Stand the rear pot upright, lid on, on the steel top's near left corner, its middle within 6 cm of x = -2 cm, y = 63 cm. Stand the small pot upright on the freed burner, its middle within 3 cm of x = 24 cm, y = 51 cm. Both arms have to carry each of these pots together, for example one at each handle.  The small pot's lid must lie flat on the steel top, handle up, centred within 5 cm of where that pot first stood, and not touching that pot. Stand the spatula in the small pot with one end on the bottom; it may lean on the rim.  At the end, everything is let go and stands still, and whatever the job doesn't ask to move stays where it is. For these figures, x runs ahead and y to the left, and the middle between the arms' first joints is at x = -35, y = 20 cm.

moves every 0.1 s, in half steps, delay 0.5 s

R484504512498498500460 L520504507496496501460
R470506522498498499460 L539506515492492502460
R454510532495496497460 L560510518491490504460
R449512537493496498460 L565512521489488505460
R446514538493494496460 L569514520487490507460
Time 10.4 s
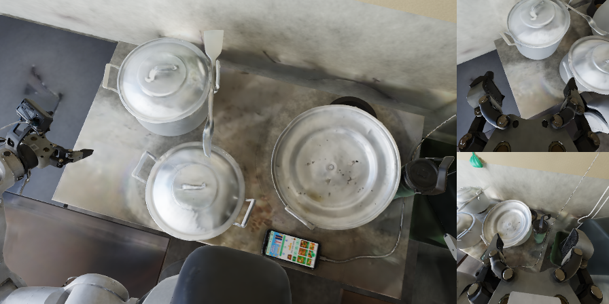C574 R621670266486526596599499514121e611720167 L408699319552556564579498438121e366713223

R446514538493494496473 L569514520485488508471
R446514538491494496489 L571512520483488508487
R446514538488494495500 L570512518483490508500
R444514539486492495500 L568512518482488509500
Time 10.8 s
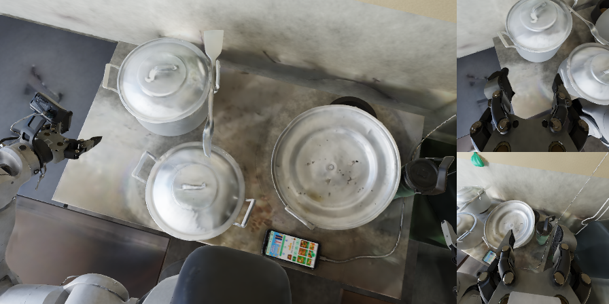C574 R615671271485528595599500516071e612718167 L416700323546560565584495445072e365708226

R442514539486490495500 L566512519480488509500
R441514537484490494500 L568510516478488512500
R441514537482490494500 L566510517476486512500
R444514539482490494500 L566510517476488512500
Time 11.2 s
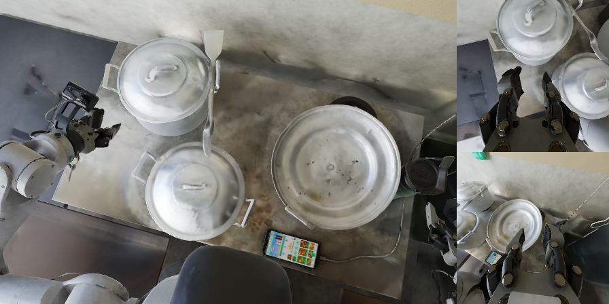C574 R605674278483533593598499519037e615712168 L430701327538568563589493454037e363694236

R446514538484492494500 L566510519476488512500
R446514538484492494500 L566510519478488512500
R443514537484490494500 L567508521480488511500
R446516538484490494500 L566510519480488511500
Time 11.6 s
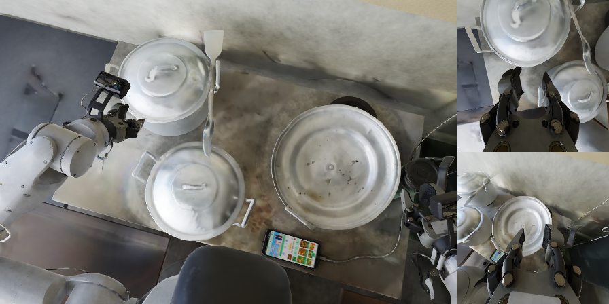C574 R593676286478542588597498525037e618700171 L444703330528579555593492464037e368673249

R446516538484492494500 L569510520482488511500
R448516538484494494500 L569512520484488510500
R447514536486492493500 L567514521488488509500
R451512535488492495500 L562514518491488506500e591468525
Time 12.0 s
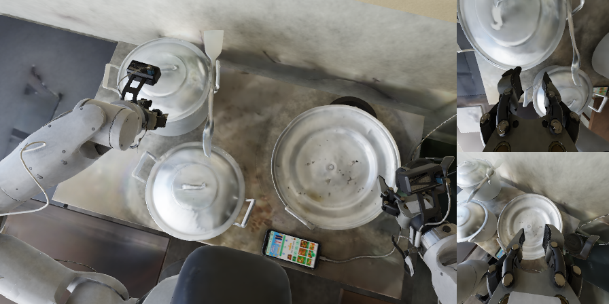C574 R582678293474552581595499531037e620685177 L457704333517589543596494474037e383656263

R458510529491494496500 L553512514493490504500e580470513
R466508523491496496500 L535508516497490505500
R481504513495496497500 L519504512499494504500
R484502512496496499500 L518506508500494502500
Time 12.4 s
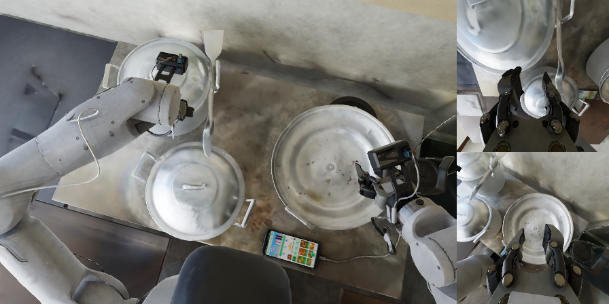C574 R571681300471561574593499537037e618670185 L471706337507594533599499483037e401648273

R484504512 L520506505500492502500
R483504513495498497500 L522506505e536484495
R483502508 L519504503500496500500e533480492
R487500507 L508502508502494501500
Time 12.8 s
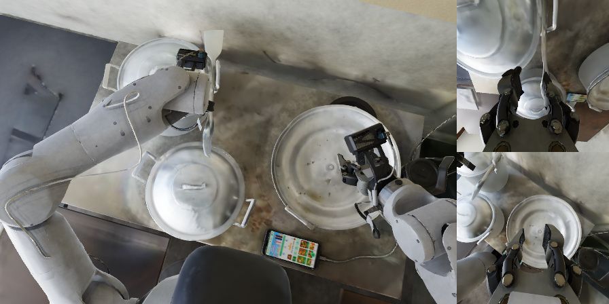C574 R564683305470566569592500540037e615661193 L480708339502596529599501490037e416644276

R491502506498498499500 L508502506
R491502506 L507502504500496500500
R491502504498498500500 L509502502e523488494
R491502504498498500500 L511502503500498502500e527484491
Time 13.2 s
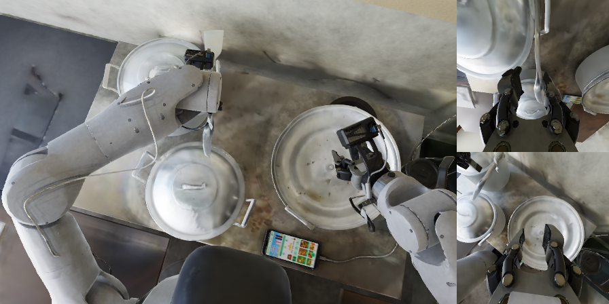C574 R561683307469568566591500542037e614658196 L485710340501596529600501493037e421643277

R493500506 L505500505
R495498503 L503500503
hold
hold
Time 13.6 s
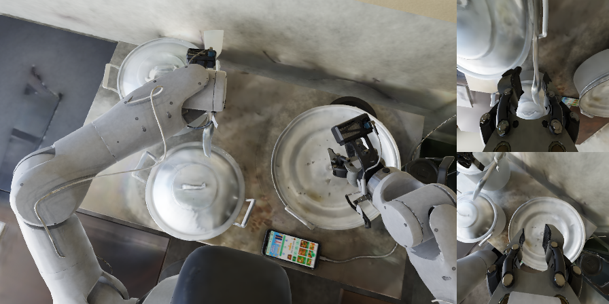C574 R559684308469569565590500543037e613657198 L487710341500596529600501496037e424641277

hold
L497518505500496500500
L498530507
L499534504
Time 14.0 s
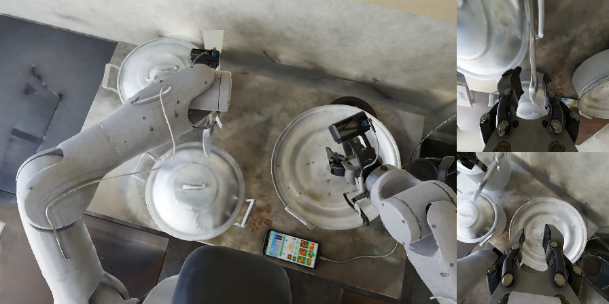C574 R558684309469570565590500543037e612656199 L488710341499595530600502497037e428640276

L500520500
L500516500e511492493
L500516500e515488492
L495516503
L498514500
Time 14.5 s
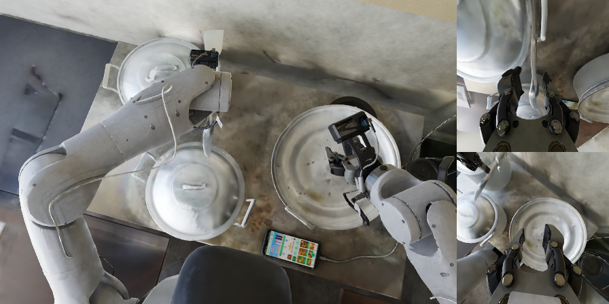C574 R558684309469570565590500543037e612656199 L488714342498595530600503498037e428641277

L500514500
L500514498e513492495
L500512498e517488492
L496508501
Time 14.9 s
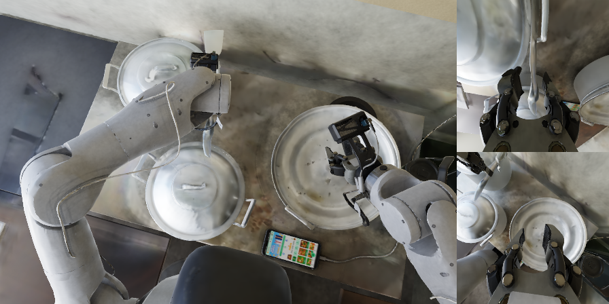C574 R558684309469570565590500543037e612656199 L488717343498595530600502499037e429641277

L498506500
L500504500
L501504498
hold
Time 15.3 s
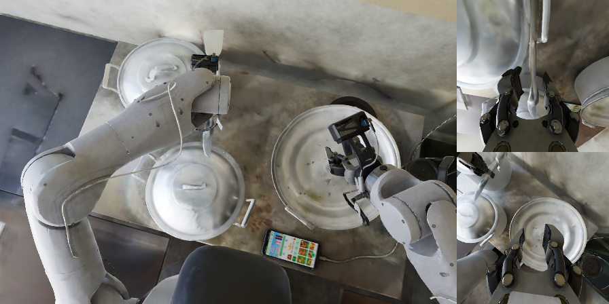C574 R558684309469570565590500543037e612656199 L488720343499596529600502498037e430641277

hold
hold
L500502498498500499463
L500502500498500499463
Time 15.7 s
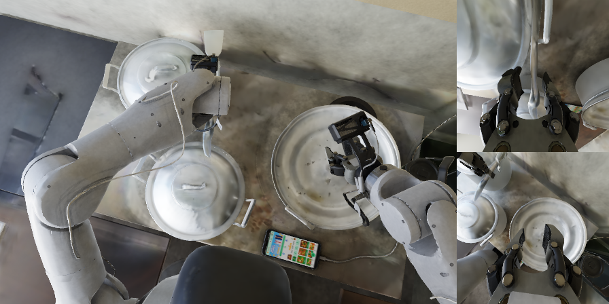C574 R558684309469570565590500543037e612656199 L487720343498595530600502499037e431640276

L500500500500500500476
L499498502500498500488
L498498500500498500488
L498498500500500500488
hold
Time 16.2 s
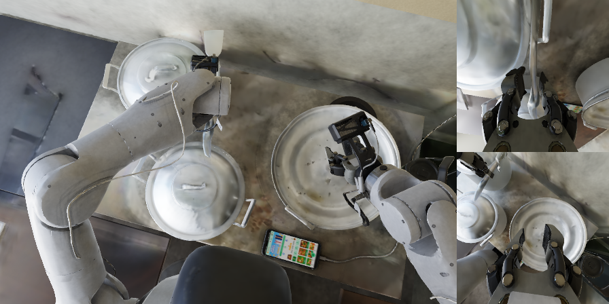C574 R558684309469570565590500543037e612656199 L488721343499596529600502498018e431640276

hold
hold
hold
L500484500
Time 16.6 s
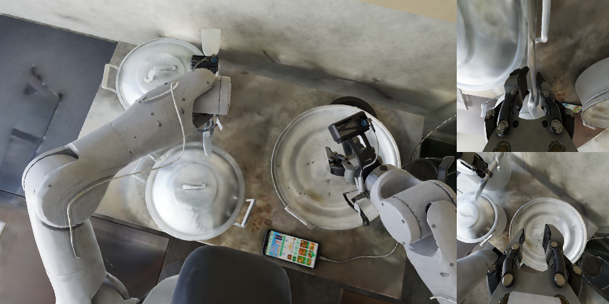C574 R558684309469570565590500543037e612656199 L487721343498596529600502499012e431640276

L500468500
L501446504
L503436503
L503458505e518480481
L503484505e514488488
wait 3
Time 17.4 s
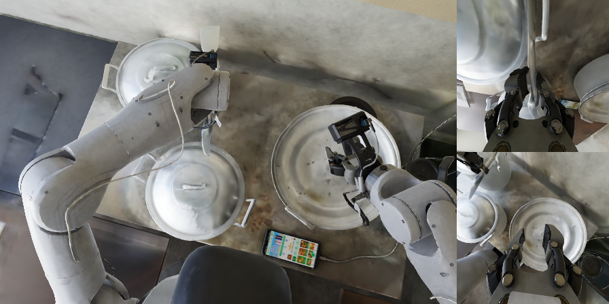C574 R558684309469570565590500543037e612656199 L487714343498596528600502498012e432638274

hold
hold
hold
hold
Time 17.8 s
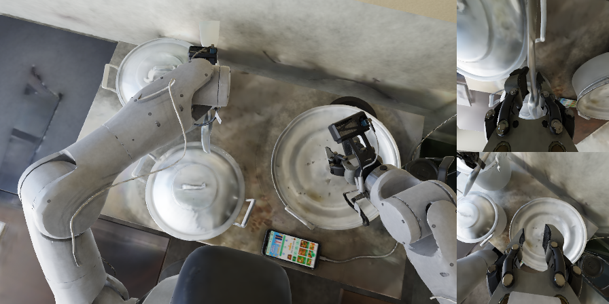C574 R558684309469570565590500543037e612656199 L487710343498596529600502498012e434635272

L508490498502500501490
L517480496504502501490
L535482493507502502490
L548488492509504504490
L555512499507504504490
L555532505505500503490e560512502
L546550509e562522507
L533554517499498504490
L523560519497496505490
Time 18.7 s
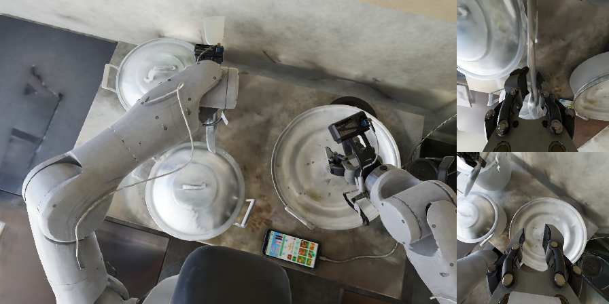C574 R558684309469570565590500543037e612656199 L492707343497594533600504497012e437635271

L522564515495496505490
L520566514495496503490
L518566514495498503490
L514568515e540544513
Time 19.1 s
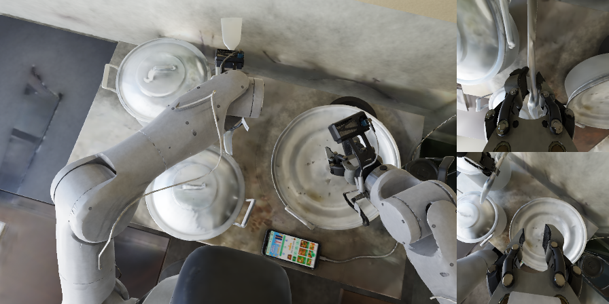C574 R558684309469570565590500543037e612656199 L502713344496593536600505497012e447637272

L514568513497498505490e540546511
L507568511500500508490
L507570504498502507490
L504570499500504506490
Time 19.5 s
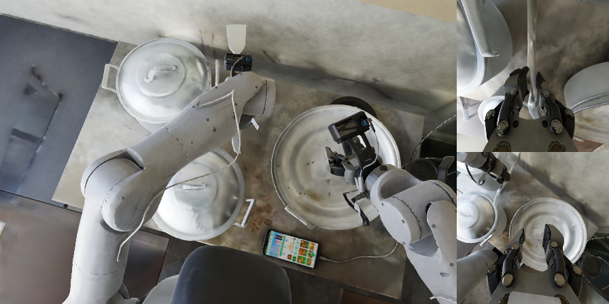C574 R558684309469570565590500543037e612656199 L507725348493594534600508499012e455646276

L501570498500504506490
L500572492500504506490
L498572492501504504490
L497544495
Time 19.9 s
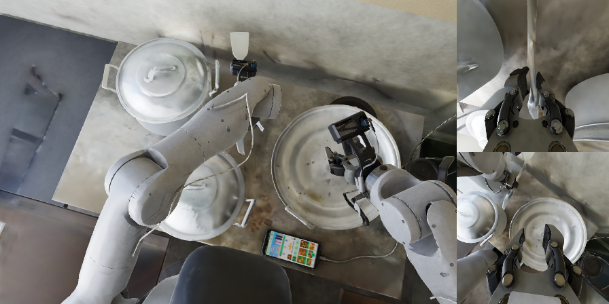C574 R558684309469570565590500543037e612656199 L510738350490594532599511499012e462655279

L498542490497502503490
L499542496
L499546494
L497526497
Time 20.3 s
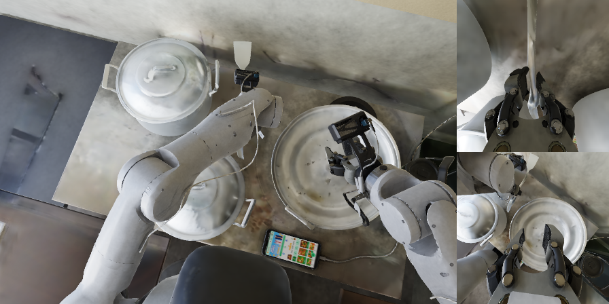C574 R558684309469570565590500543037e612656199 L510751350488593534599514496012e465662281

L498520499
L498522500
L500524498
L500520498
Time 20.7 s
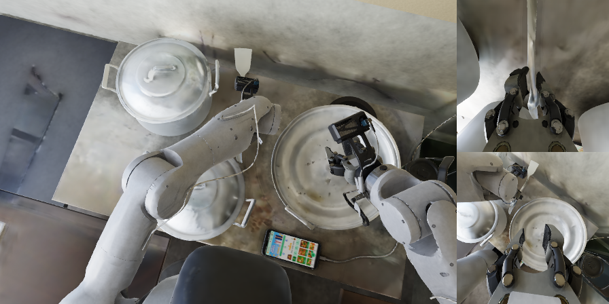C574 R558684309469570565590500543037e612656199 L510759349487593534599516494012e465666282

L500516498
L498514499
L500512498
L500512498
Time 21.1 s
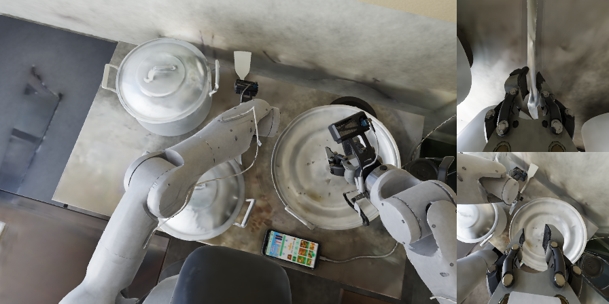C574 R558684309469570565590500543037e612656199 L510764349487593534599516494012e466669283

L500514498500502500490
L498510499
L497508497e507498496
L498504499e507498496
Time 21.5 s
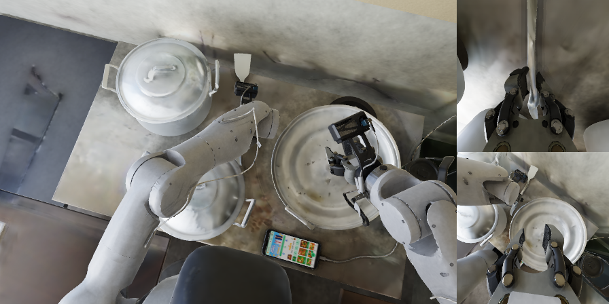C574 R558684309469570565590500543037e612656199 L510766349487593534599516494012e466671283

hold
hold
hold
hold
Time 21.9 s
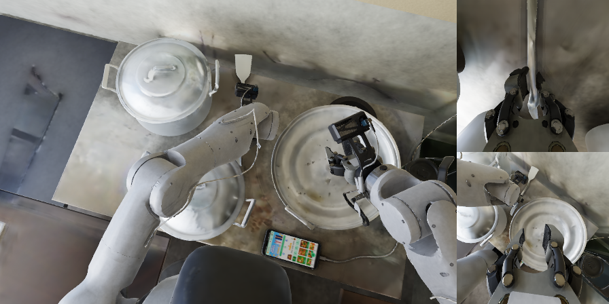C574 R558684309469570565590500543037e612656199 L510768349488593534599515494012e466672283

hold
L498500500500498500528
L498500500500498500528
L500502500500500500523
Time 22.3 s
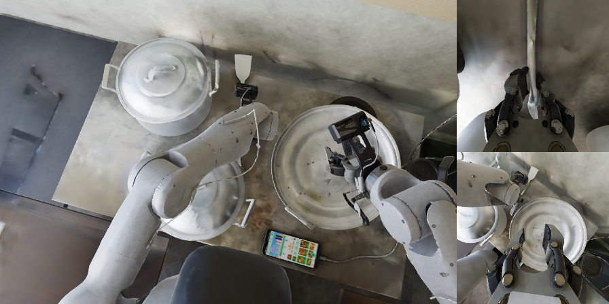C574 R558684309469570565590500543037e612656199 L510768349487593534599516493012e467671283

L500502498500500500506
hold
hold
hold
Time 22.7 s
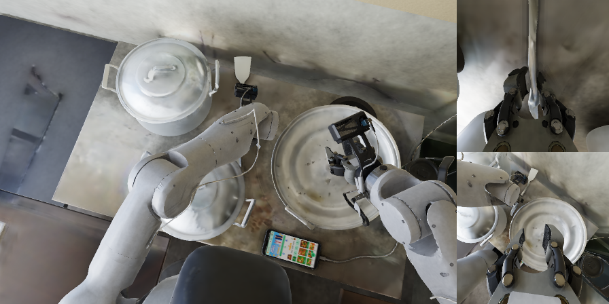C574 R558684309469570565590500543037e612656199 L510768349487593534599516494025e467671283

hold
hold
L501480498
R500502500 L502458493
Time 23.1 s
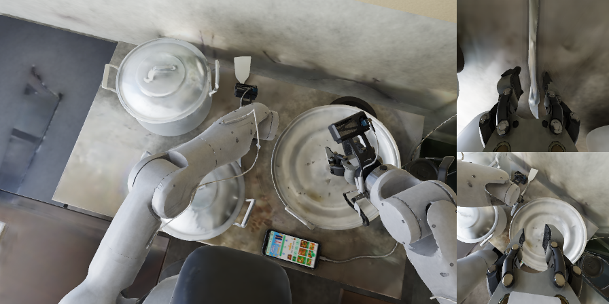C574 R558684309469570565590500543037e612656199 L510768349487593534599516494039e467671283

R495504505498502500500 L500438492
R490506511497502503500 L496432491
R482506519497502505500 L489430490
R479508524500504506500 L485430489
R473510525498504509500 L481432488
R474512527498504509500 L479432489
R472512530498506509500 L475432490
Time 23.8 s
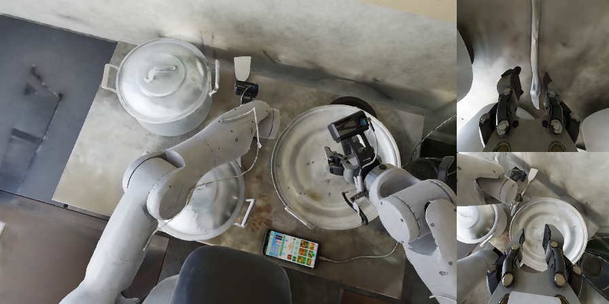C574 R557684310469570564590501543037e612656200 L510760347487593534599516494039e465665281

R470514530498506509500 L473432492
R468514530498504509500 L471434493504500499500
R469514532496504509500 L469436493
R467514533496506509500 L466438494503500497500e475448467
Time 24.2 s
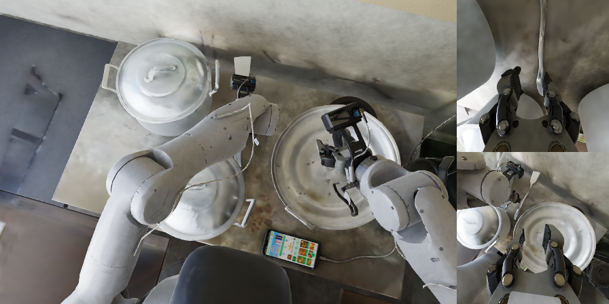C574 R553685314467569564591507540037e610654204 L506747345487593534599516494039e461654278

R467516533496506509500 L462440497503500495500e473450465
R465516533496504509500 L451442502505498495500
R465516535497506511500 L449444502504498493500
R465516535499506511500 L448450505506498492500
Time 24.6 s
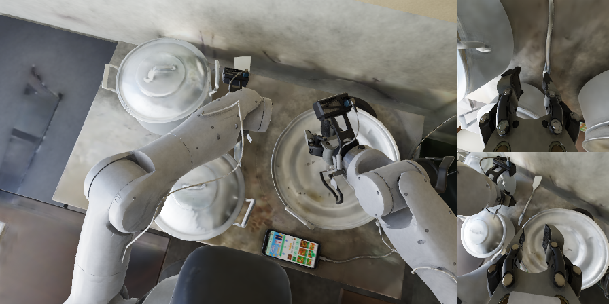C574 R547688321465567565592513537037e607653210 L501734343487593535599516494039e455644274

R465516535498506509500 L444456508508496492500
R465516533496506509500 L440464509507496488500
R465514533497504511500 L437468511507496486500
R467514533497504511500 L434474514507496486500
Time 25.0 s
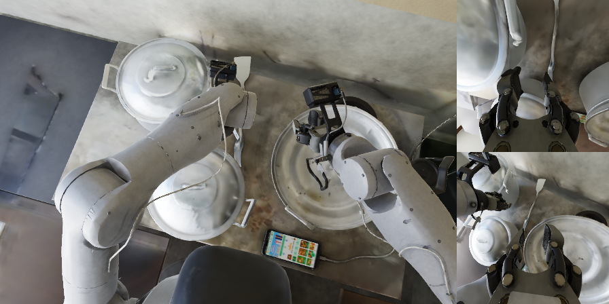C574 R541690327463566565592521532037e604653218 L493722342491593536599512495039e448635269

R467514535497506511500 L432478517509496487500
R467514533496506509500 L432482517509496485500
R468516530498506509500e472498530 L432484517507498486500
R468514530499506511500e474498527 L431488519507496486500
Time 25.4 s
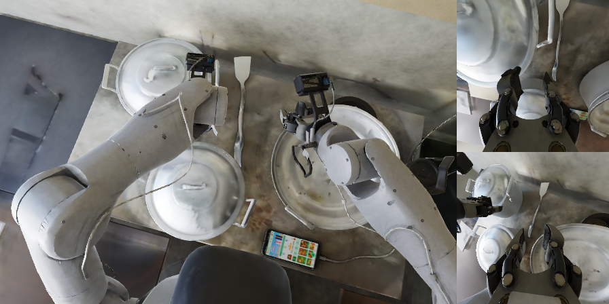C574 R534693334461564566592528528037e600654225 L482714344497591541600505498039e436629264

R470516530498506509500 L433490521509496485500
R471516532496506509500 L433494521508496484500
R468516530496504509500 L431494521506498484500
R469514532497504511500 L429494522506498484500
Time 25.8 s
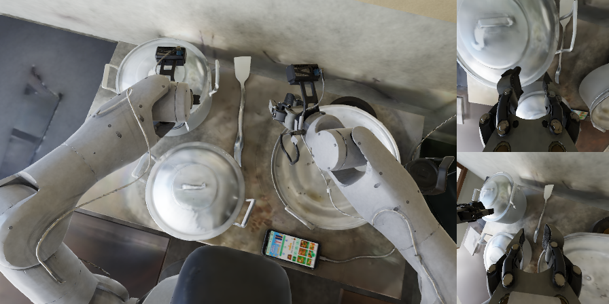C574 R528695341458562566590536523037e596656232 L470710347505588546600495500039e421627261

R467514533497506511500 L431494521506496484500
R467514533497506511500e467506527 L432496523507496486500e433534488
R466514531499506511500e467504525 L433498523507498486500e436538489
R471516532498506509500 L434498525508498482500
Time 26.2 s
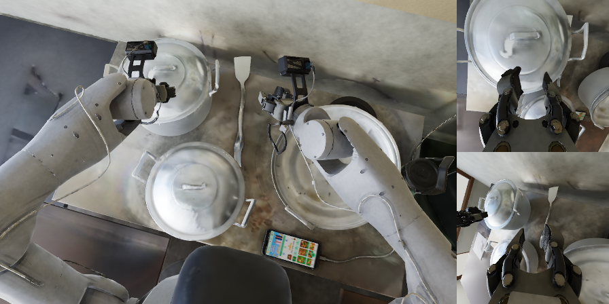C574 R522698347457560567589542519037e591657238 L457708352514585552599484501039e408629257

R469518532497506511500 L430498526508496482500
R467516533497506511500 L428502526508496484500
R466516531497506511500 L431504527508496484500
R465514533497506511500 L431506527508496484500
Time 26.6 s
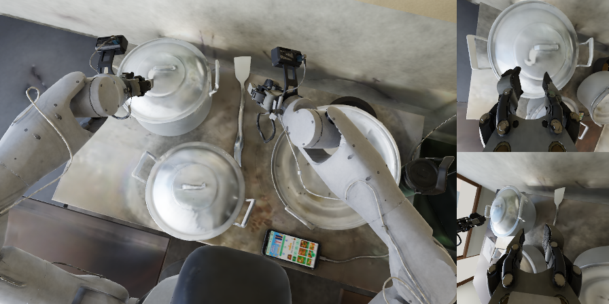C574 R516700354454558568585550514037e586659243 L444707356521580556596474501039e395635255

R465514533497506511500e456512523 L431508527510496481500
R478510520498504507500e470500514 L457506517505498488500e472536495
R484510518499504504500 L460510514506496490500
R485506522500504506500 L463506517507498488500
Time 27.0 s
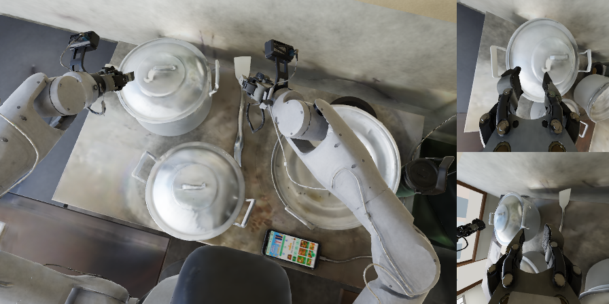C574 R510702360453555569582557510037e579662248 L431707361531574560592462500039e385642252

R480510519498502507500 L457512517505496488500
R486508510 L471508509503498495500
R487504507499502504500 L479508507503498495500
R488504509 L480508509504498493500
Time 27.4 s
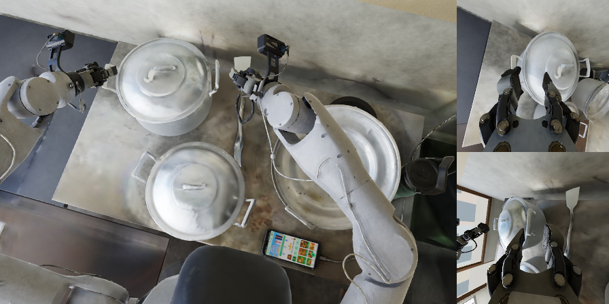C574 R505705366452554569578562506037e573665253 L421708365537567565588452499039e378650251

R488504509499502504500 L475510508502498493500
R490504509 L479510507503498495500
R491504506e484494502 L483508506
R493502504499500502500e486494501 L486508503
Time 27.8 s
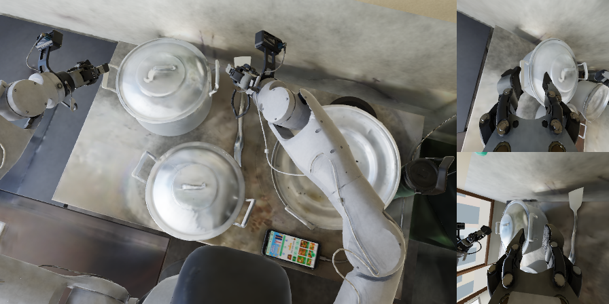C574 R502706369451552570576565504037e569667255 L415709368540562568585447498039e375655251

R497502505 L486506503501500498500
R498502507 L488506503
R495504505500502502500 L486508503501498498500
R497504503 L491506504
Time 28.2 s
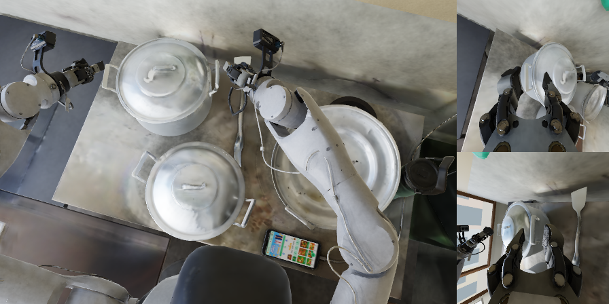C574 R500706371451551570574567502037e567669256 L412710370542558570582443498039e374658250

L492504502
L496502501
hold
hold
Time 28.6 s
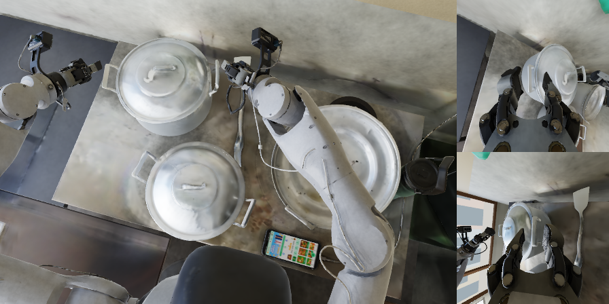C574 R499706372451551571573568502037e565668256 L410711370543557570581442497039e373659251

R484516500 L504514499501500498500
R473526498 L510526498
R468530498 L515536492
R481518499 L511522493
R485514499 L509520496
R488514501 L510520500
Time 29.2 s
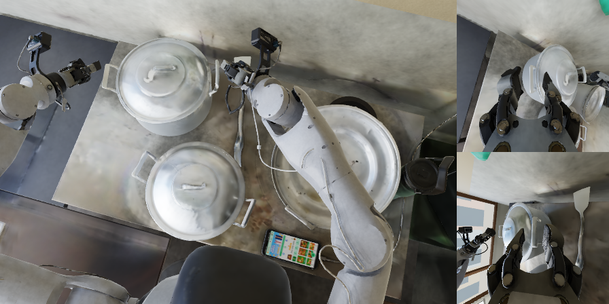C574 R499707372451550571573568502037e564669256 L409711371543556571581441497039e373660251

R486516501 L514520497
R488512501 L514514497
R492508502 L510510498
R492508502 L508510498
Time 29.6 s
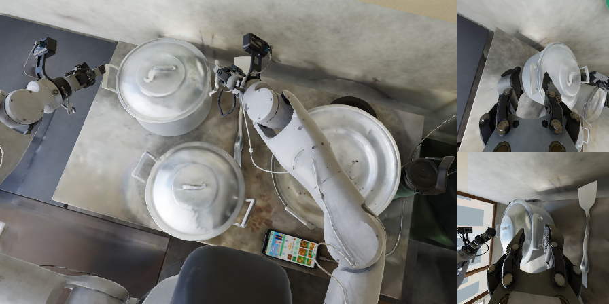C574 R494712372451551571573568502037e562671258 L411716370543555572580441497039e372661251

R494508501 L508510500
R494508500 L510510498
R494508500 L510510498
R494506500 L506506499
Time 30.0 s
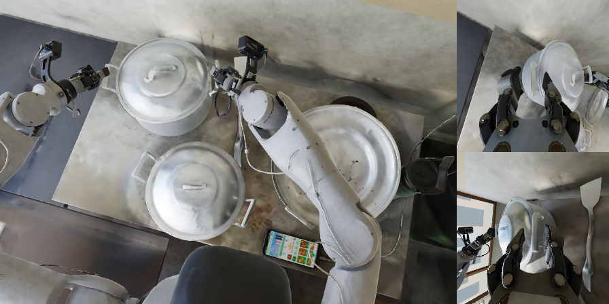C574 R491714372451551571573568502037e561672258 L413719370543555571580441497039e372661252

R496504501 L504504499
hold
hold
hold
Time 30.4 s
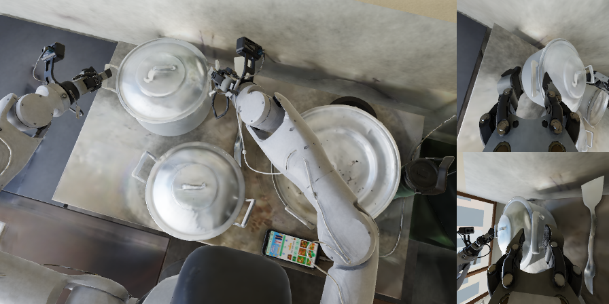C574 R490716372451551571573568502037e560673259 L414721370543555571580441497039e373662252

hold
hold
hold
hold
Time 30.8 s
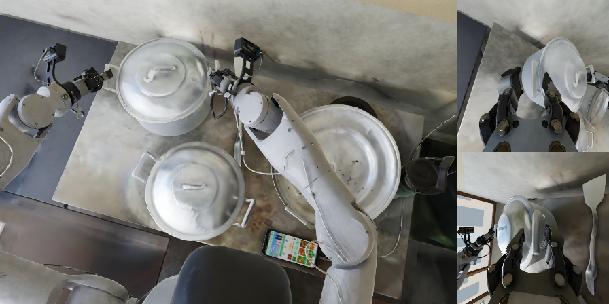C574 R489716372451551571573568502037e559674259 L414721370543555571580441497039e373662252

hold
R502500500498500500463 L500500500500502500461
R502500500498500500463 L500500500500502500461
R500500500500500500476 L498500500500500500473
R498498500500498500488 L498498500500500500490
R498498500500498500488 L498500500500500500490
R498498499500500500488 L498500500500500500490
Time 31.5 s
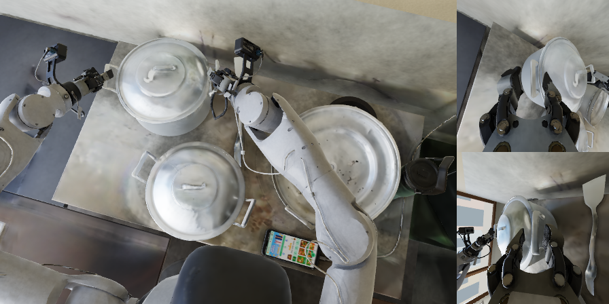C574 R490716372451551571573568502031e559674259 L415721370544555571580441497033e373662252

hold
hold
hold
hold
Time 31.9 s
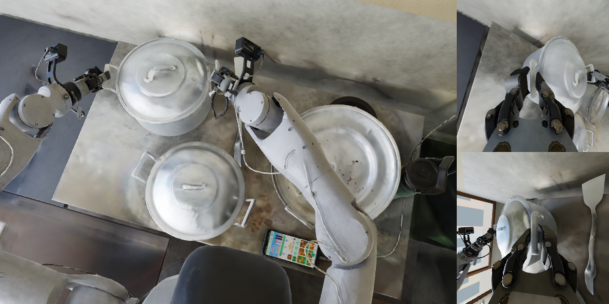C574 R490717372451551570573568501013e559674259 L415721370544555571580441497010e373662252

R500490500 L500490500
R500480500 L500480500
R494468500 L493470498
R489460499502498501490 L490462494
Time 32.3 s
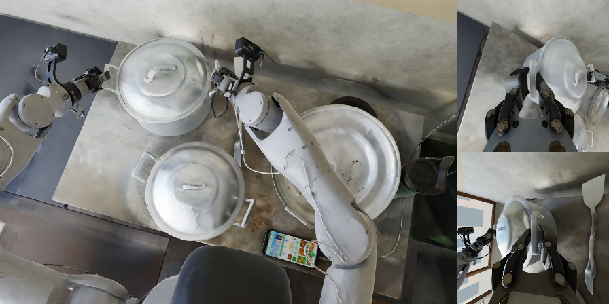C574 R490717372451551571573568501013e559673259 L415721370544555571580441496010e373662252

R478466493502496501490 L477468481502496500490
R468472489502496501490 L469478473502492500490
R459480483502494501490 L460486463501492498490
R454484482502494501490 L457488459501492498490
R450488481502494501490 L452490456502492500490
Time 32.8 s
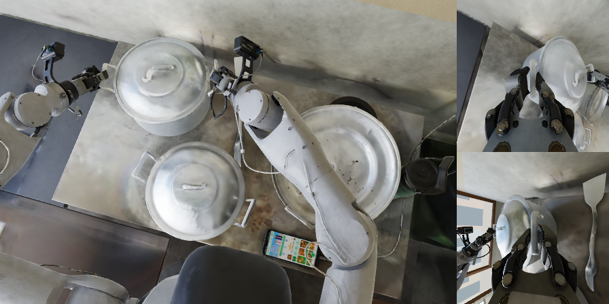C574 R489714371451552570573568501013e559672258 L414718369544556570581441497010e372661250

R450490480502492501490 L450488455502492501490
R447492478502492501490 L449492453500492502490
R447492478502492501490e477488498 L449496453500492500490
R447494476502494501490e477488498 L449498453502490500490
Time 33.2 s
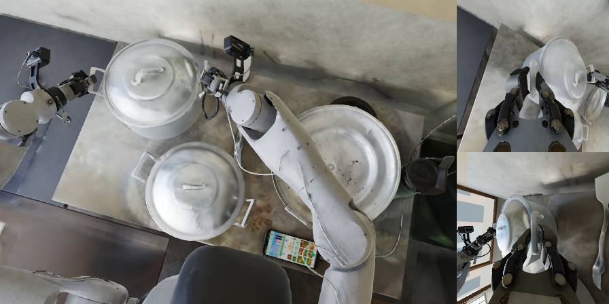C574 R482711368447552567573568504013e557670258 L407715363541556572581441500010e368662242

R449496476502494500490 L451500452502490500490
R448498474502492500490 L451500450500492500490
R446498474502492501490 L451500452500492500490
R446498474502494501490 L451502452500492500490
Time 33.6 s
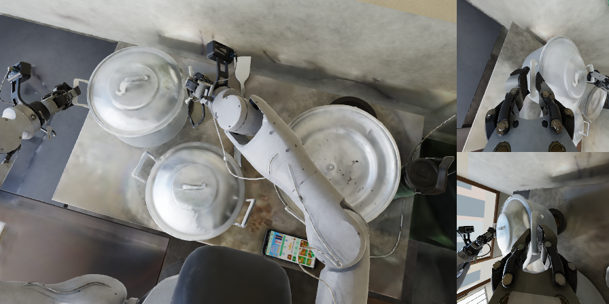C574 R471710363443551564572569509012e553670258 L397715353537556574580441505010e369655233

R446500474500494502490 L451504450502492500490
R448502472500492502490 L452504448502490500490
R450502473501492504490 L456506447500490500490
R452504473501492504490 L458506447500490500490
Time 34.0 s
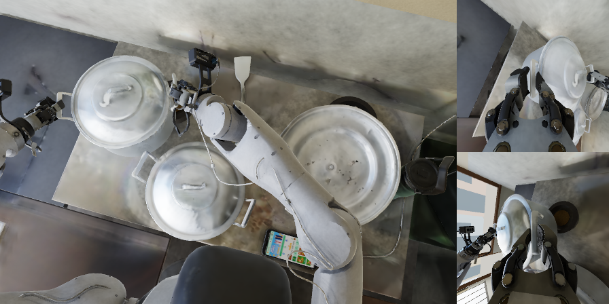C574 R461711357440551561571569513012e549669258 L387716344533556576580441509010e371649225

R452504471501492504490 L459508444500490500490
R455506470500490502490 L463510441500488500490
R458508471500490502490 L467512440502488500490
R462510472500488502490 L474514438502488500490
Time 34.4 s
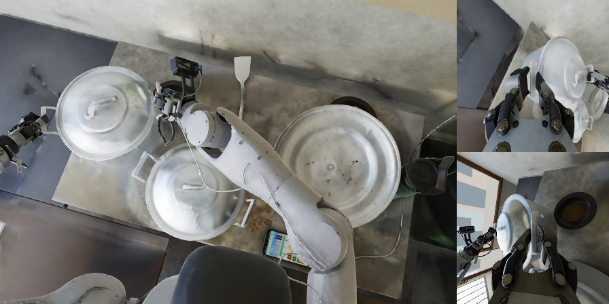C574 R451712351436551558570569517012e545669258 L378717334528555578579441513010e374644217

R466512471500488502490 L478516435500486500490
R472514472500488502490 L486518435500486500490
R476518471500488502490 L490522434500486498490
R488512484500492502490 L497514462500492498490
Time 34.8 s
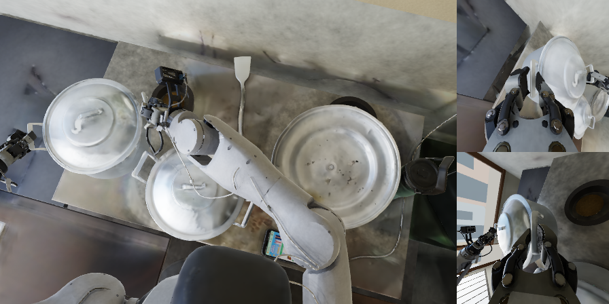C574 R442714345432551553568570521012e542670258 L370719322523555580578441519010e378641211

R491514488502494501490 L501514469500492500490
R491516490502494501490 L502516468502492500490
R492520485500492500490 L503522462500492498490e509502477
R497512495 L503512479
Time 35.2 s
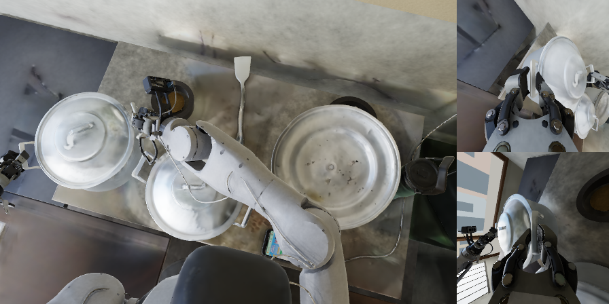C574 R435718339427550547566570527012e540672258 L366722310515555582576441526010e382638204

R498512499 L503512489
R498516500 L502514491502498500490
R500518500500500502490 L504518491
R500514502 L505514495502498500490
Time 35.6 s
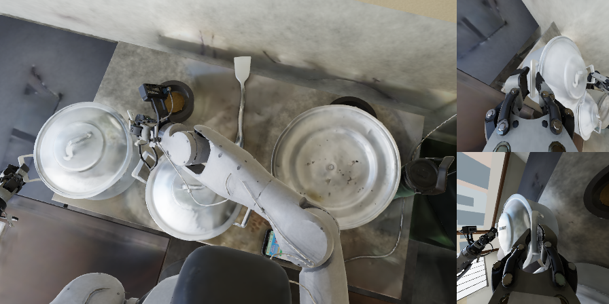C574 R433721335424550542564570531012e540673259 L365726303511556582575441530010e385637200

R501510504 L505510497
R501506504502500501490 L506510499
R501506504 L506510499500498498490
R501506504 L505510497
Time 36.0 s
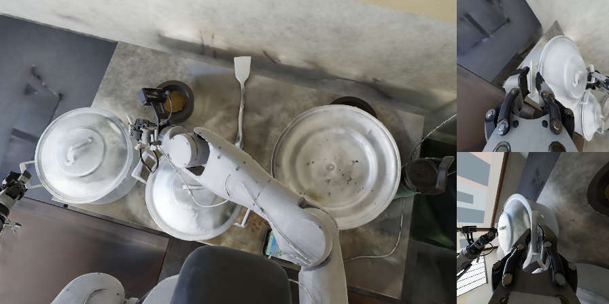C574 R432725334424550541563571532012e540674259 L365729299509556583574441532010e385638199

R501508504500500500490 L505508497
R503506503 L505508497
R503506503 L505508497
R503506503 L506506499
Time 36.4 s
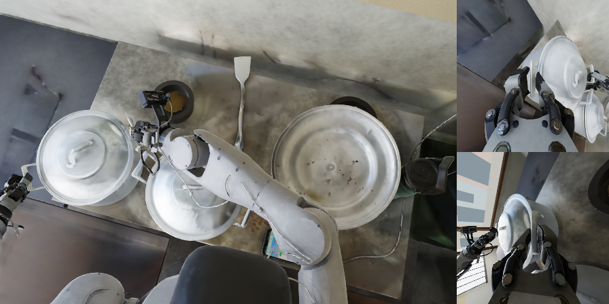C574 R432727333423550540563571533012e540676259 L365732298508555583574441532010e384638199

R503506503 L506506499
R503506503 L506506499
R502504501 L506506499
R502504501 L504504499
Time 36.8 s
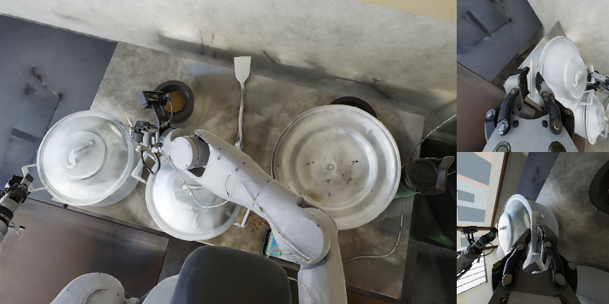C574 R432727333423549540562571533012e540676259 L365732298507555583573441533010e384638199

hold
hold
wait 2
R500500500500500500528 L502500500500500500530
R500500500500500500528 L502500500500500500530
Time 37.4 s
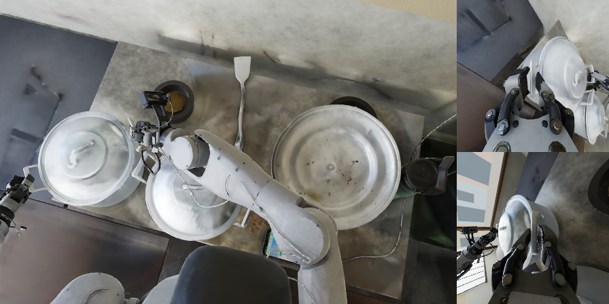C574 R432728333423549540562571533013e540676259 L366733298508555583573440533010e383639199

R500498500500500500523 L498498500502498500525
R500498500500500500505 L496498501502498500507
hold
hold
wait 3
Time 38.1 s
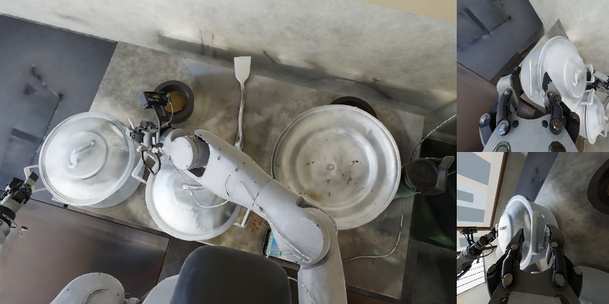C574 R432728333423550540563571533039e540676259 L366733298508555583573440533039e384639199

R514486507 L488482495
R526472512 L479466491
R544458512498502500500 L477452489499504504500
R552456504498504499500 L487448489498508507500
R559464489495508497500 L507452494496512509500
R560472475495510495500 L524460498496516509500
R557478463494510493500 L542470502496520509500
R556478461492510494500 L546476503496520509500
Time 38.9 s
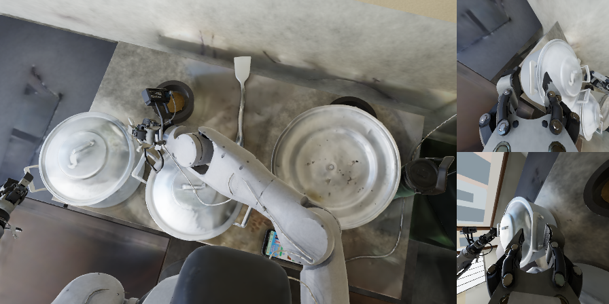C574 R435725334423550540563571533039e543674259 L364729297509555583572439533039e386637197

R556482459492510494500 L552480504496520507500
R558482461492510494500 L554484503496518507500
R556484459492510494500e543450467 L557486504496518507500
R556484461495510495500e538450464 L557490506498518507500
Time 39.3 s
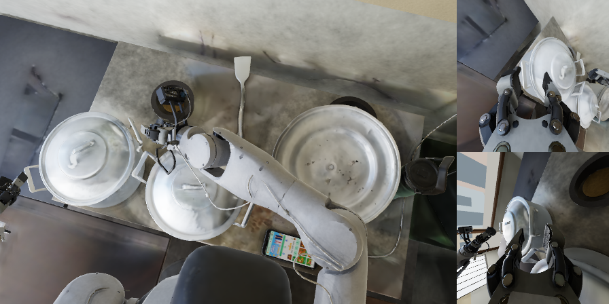C574 R446719331427554542567570526039e553667257 L367721295514558581578444527039e391633195

R558490461494510493500 L555492507498516507500
R560492460492512494500 L557494506498516507500
R558490461494512493500 L560496508498516507500
R558488459494512493500 L560498508497516505500
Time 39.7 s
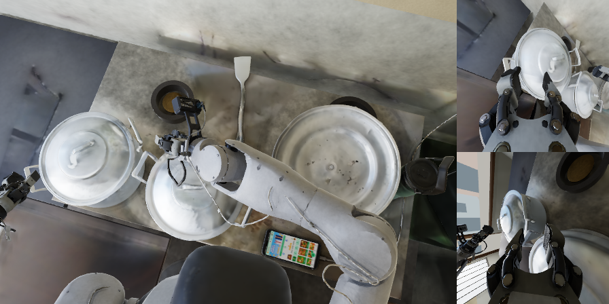C574 R457717322433560543571568517039e564659253 L377717296521560577584448518039e395631195

R556488459493510496500e535464456 L560500510497516505500
R556488459493510496500e532464453 L558500510498514507500
R561492462494512493500 L560500510499516504500
R558494461494512493500 L560500510499516504500
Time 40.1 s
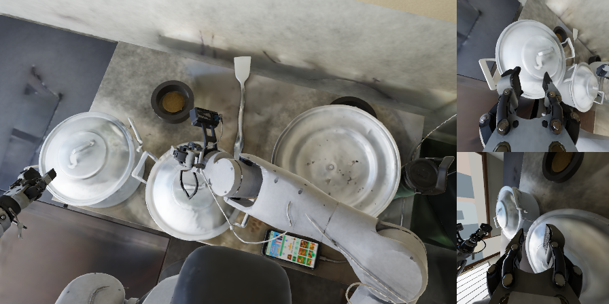C574 R468715314439565545575565507039e571652246 L388716297527562573587452509039e397629195

R558494459492512494500 L559502512499516504500
R558494459492512494500 L561502512497518505500
R558496461494512493500 L559504512497518505500
R558498461494512493500e526480448 L559504512498518507500
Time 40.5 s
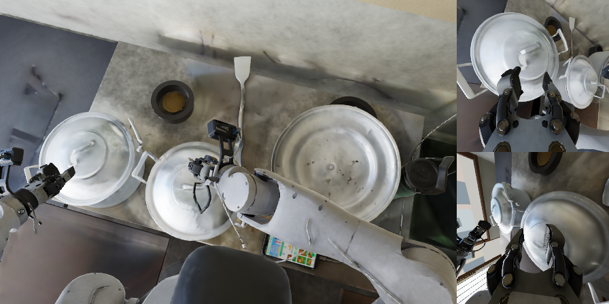C574 R479714305445570545578563498039e579646238 L399716299533564569589455500039e398628196

R556498459492512494500e524480447 L561504512498516507500
R558500461494512493500 L559504512497518505500
R556502461495512495500 L559504512499518504500
R555504457495512495500 L557504515500518506500
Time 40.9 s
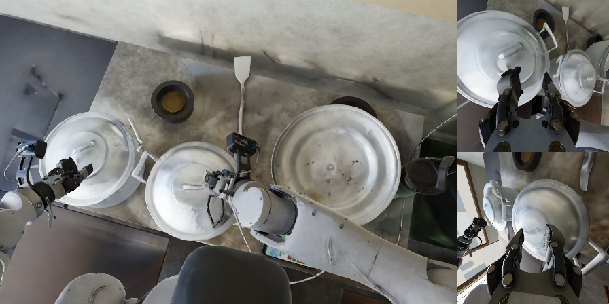C574 R490713297452575545580558488039e585643229 L411715302538566565590457490039e398627199

R551506463495510497500e520490446 L555504513497516505500
R544508469495508497500e512488450 L546506511497514505500
R537506474497508497500 L534504512499512504500
R521504485 L520502507500508502500
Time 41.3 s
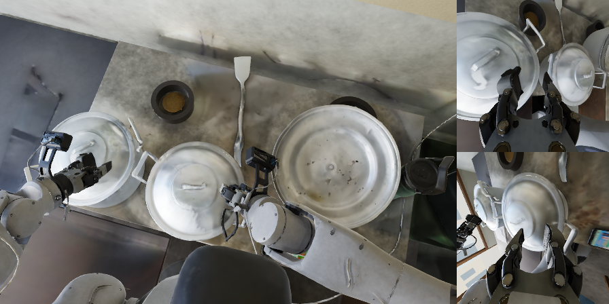C574 R501714288460580545582554478039e590640220 L422716304543568559590460480039e396626204

R518504489500504498500 L516502506500504502500
R518506489 L516502506499504502500
R517506487498502500500e498490474 L517502504499506502500
R516506490e494486475 L514502505
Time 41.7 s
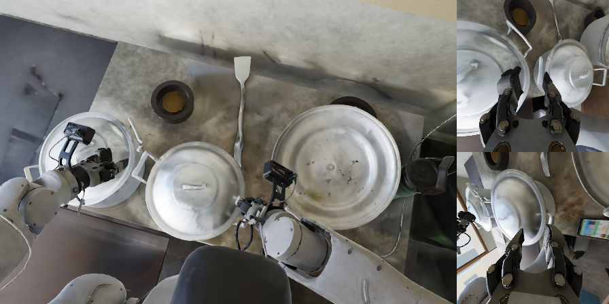C574 R511715281465583544581550471039e595638211 L432717307547570554588463471039e395626210

R515504494500504498500 L511502503500504502500
R511504493 L509500504
R509504494 L507500504
R509504496 L507500504500502502500
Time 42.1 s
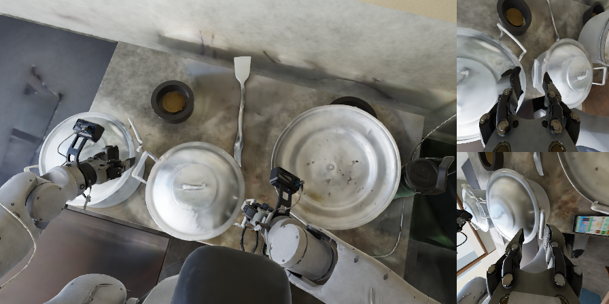C574 R514716278466583544581550468039e596639207 L435717308548571552587463468039e394626213

R509502496500502498500 L507502504
R507502496e490488486 L505502505500502502500e491506506
R504502499e491488488 L503500503
R504502499
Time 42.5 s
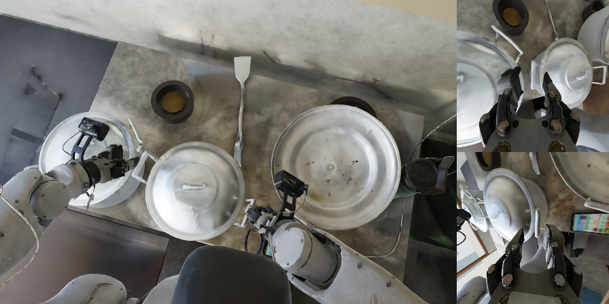C574 R516717276467584544581549467039e596637203 L437717308549571551587464466039e394626215

hold
hold
hold
R493518504 L503518497
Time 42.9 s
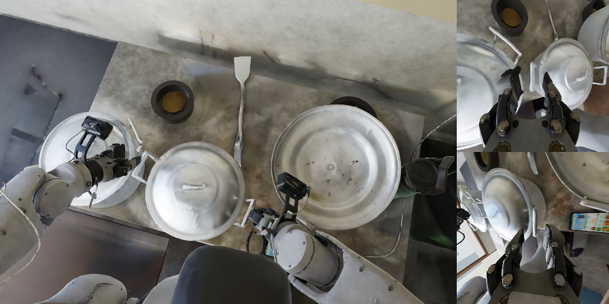C574 R517717275468584544581549466039e596636202 L439718309549571550587464465039e393626216

R485530506 L509532494
R486536503496500499500 L512538489496502499500
R492524502 L506524492
R493518504 L505520495
R493516504 L505520497
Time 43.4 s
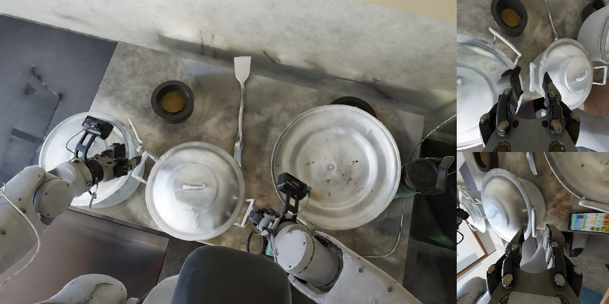C574 R517718275468584544581549466039e595636202 L439718309549571550587465465039e393626216

R493518504 L507522494
R495516503 L505518495
R496512501 L505514495
R497510503 L505514495
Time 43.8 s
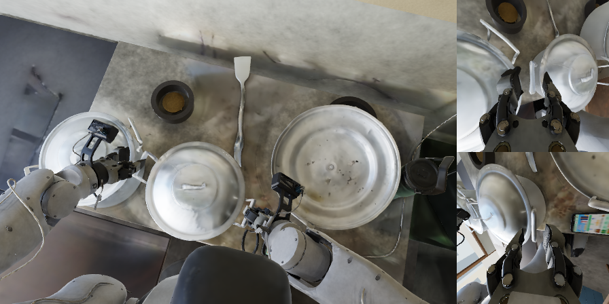C574 R515723276468584543581548466039e592635207 L440723308549571549587465464039e391627220

R495510503 L505514495
R497510503 L505512495
R497510503 L503512495
R499506502 L503508497
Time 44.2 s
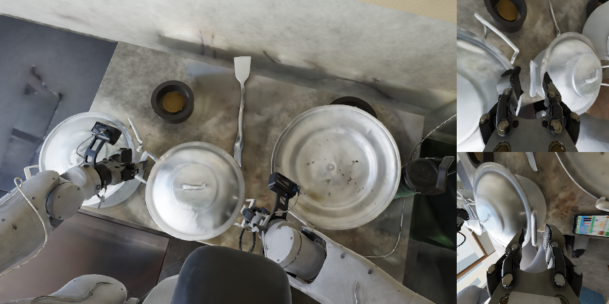C574 R514726277468584543581548466039e591635209 L441726308549571549587465465039e390628222

L501504498
hold
hold
hold
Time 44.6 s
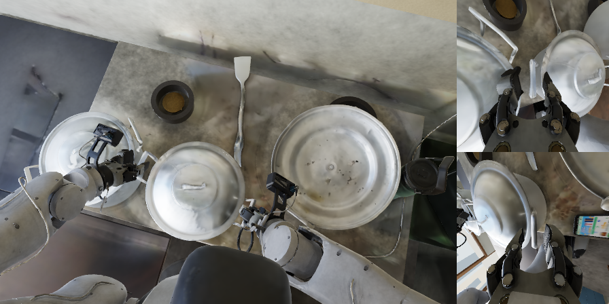C574 R513727277468584543581548466039e590635211 L442728308549571549587465465039e390628223

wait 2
R500500500500500500460 L501502498500500500460
R500500500500500500460 L501502498500500500460
R500500500500500500474 L500500500500500500473
R500500500500500500488 L500500500500500500488
R500500500500500500488 L500500500500500500488
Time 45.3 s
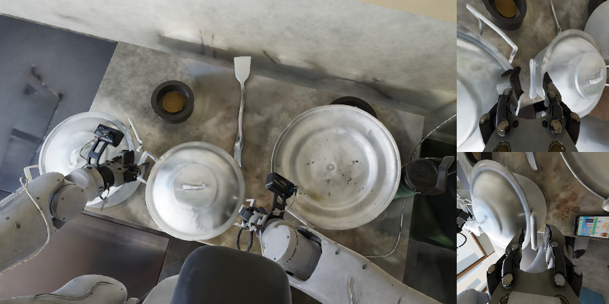C574 R513728277468585543581548466040e590635212 L442729307549572549587465465039e390628224

R500500500500500500488 L500500500500500500488
hold
hold
hold
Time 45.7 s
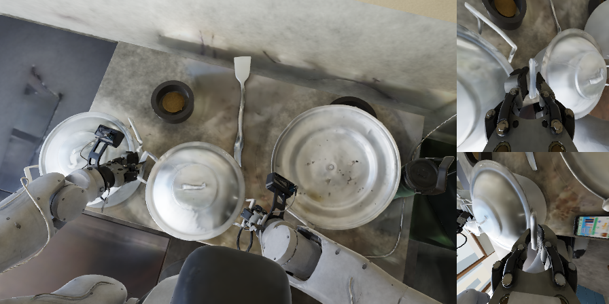C574 R513728277468585543581548466013e590635212 L442729307549572549587464465012e390628224

hold
R500490500 L500490500
R500482500 L500482500
R500468508 L500468510
R498460517 L500462518
R498456533 L500458535
R501460545 L501462545
R502462559 L502464557
R503466563 L503468561
R503468569505500503490 L502470567502498501490
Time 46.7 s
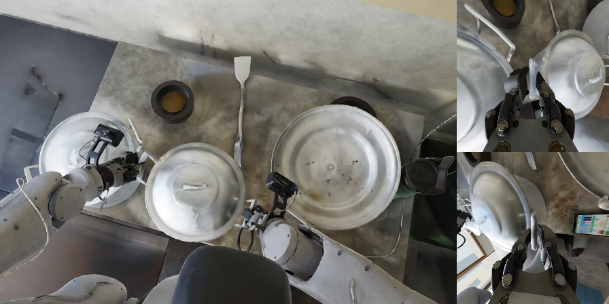C574 R513725277469585541581547465013e590634211 L442726307550572548586464465012e391628222

R501470572505500505490 L501472570
R499472572 L499476570e491514546
R497474573501500504490e475498531 L497478571e491516546
R495476573503500503490 L495480571502498500490
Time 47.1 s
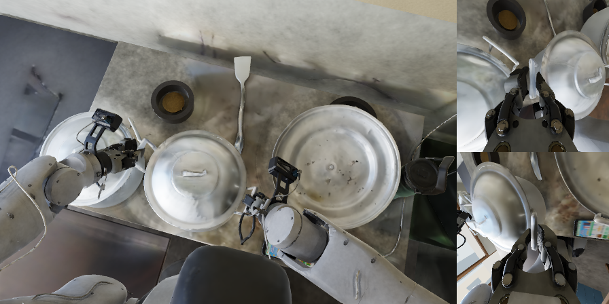C574 R514719286468585542581547465013e589634212 L443719315550572548586464465012e391627225

R494478576505500503490 L493480572
R489484573503500505490 L489484573
R485486574 L487486573
R483488574503500503490 L483490572502498500490
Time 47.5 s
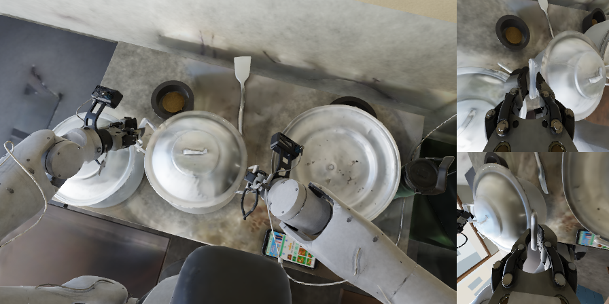C574 R514714299466584543580549466012e586636218 L443715328549572549587465465012e391629234

R479490573503500505490 L480492571
R477492572503500505490 L476496570e497528546
R474494570 L476496568e497530546
R470494569505498503490 L472496569
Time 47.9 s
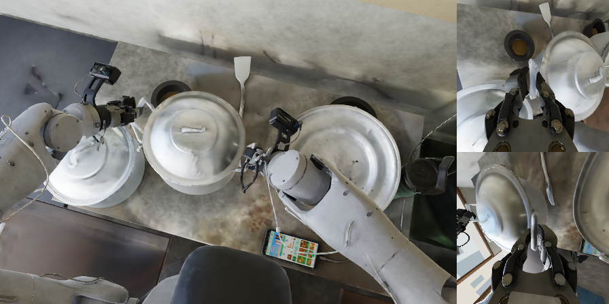C574 R512712313464583543579551467012e581637225 L441712341549572549587465466012e392631244

R467494568503498505490 L469496567502496500490
R465494566503500505490 L467496566
R462494565 L463496567
R458492562503500503490 L461494565
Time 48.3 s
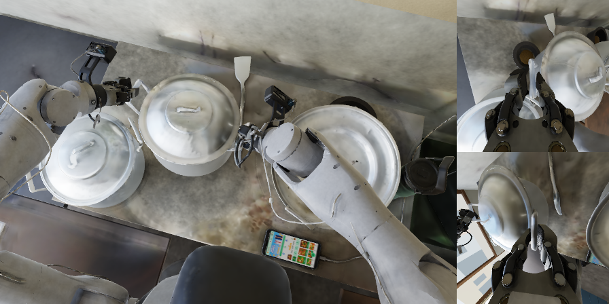C574 R509711326462582544578554468012e575641235 L437712354548572549587465466012e393636253

R457490560 L460492563
R472492538 L475492539
R473494531 L476494535
R471496532503500503490 L475496533
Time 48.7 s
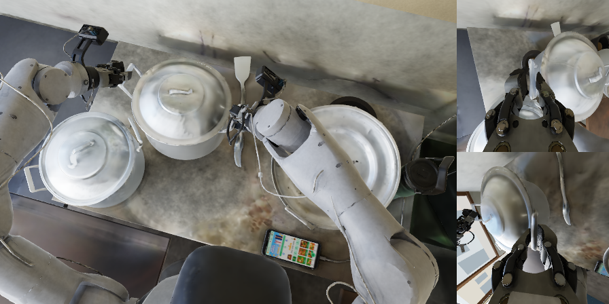C574 R503711339460580545577556469012e566646243 L431712367548572549587465467012e395641263

R469496534 L472496536
R481496521 L483496525
R487502514 L490502517
R490508511 L493508514
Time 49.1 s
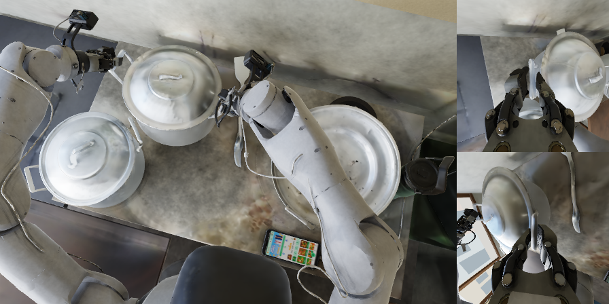C574 R496711348459579545576557469012e557652250 L425712376548572550588465467012e397647270

R490510509 L495508512
R492506508 L497504511
R494504508 L496502509
R495506505 L498504507
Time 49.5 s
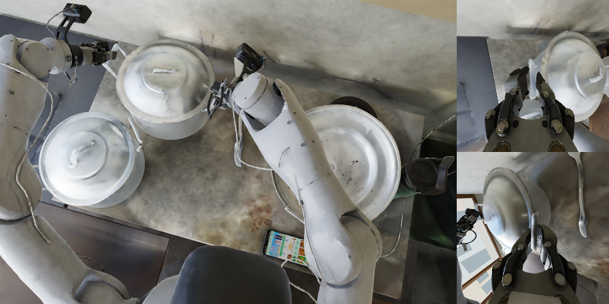C574 R492712353459579546576558469012e551657253 L420713381548572550588465467012e399652275

R495506503 L498504507
R495508503e500518508 L497506505
R495510503e500518508 L497508505
R496508499 L499504504
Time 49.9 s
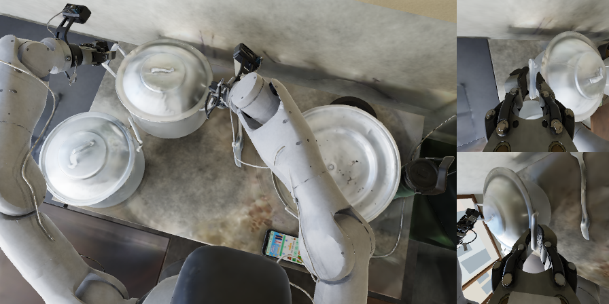C574 R490714355458578546576558470012e549659254 L419715382547572550588465467012e399654276

R498506499
R498504499
hold
R500502498
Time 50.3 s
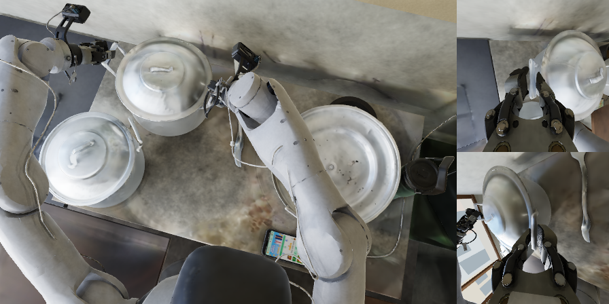C574 R490715356459578547576558470012e548661255 L418716384548572551588465467012e400656277

R499502496
R500502498
hold
hold
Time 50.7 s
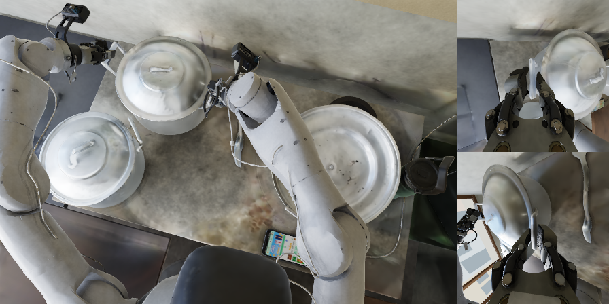C574 R489715356458578547575558470012e548662255 L418717384548572551588465467012e400657278

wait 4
R500502498498500500520 L500500500500500500520
R500502498498500500520 L500500500500500500520
R500498502502500500517 L500500500500500500517
R503494503
R503496503
R503496503
hold
hold
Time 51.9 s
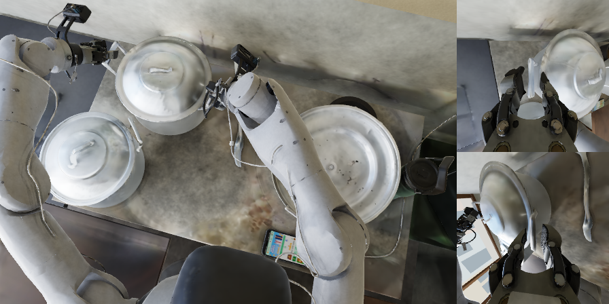C574 R489716356458579545576558469030e548662256 L418717384548572550588465467029e400656278

hold
R511484495 L492480502
R522466490 L486460503
R537448485503496497500 L489448507503502503500
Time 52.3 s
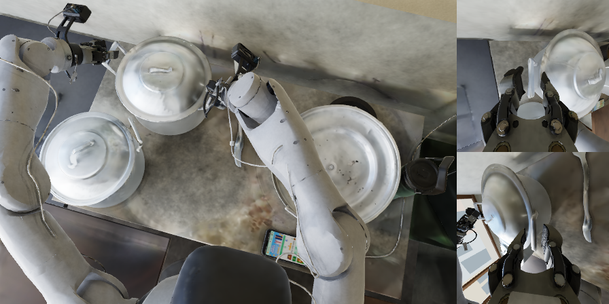C574 R489716356458578546575558470031e549662255 L418717384548572550588465467031e400656278

R542444477505494495500 L497448503504506507500
R549448471508492492500 L509458496506512515500
R551454467512488489500 L518468489507514519500
R557462463513486486500 L527480483503516522500
R557464463513486486500 L528484481504518524500
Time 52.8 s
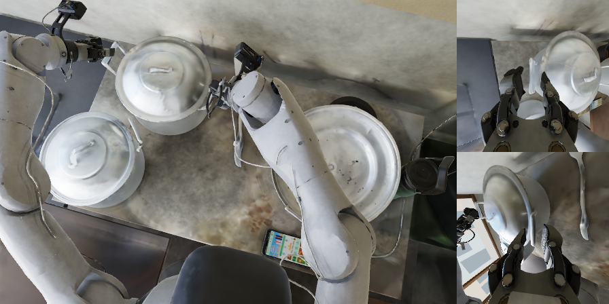C574 R492712354458578546576558470031e551659254 L416712384547573550588465467031e400656278

R558468461513486486500 L532486480504520524500
R558468459513486486500 L534488479501520522500
R560472458513486486500 L534490481499520523500
R560476458513486486500e555478449 L537492483499520523500
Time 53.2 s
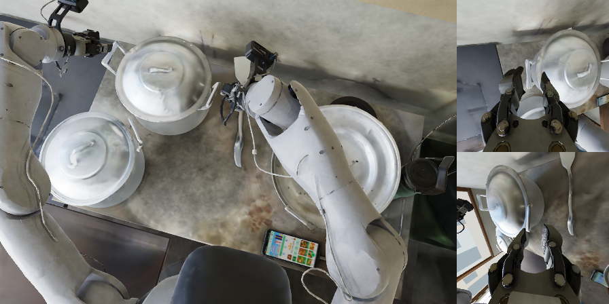C574 R501703348460578548582554480031e560649247 L417706383543576549588476460031e402652277

R560480460513486485500e555484449 L537494483498520523500e520486499
R556480459513484486500 L537494483497520521500e519492501
R558480459513486486500 L544490485496520517500
R562484458511488487500 L544492485495520520500
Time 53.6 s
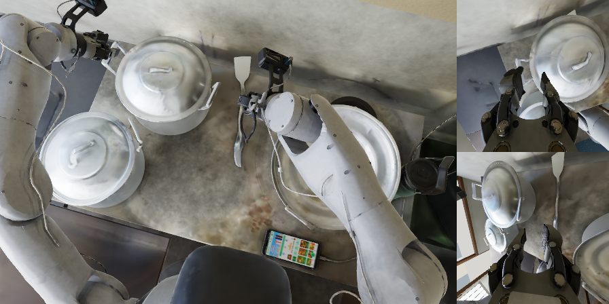C574 R511697341462577551588547494031e569641238 L423703379536582544585491448031e407646275

R562484458513486486500 L542492487497520521500
R562484458513486486500 L542494487497520521500
R562484460513486486500 L542494486497518519500
R560482460513486486500 L542494486497518521500e526500506
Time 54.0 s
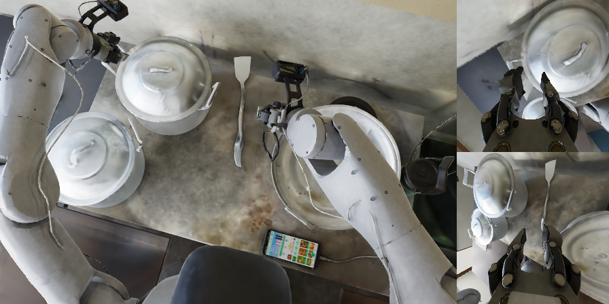C574 R523694333465576554593537509031e579638228 L429702375529588538577502437031e412643275

R560482458511488487500 L540496486497520521500e524500504
R558480459513488486500 L546496487499520519500
R535486477508492492500 L527498493499512513500
R532488478507494494500 L521502493499510513500
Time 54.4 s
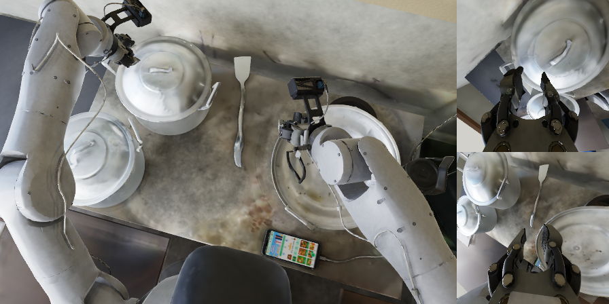C574 R535691325467575557594525522031e587636216 L437701372520593532567511426031e419641276

R535490475508492490500 L519504493499510513500
R537488474508492492500 L525504492499512513500e514504505
R521492486505494497500e520516481 L514504497498508509500e501506506
R518494489503496497500e519514485 L516506498497506505500
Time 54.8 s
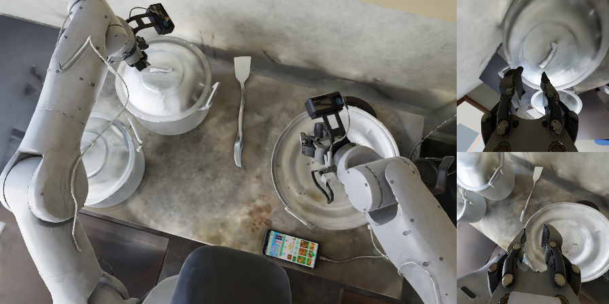C574 R546688317468573560594514532031e594636205 L444700369511595528555518419031e424641276

R516494488503496495500 L510506500500506506500
R516492488503496495500 L512506499500506508500
R516494490503496497500 L510506500500506506500
R512496491 L508504500499504504500
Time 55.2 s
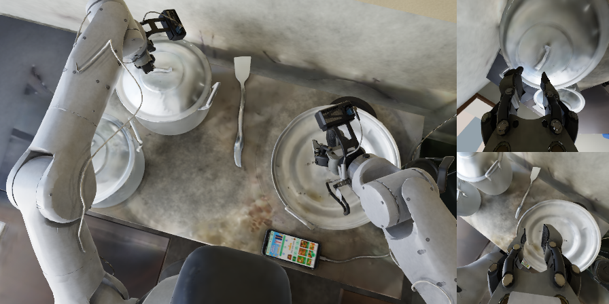C574 R552686313469572562592507538031e598638199 L447700368504596527548522415031e427641277

R510496491501498498500 L506502500499502504500
R509496494 L508502500
R509498496503498497500 L508502500499504502500
R509498494 L506502500499504502500
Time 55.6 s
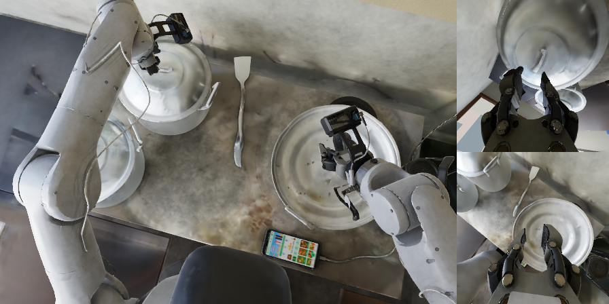C574 R555685311469572563591503541031e600640196 L449702368501597526544523413031e429642278

R507498494 L506502500500504502500
R505498497 L506500499e494504501
hold
hold
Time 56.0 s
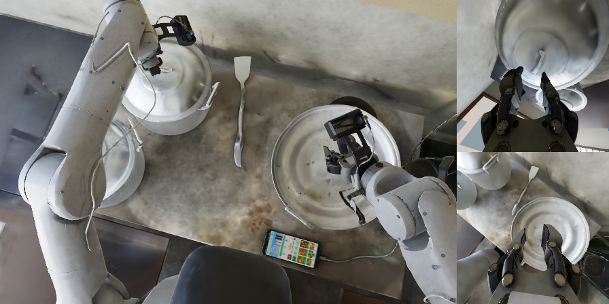C574 R557684309469571563590501543031e601641194 L450702368499597525542524412031e431642278

hold
hold
hold
hold
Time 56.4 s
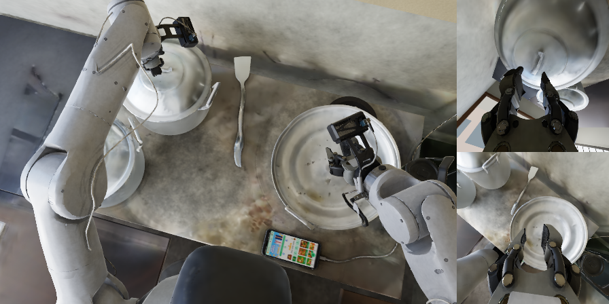C574 R558684309469571564590501543031e602642193 L451702368498597526540524412031e431643279

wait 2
L500504500
L500508500
L502510500
L500510500
L500510500
L498512500
L500512500500498500500
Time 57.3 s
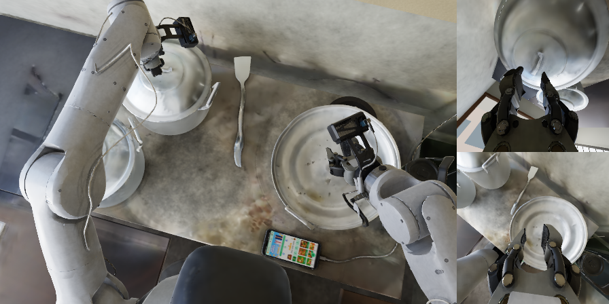C574 R558684308469571564590500543031e602642193 L451703368498597525540524411031e430643279

L498510500
L500506500
L498508500
L498510500
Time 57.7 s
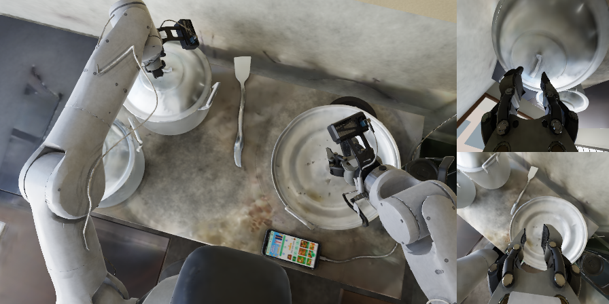C574 R558684308469571564590500543031e602642193 L451705368498597525540524411031e430643279

L498510500
L498510500e489508505
L498510500e487508505
L504512499
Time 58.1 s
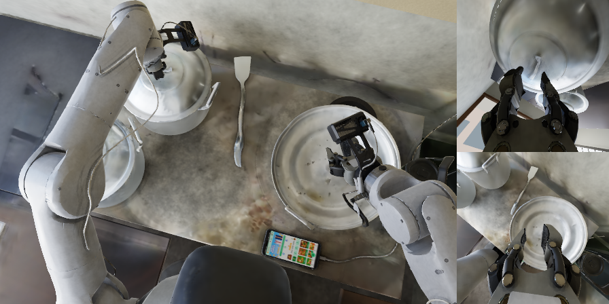C574 R558684308469571564590500543031e602642193 L452707368498597525540524412031e430643279

L504510499
L502510500
L500506500
L500500500
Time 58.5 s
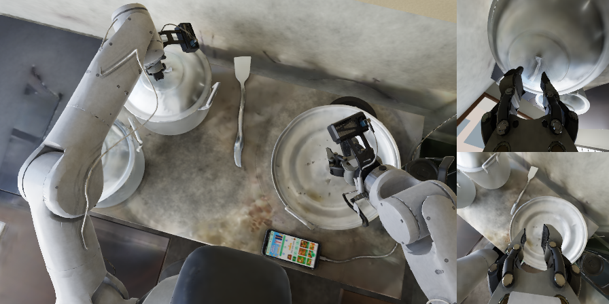C574 R558684308469571564590500543031e602642193 L451709368498597526541524412031e429644279

hold
hold
hold
L500500500500500500469
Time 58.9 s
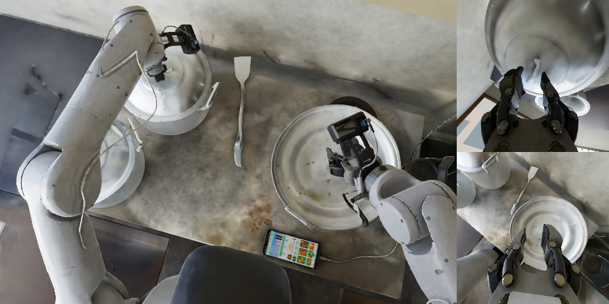C574 R558684308469571564590500543031e602642193 L451710368498597526541524412031e428644279

L500500500500500500469
L500500500500500500480
L502502500500500500484
L502502500500500500487
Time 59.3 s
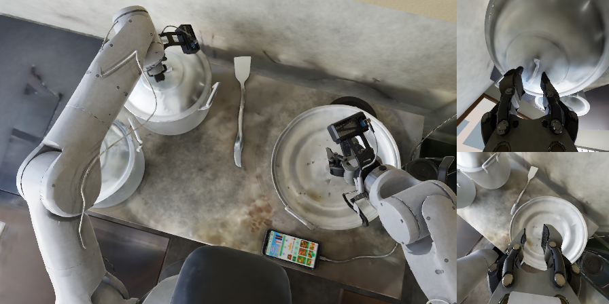C574 R558684308469571564590500543031e602642193 L451710368498597526541524412031e428644279

L502502500500500500489
L502502500500500500490
L502502500500500500490
L502502500500500500490
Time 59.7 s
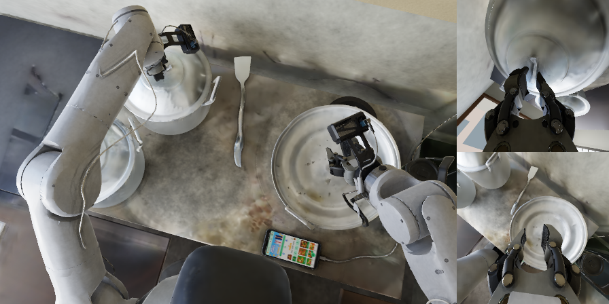C574 R558684308469571564590500543031e602642193 L451710368498597526541524412012e428644279

hold
hold
hold
hold
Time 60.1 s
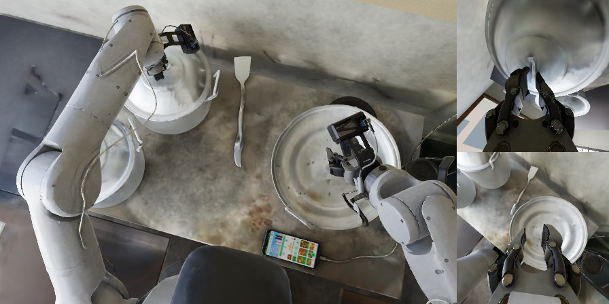C574 R558684308469571564590500543031e602642193 L451710368498597526541524412010e428644279

L500486500
L500470500
L500446502
L501430504
L503448505
L501476506
L500492502
L500492502
L500492502
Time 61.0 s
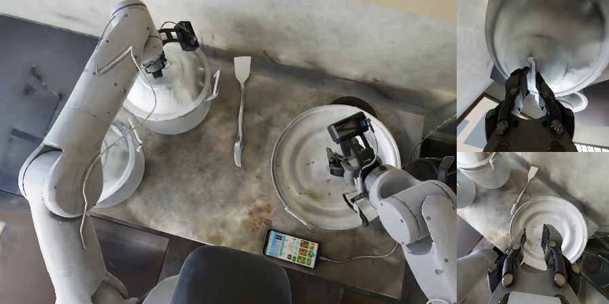C574 R558684308469571564590500543031e602642193 L451704367497597524541523412010e429644279

L500492502
L500492502
L500494502
hold
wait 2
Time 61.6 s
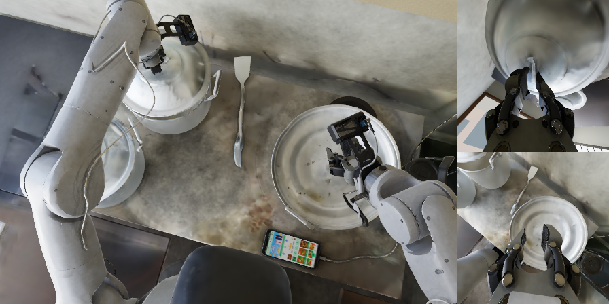C574 R558684308469571564590500543031e602642193 L451701368498597525541524412010e430644279

L496488491
L492478483
L487472466
L484476450
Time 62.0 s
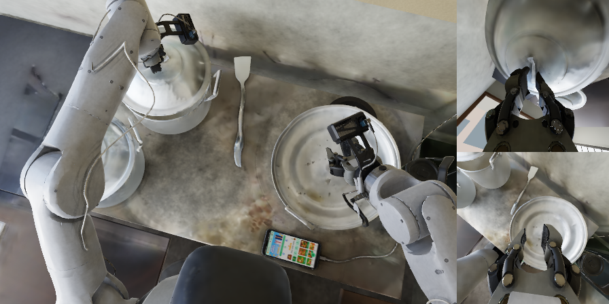C574 R558684308469571564590500543031e602642193 L451700368498597526541524412010e430643279

L487478439
L491482432
L499486430
L501490430
L505494429
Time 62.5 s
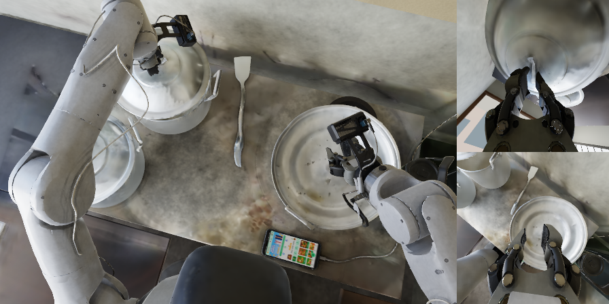C574 R558684308469571564590500543031e602642193 L450696363498597526540524412010e426639275

L509496430
L513500429e488470445
L515504428e492470444
L512506431
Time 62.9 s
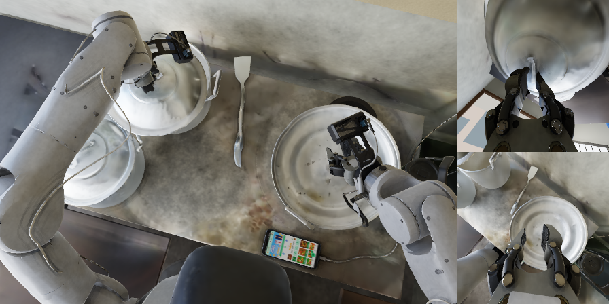C574 R558684308469571564590500543031e602642193 L450692350498597526541524412010e419631265

L514508433
L518512432
L520514431
L522518433
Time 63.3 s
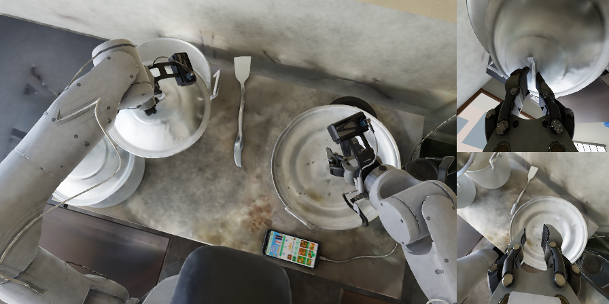C574 R558684308469571564590500543031e602642193 L452691336498597526541524412010e414625255

L523522435
L521528437
L522530439
L522536441
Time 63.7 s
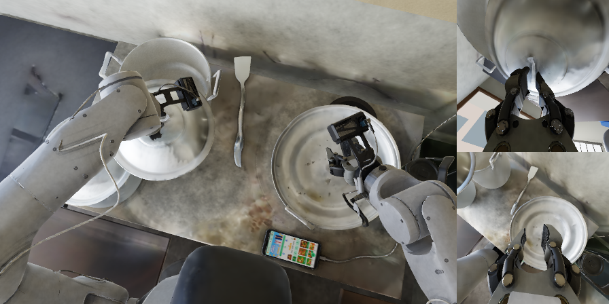C574 R558684308469571564590500543031e602642193 L456693322498597526541524412010e412622246

L523542443
L520550450
L520554454
L517560461
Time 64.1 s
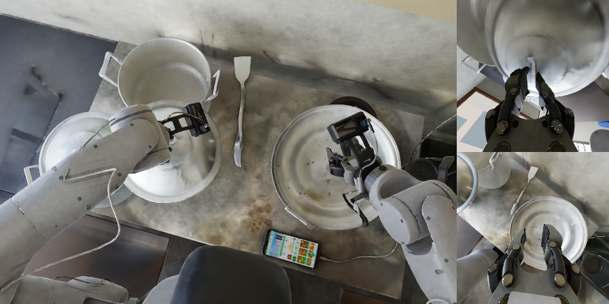C574 R558684308469571564590500543031e602642193 L460698309498597526541524412010e411620239

L516564465
L513568470
L512570474
L511572479
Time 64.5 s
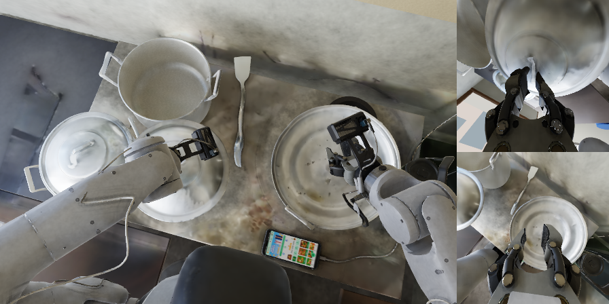C574 R558684308469571564590500543031e602642193 L465706299498597526541524412010e412619236

L510572481e524508546
L506574484e523512552
L509576485
L505576488
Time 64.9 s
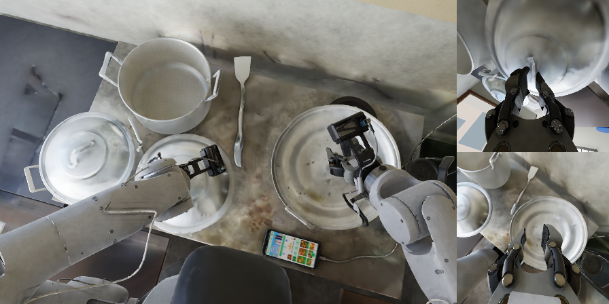C574 R558684308469571564590500543031e602642193 L468718293499596527541525412010e416618238

L504576491
L500548492
L499542494
L500544500
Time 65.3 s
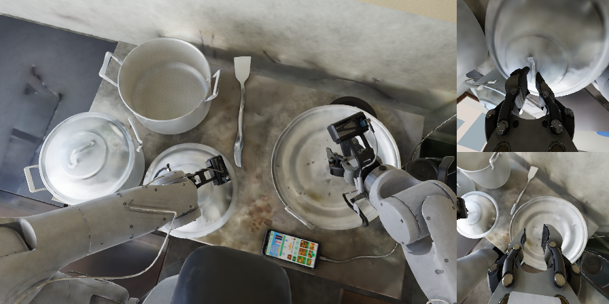C574 R558684308469571564590500543031e602642193 L471732291499596527541525412010e422620246

L499548496
L498530499e507516527
L498524499e502514524
L500522500
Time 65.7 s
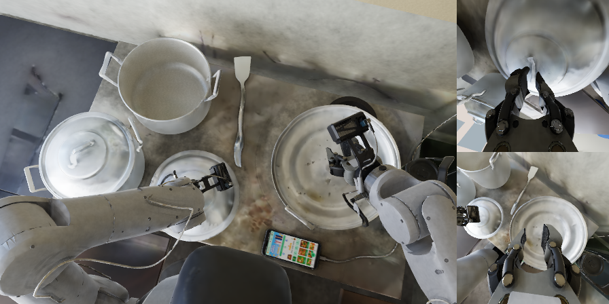C574 R558684308469571564590500543031e602642193 L472744290498597526541524412010e428622254

L500524500
L500520500
L498516500
L498514500
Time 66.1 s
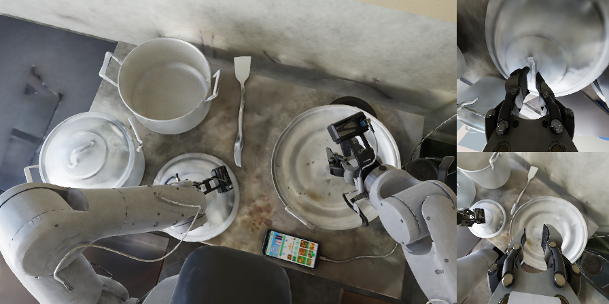C574 R558684308469571564590500543031e602642193 L472751289498597526540525412010e432625260

L499512502
L497512503
L497512503
L496512501
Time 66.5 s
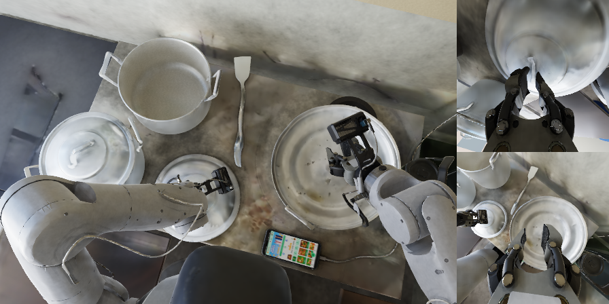C574 R558684308469571564590500543031e602642193 L473754289498597526540524412010e433627263

L498508499
L498504500
hold
hold
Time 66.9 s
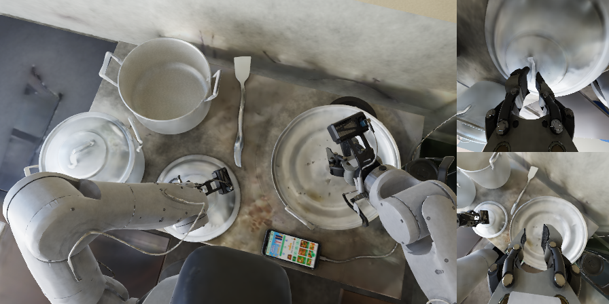C574 R558684308469571564590500543031e602642193 L473756289498597526540524412010e435629264

hold
hold
hold
hold
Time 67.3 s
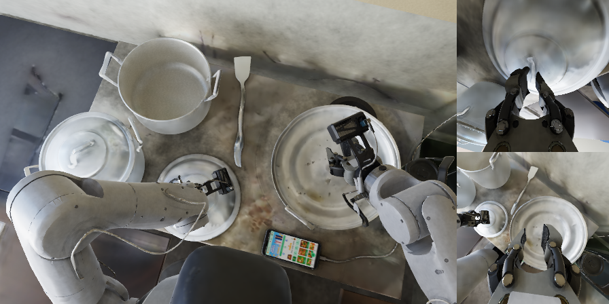C574 R558684308469571564590500543031e602642193 L473757290498597526541524412010e435629265

hold
L498500499500500500524
L498500499500500500524
L498500499500500500520
L500500500500500500505
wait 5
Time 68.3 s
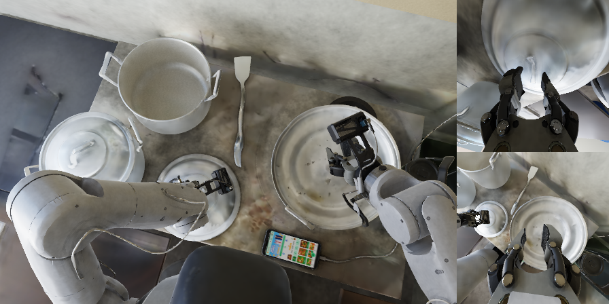C574 R558684308469571564590500543031e602642193 L472758290498597526541524412033e435629265

L502478500
L502456500
L518450514503494495500
L529454526506486490500
L541474541507478488500
L547494550509472485500
L548510554509472485500
L544514555509474487500
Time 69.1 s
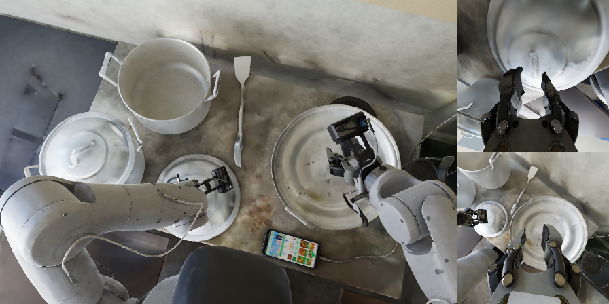C574 R558684308469571564590500543031e602642193 L473753290498597526542524412033e433627262

L541514556509474487500e513536544
L539514556509474487500e509540543
L539514556509472485500
L537512559509472485500
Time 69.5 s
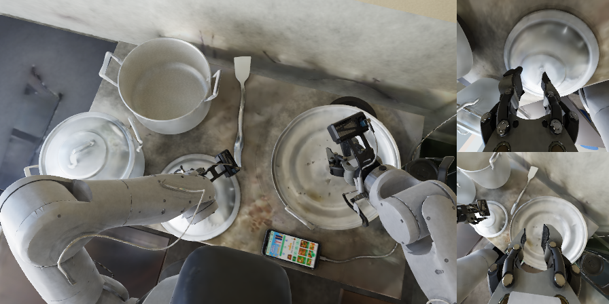C574 R558684308469571564590500543031e602642193 L480749298501595531558525422033e433628264

L537514559509474487500
L537514559511474487500
L541514558511474487500
L541514556509474485500
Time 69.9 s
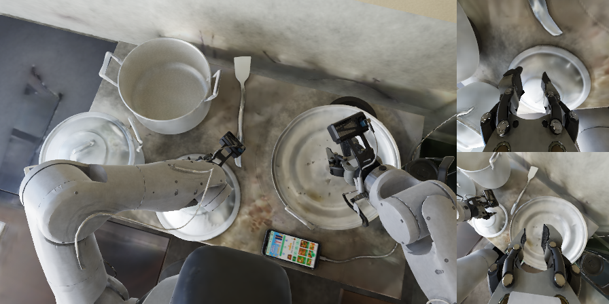C574 R558684308469571564590500543031e602642193 L488751310502592539574524438033e436635271

L541514556509474485500e541532517
L539516556509472487500e548530511
L534516555510476489500
L526518545508480490500
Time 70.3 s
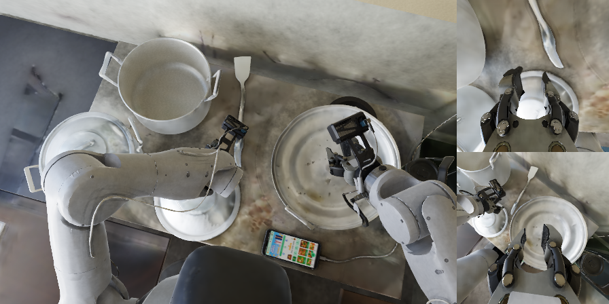C574 R558684308469571564590500543031e602642193 L495754323502588547587521456033e440642277

L523516534506484492500e537522501
L516510517503492495500e539502490
L511506518503494497500
L508506523505490497500
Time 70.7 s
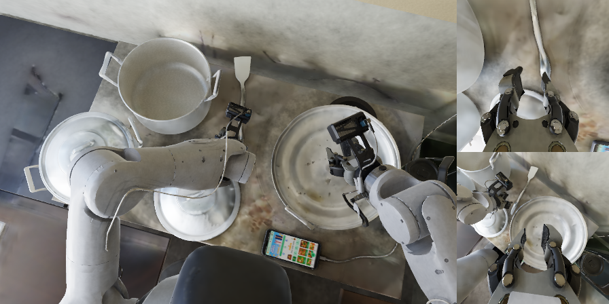C574 R558684308469571564590500543031e602642193 L503756335501585553596515475033e447649281

L511510518503492497500
L511510512501494498500e534502489
L511506510501494498500e537496485
L505500513
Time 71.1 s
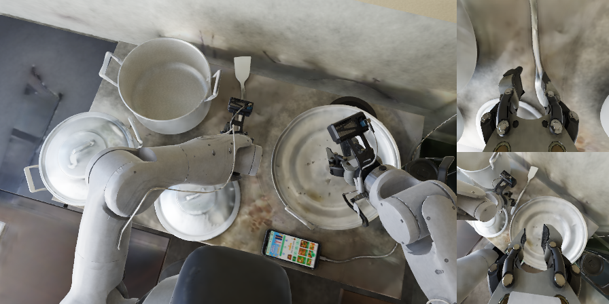C574 R558684308469571564590500543031e602642193 L507759340500583556598510485033e453653282

L505502513504498499500
L506504509503496497500
L506506507e521504493
L507504504501496498500e522500490
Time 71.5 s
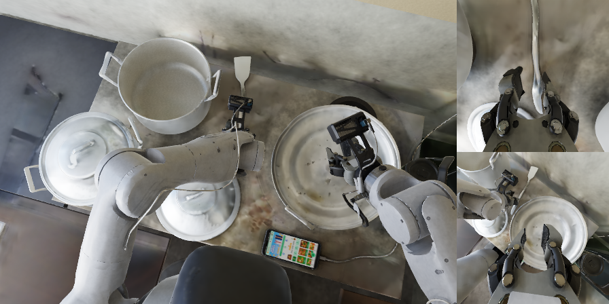C574 R558684308469571564590500543031e602642193 L508761343498582557599508491033e456655282

L503500505
L503498503
hold
hold
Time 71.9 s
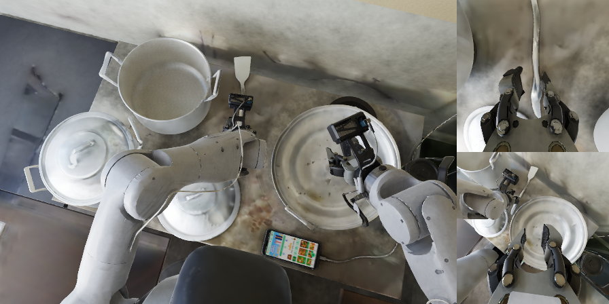C574 R558684308469571564590500543031e602642193 L509761346497581559600508494033e459656281

hold
hold
hold
hold
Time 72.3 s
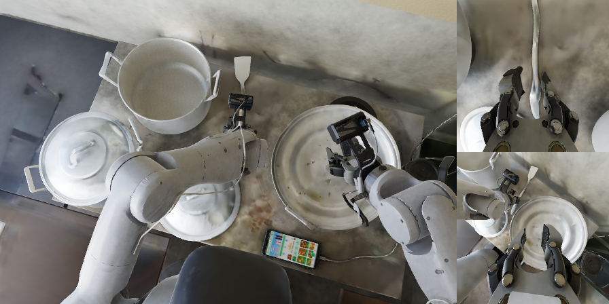C574 R558684308469571564590500543031e602642193 L509762346497581559600507496033e461656280

L500504502
L501508504
L501512504
L500512502
L502510501
L503510503
L501512504
L500512502
L500510500e510504498
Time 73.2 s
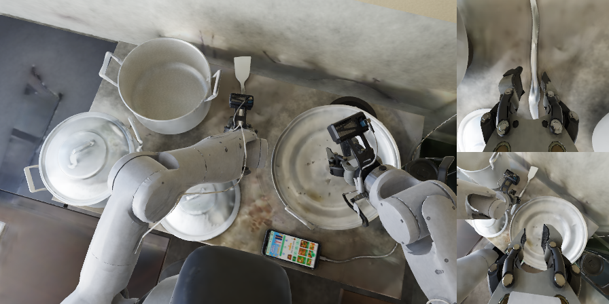C574 R558684308469571564590500543031e602642193 L510763347497580559600507496033e462657280

L500510500
L498510500499502502500
L499510502
L500512502
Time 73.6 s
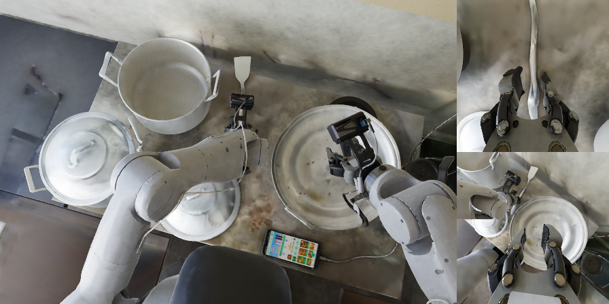C574 R558684308469571564590500543031e602642193 L510765348497580560600507496033e463659280

L500512502
L500512500
L498512500
L499512502
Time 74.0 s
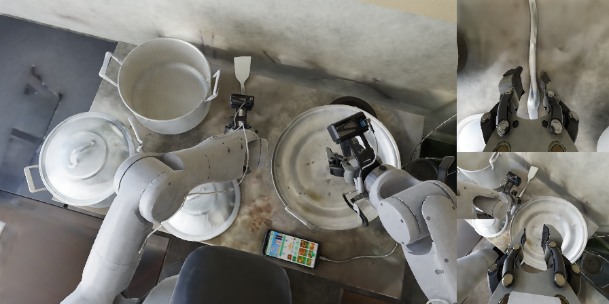C574 R558684308469571564590500543031e602642193 L510766348497580559600507495033e464660280

L500510502
L500506500
hold
hold
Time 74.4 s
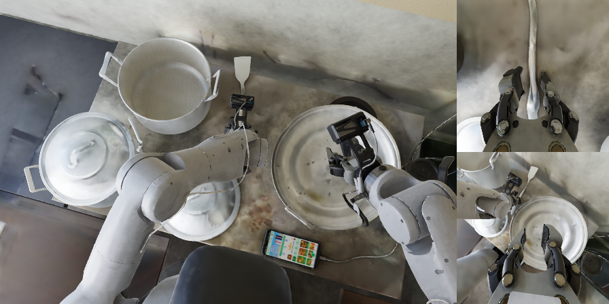C574 R558684308469571564590500543031e602642193 L510768349497581559600507495033e464661281

hold
L500502498500500500466
L500502498500500500466
L500502498500500500478
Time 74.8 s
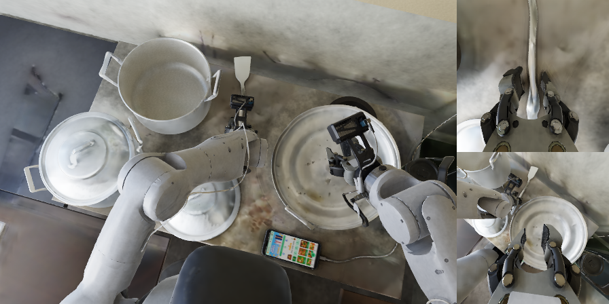C574 R558684308469571564590500543031e602642193 L510770349497581559600507495033e465662281

L499502496498500500488
L499502496498500500488
L500502498498500500488
hold
hold
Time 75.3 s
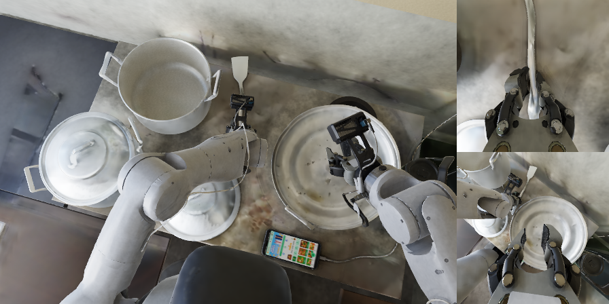C574 R558684308469571564590500543031e602642193 L510769349497580560600507495012e465662281

hold
hold
L500486498
L500470498
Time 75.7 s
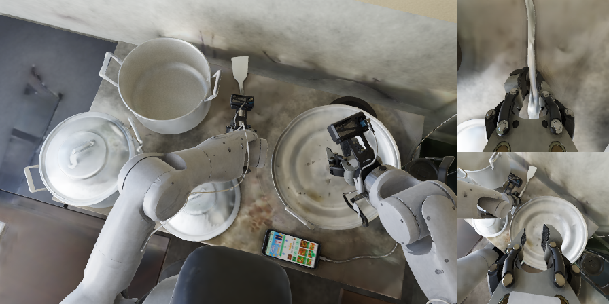C574 R558684308469571564590500543031e602642193 L510769349497580559600508495012e465662281

L500446502
L502428510
L503446512
L502474510
L501490506
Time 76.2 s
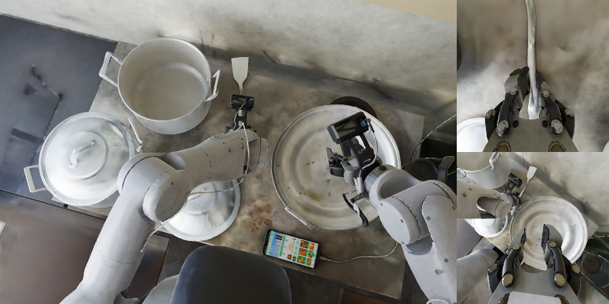C574 R558684308469571564590500543031e602642193 L510769348497581558600508494012e464661281

L501492506
L502490508
L502490508
L501492506
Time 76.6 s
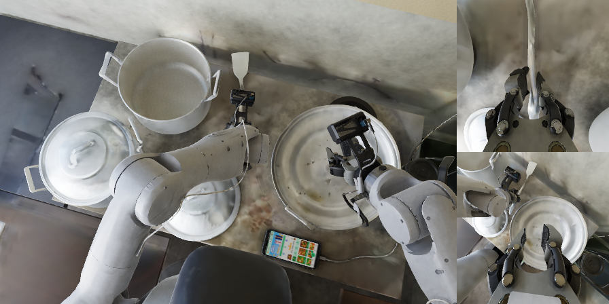C574 R558684308469571564590500543031e602642193 L510760348497581558600508495012e463656279

L501494506
L501496504
hold
hold
hold
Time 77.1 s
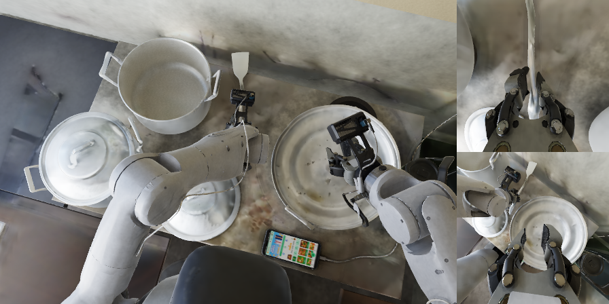C574 R558684308469571564590500543031e602642193 L510760348497581558600508495012e463655279

L497486497
L492472492502502500490
L488458484502504501490
L485450479502504501490
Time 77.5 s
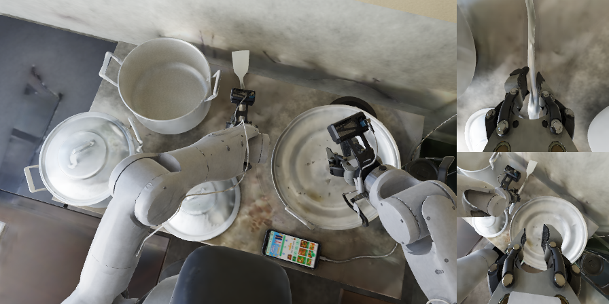C574 R558684308469571564590500543031e602642193 L510759349497581559600508495012e463655278

L484440477504506501490
L482438476504508501490
L481436474504510501490
L481436474504510501490
L483436473504510501490e478444452
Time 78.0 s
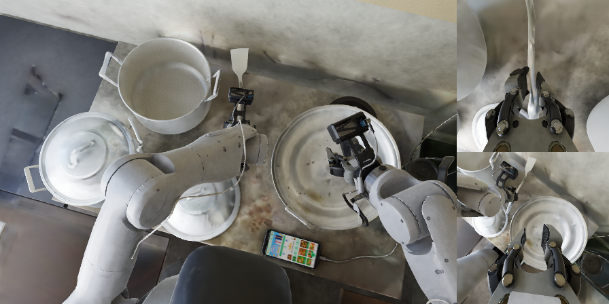C574 R558684308469571564590500543031e602642193 L508753347497580560599508493012e460649276

L483436473504510501490e479448450
L478434477507510502490
L478436479504510501490
L478436477504510501490
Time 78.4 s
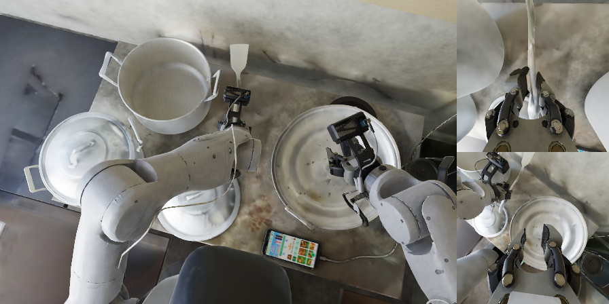C574 R558684308469571564590500543031e602642193 L504741343500578562599510488012e455639270

L478436477504510499490
L472438478504510499490
L466440480502510500490
L458446481500508500490
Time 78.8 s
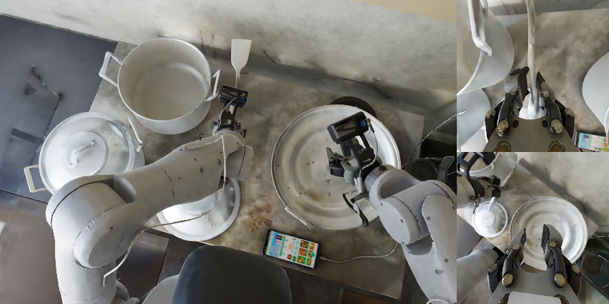C574 R558684308469571564590500543031e602642193 L501728338504576565598511481012e449629261

L453450483500508500490
L445458485496506501490
L438466484494504501490
L434474490492500502490e438498474
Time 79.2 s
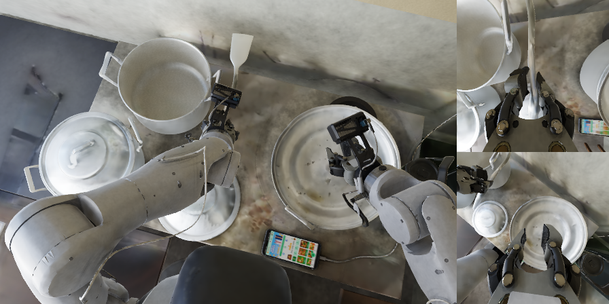C574 R558684308469571564590500543031e602642193 L496715333509575566596511474012e440622252

L432480490490500502490e439502478
L430486493486498501490
L428490493484498502490
L428492499484496502490
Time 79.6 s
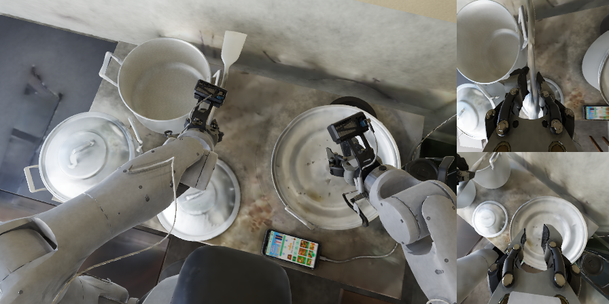C574 R558684308469571564590500543031e602642193 L486706330512576564594511469012e429618244

L428494501482496502490
L427498504478496503490
L428500508475496506490
L435508514469496508490
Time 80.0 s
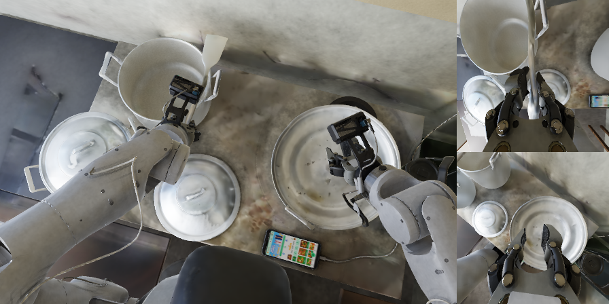C574 R558684308469571564590500543031e602642193 L473702327511581557594511467012e419618239

L445514520463494509490e507518562
L459522527463496509490e520526582
L477526531463498509490
L489538530467498510490
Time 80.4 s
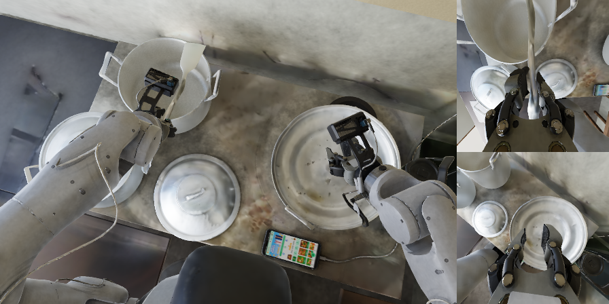C574 R558684308469571564590500543031e602642193 L459701327507589545594509467012e414619239

L499544529473500509490
L503542522479500505490
L503524514488500503490
L504520509
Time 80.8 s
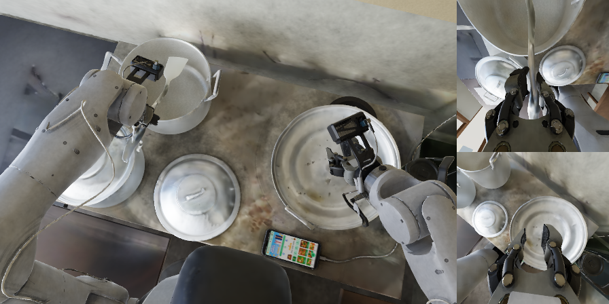C574 R558684308469571564590500543031e602642193 L448703330500598521595506468012e416623250

L506520507496502501490
L506522507
L505518505e523506511
L505514503496500501490e523504509
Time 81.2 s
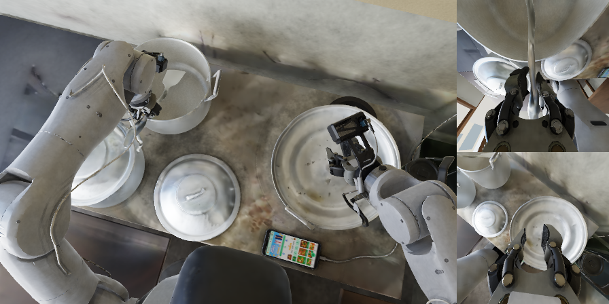C574 R558684308469571564590500543031e602642193 L447710335495600504595506468012e423629264

L497512505
L499514504
L500512502
L501512504498502500490
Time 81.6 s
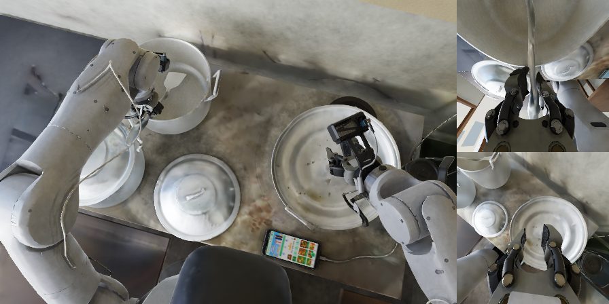C574 R558684308469571564590500543031e602642193 L448713336495600501594505467012e425631267

L501510504
L500508500e517502502
L501502498e516498500
hold
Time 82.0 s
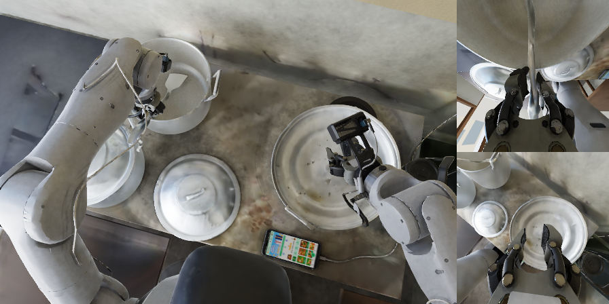C574 R558684308469571564590500543031e602642193 L448715337494600500595505468012e427632269

hold
hold
hold
L500502500498500500529
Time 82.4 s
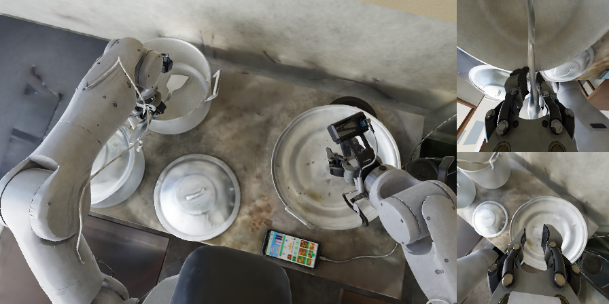C574 R558684308469571564590500543031e602642193 L448717338495600499594505467012e428633269

L500502500498500500529
L500500500500500500524
L500500500500500500506
hold
hold
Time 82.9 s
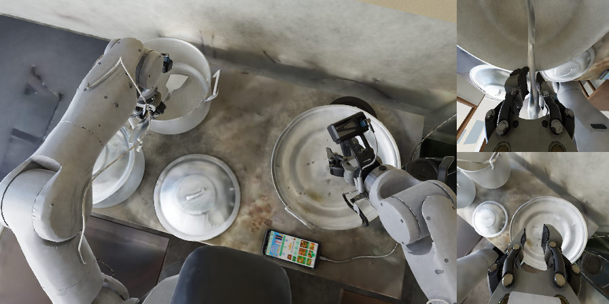C574 R558684308469571564590500543031e602642193 L448717338494600499594505467014e429633269

hold
hold
hold
L500480500
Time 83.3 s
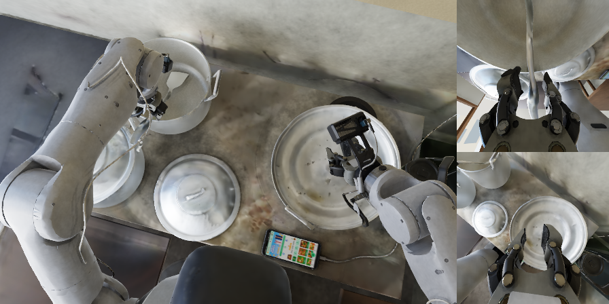C574 R558684308469571564590500543031e602642193 L448717338494600499594505467039e429633269

L500460500
L500442498508500498500
L500436494514500497500
L496434483521500495500
L492438477527500493500
L490438469533500490500
L490440467534500489500
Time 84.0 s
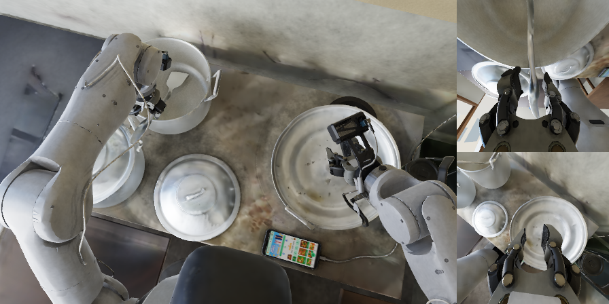C574 R558684308469571564590500543031e602642193 L448712337494600499594505467039e429631267

L489440464534498489500
L489440464534500489500
L494464477519500495500
L498488490
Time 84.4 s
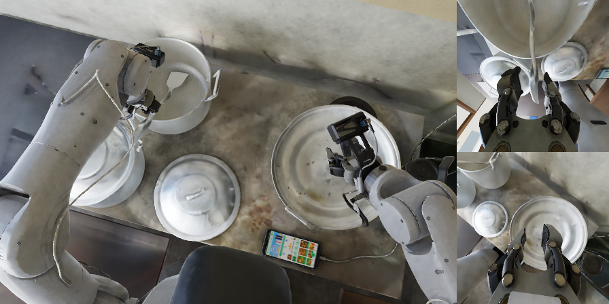C574 R558684308469571564590500543031e602642193 L448700334498599515594507468039e424624255

hold
hold
hold
hold
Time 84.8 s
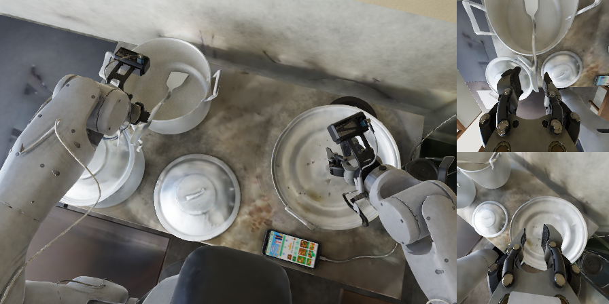C574 R558684308469571564590500543031e602642193 L446689329504593537595508470039e415618236

hold
hold
hold
hold
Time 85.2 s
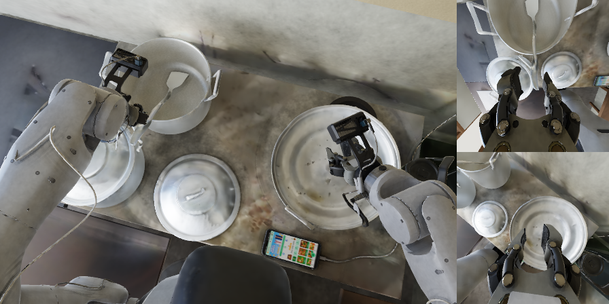C574 R558684308469571564590500543031e602642193 L446689328504592538595508470039e414618234

hold
hold
hold
hold
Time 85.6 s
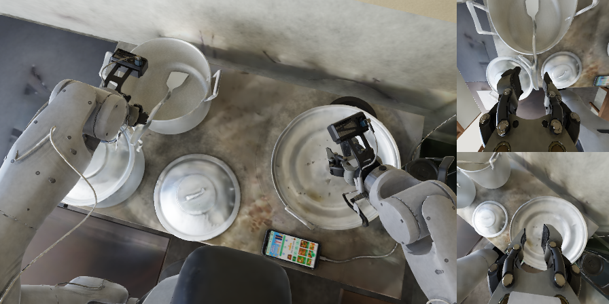C574 R558684308469571564590500543031e602642193 L446689328504592538595508470039e414618234

done
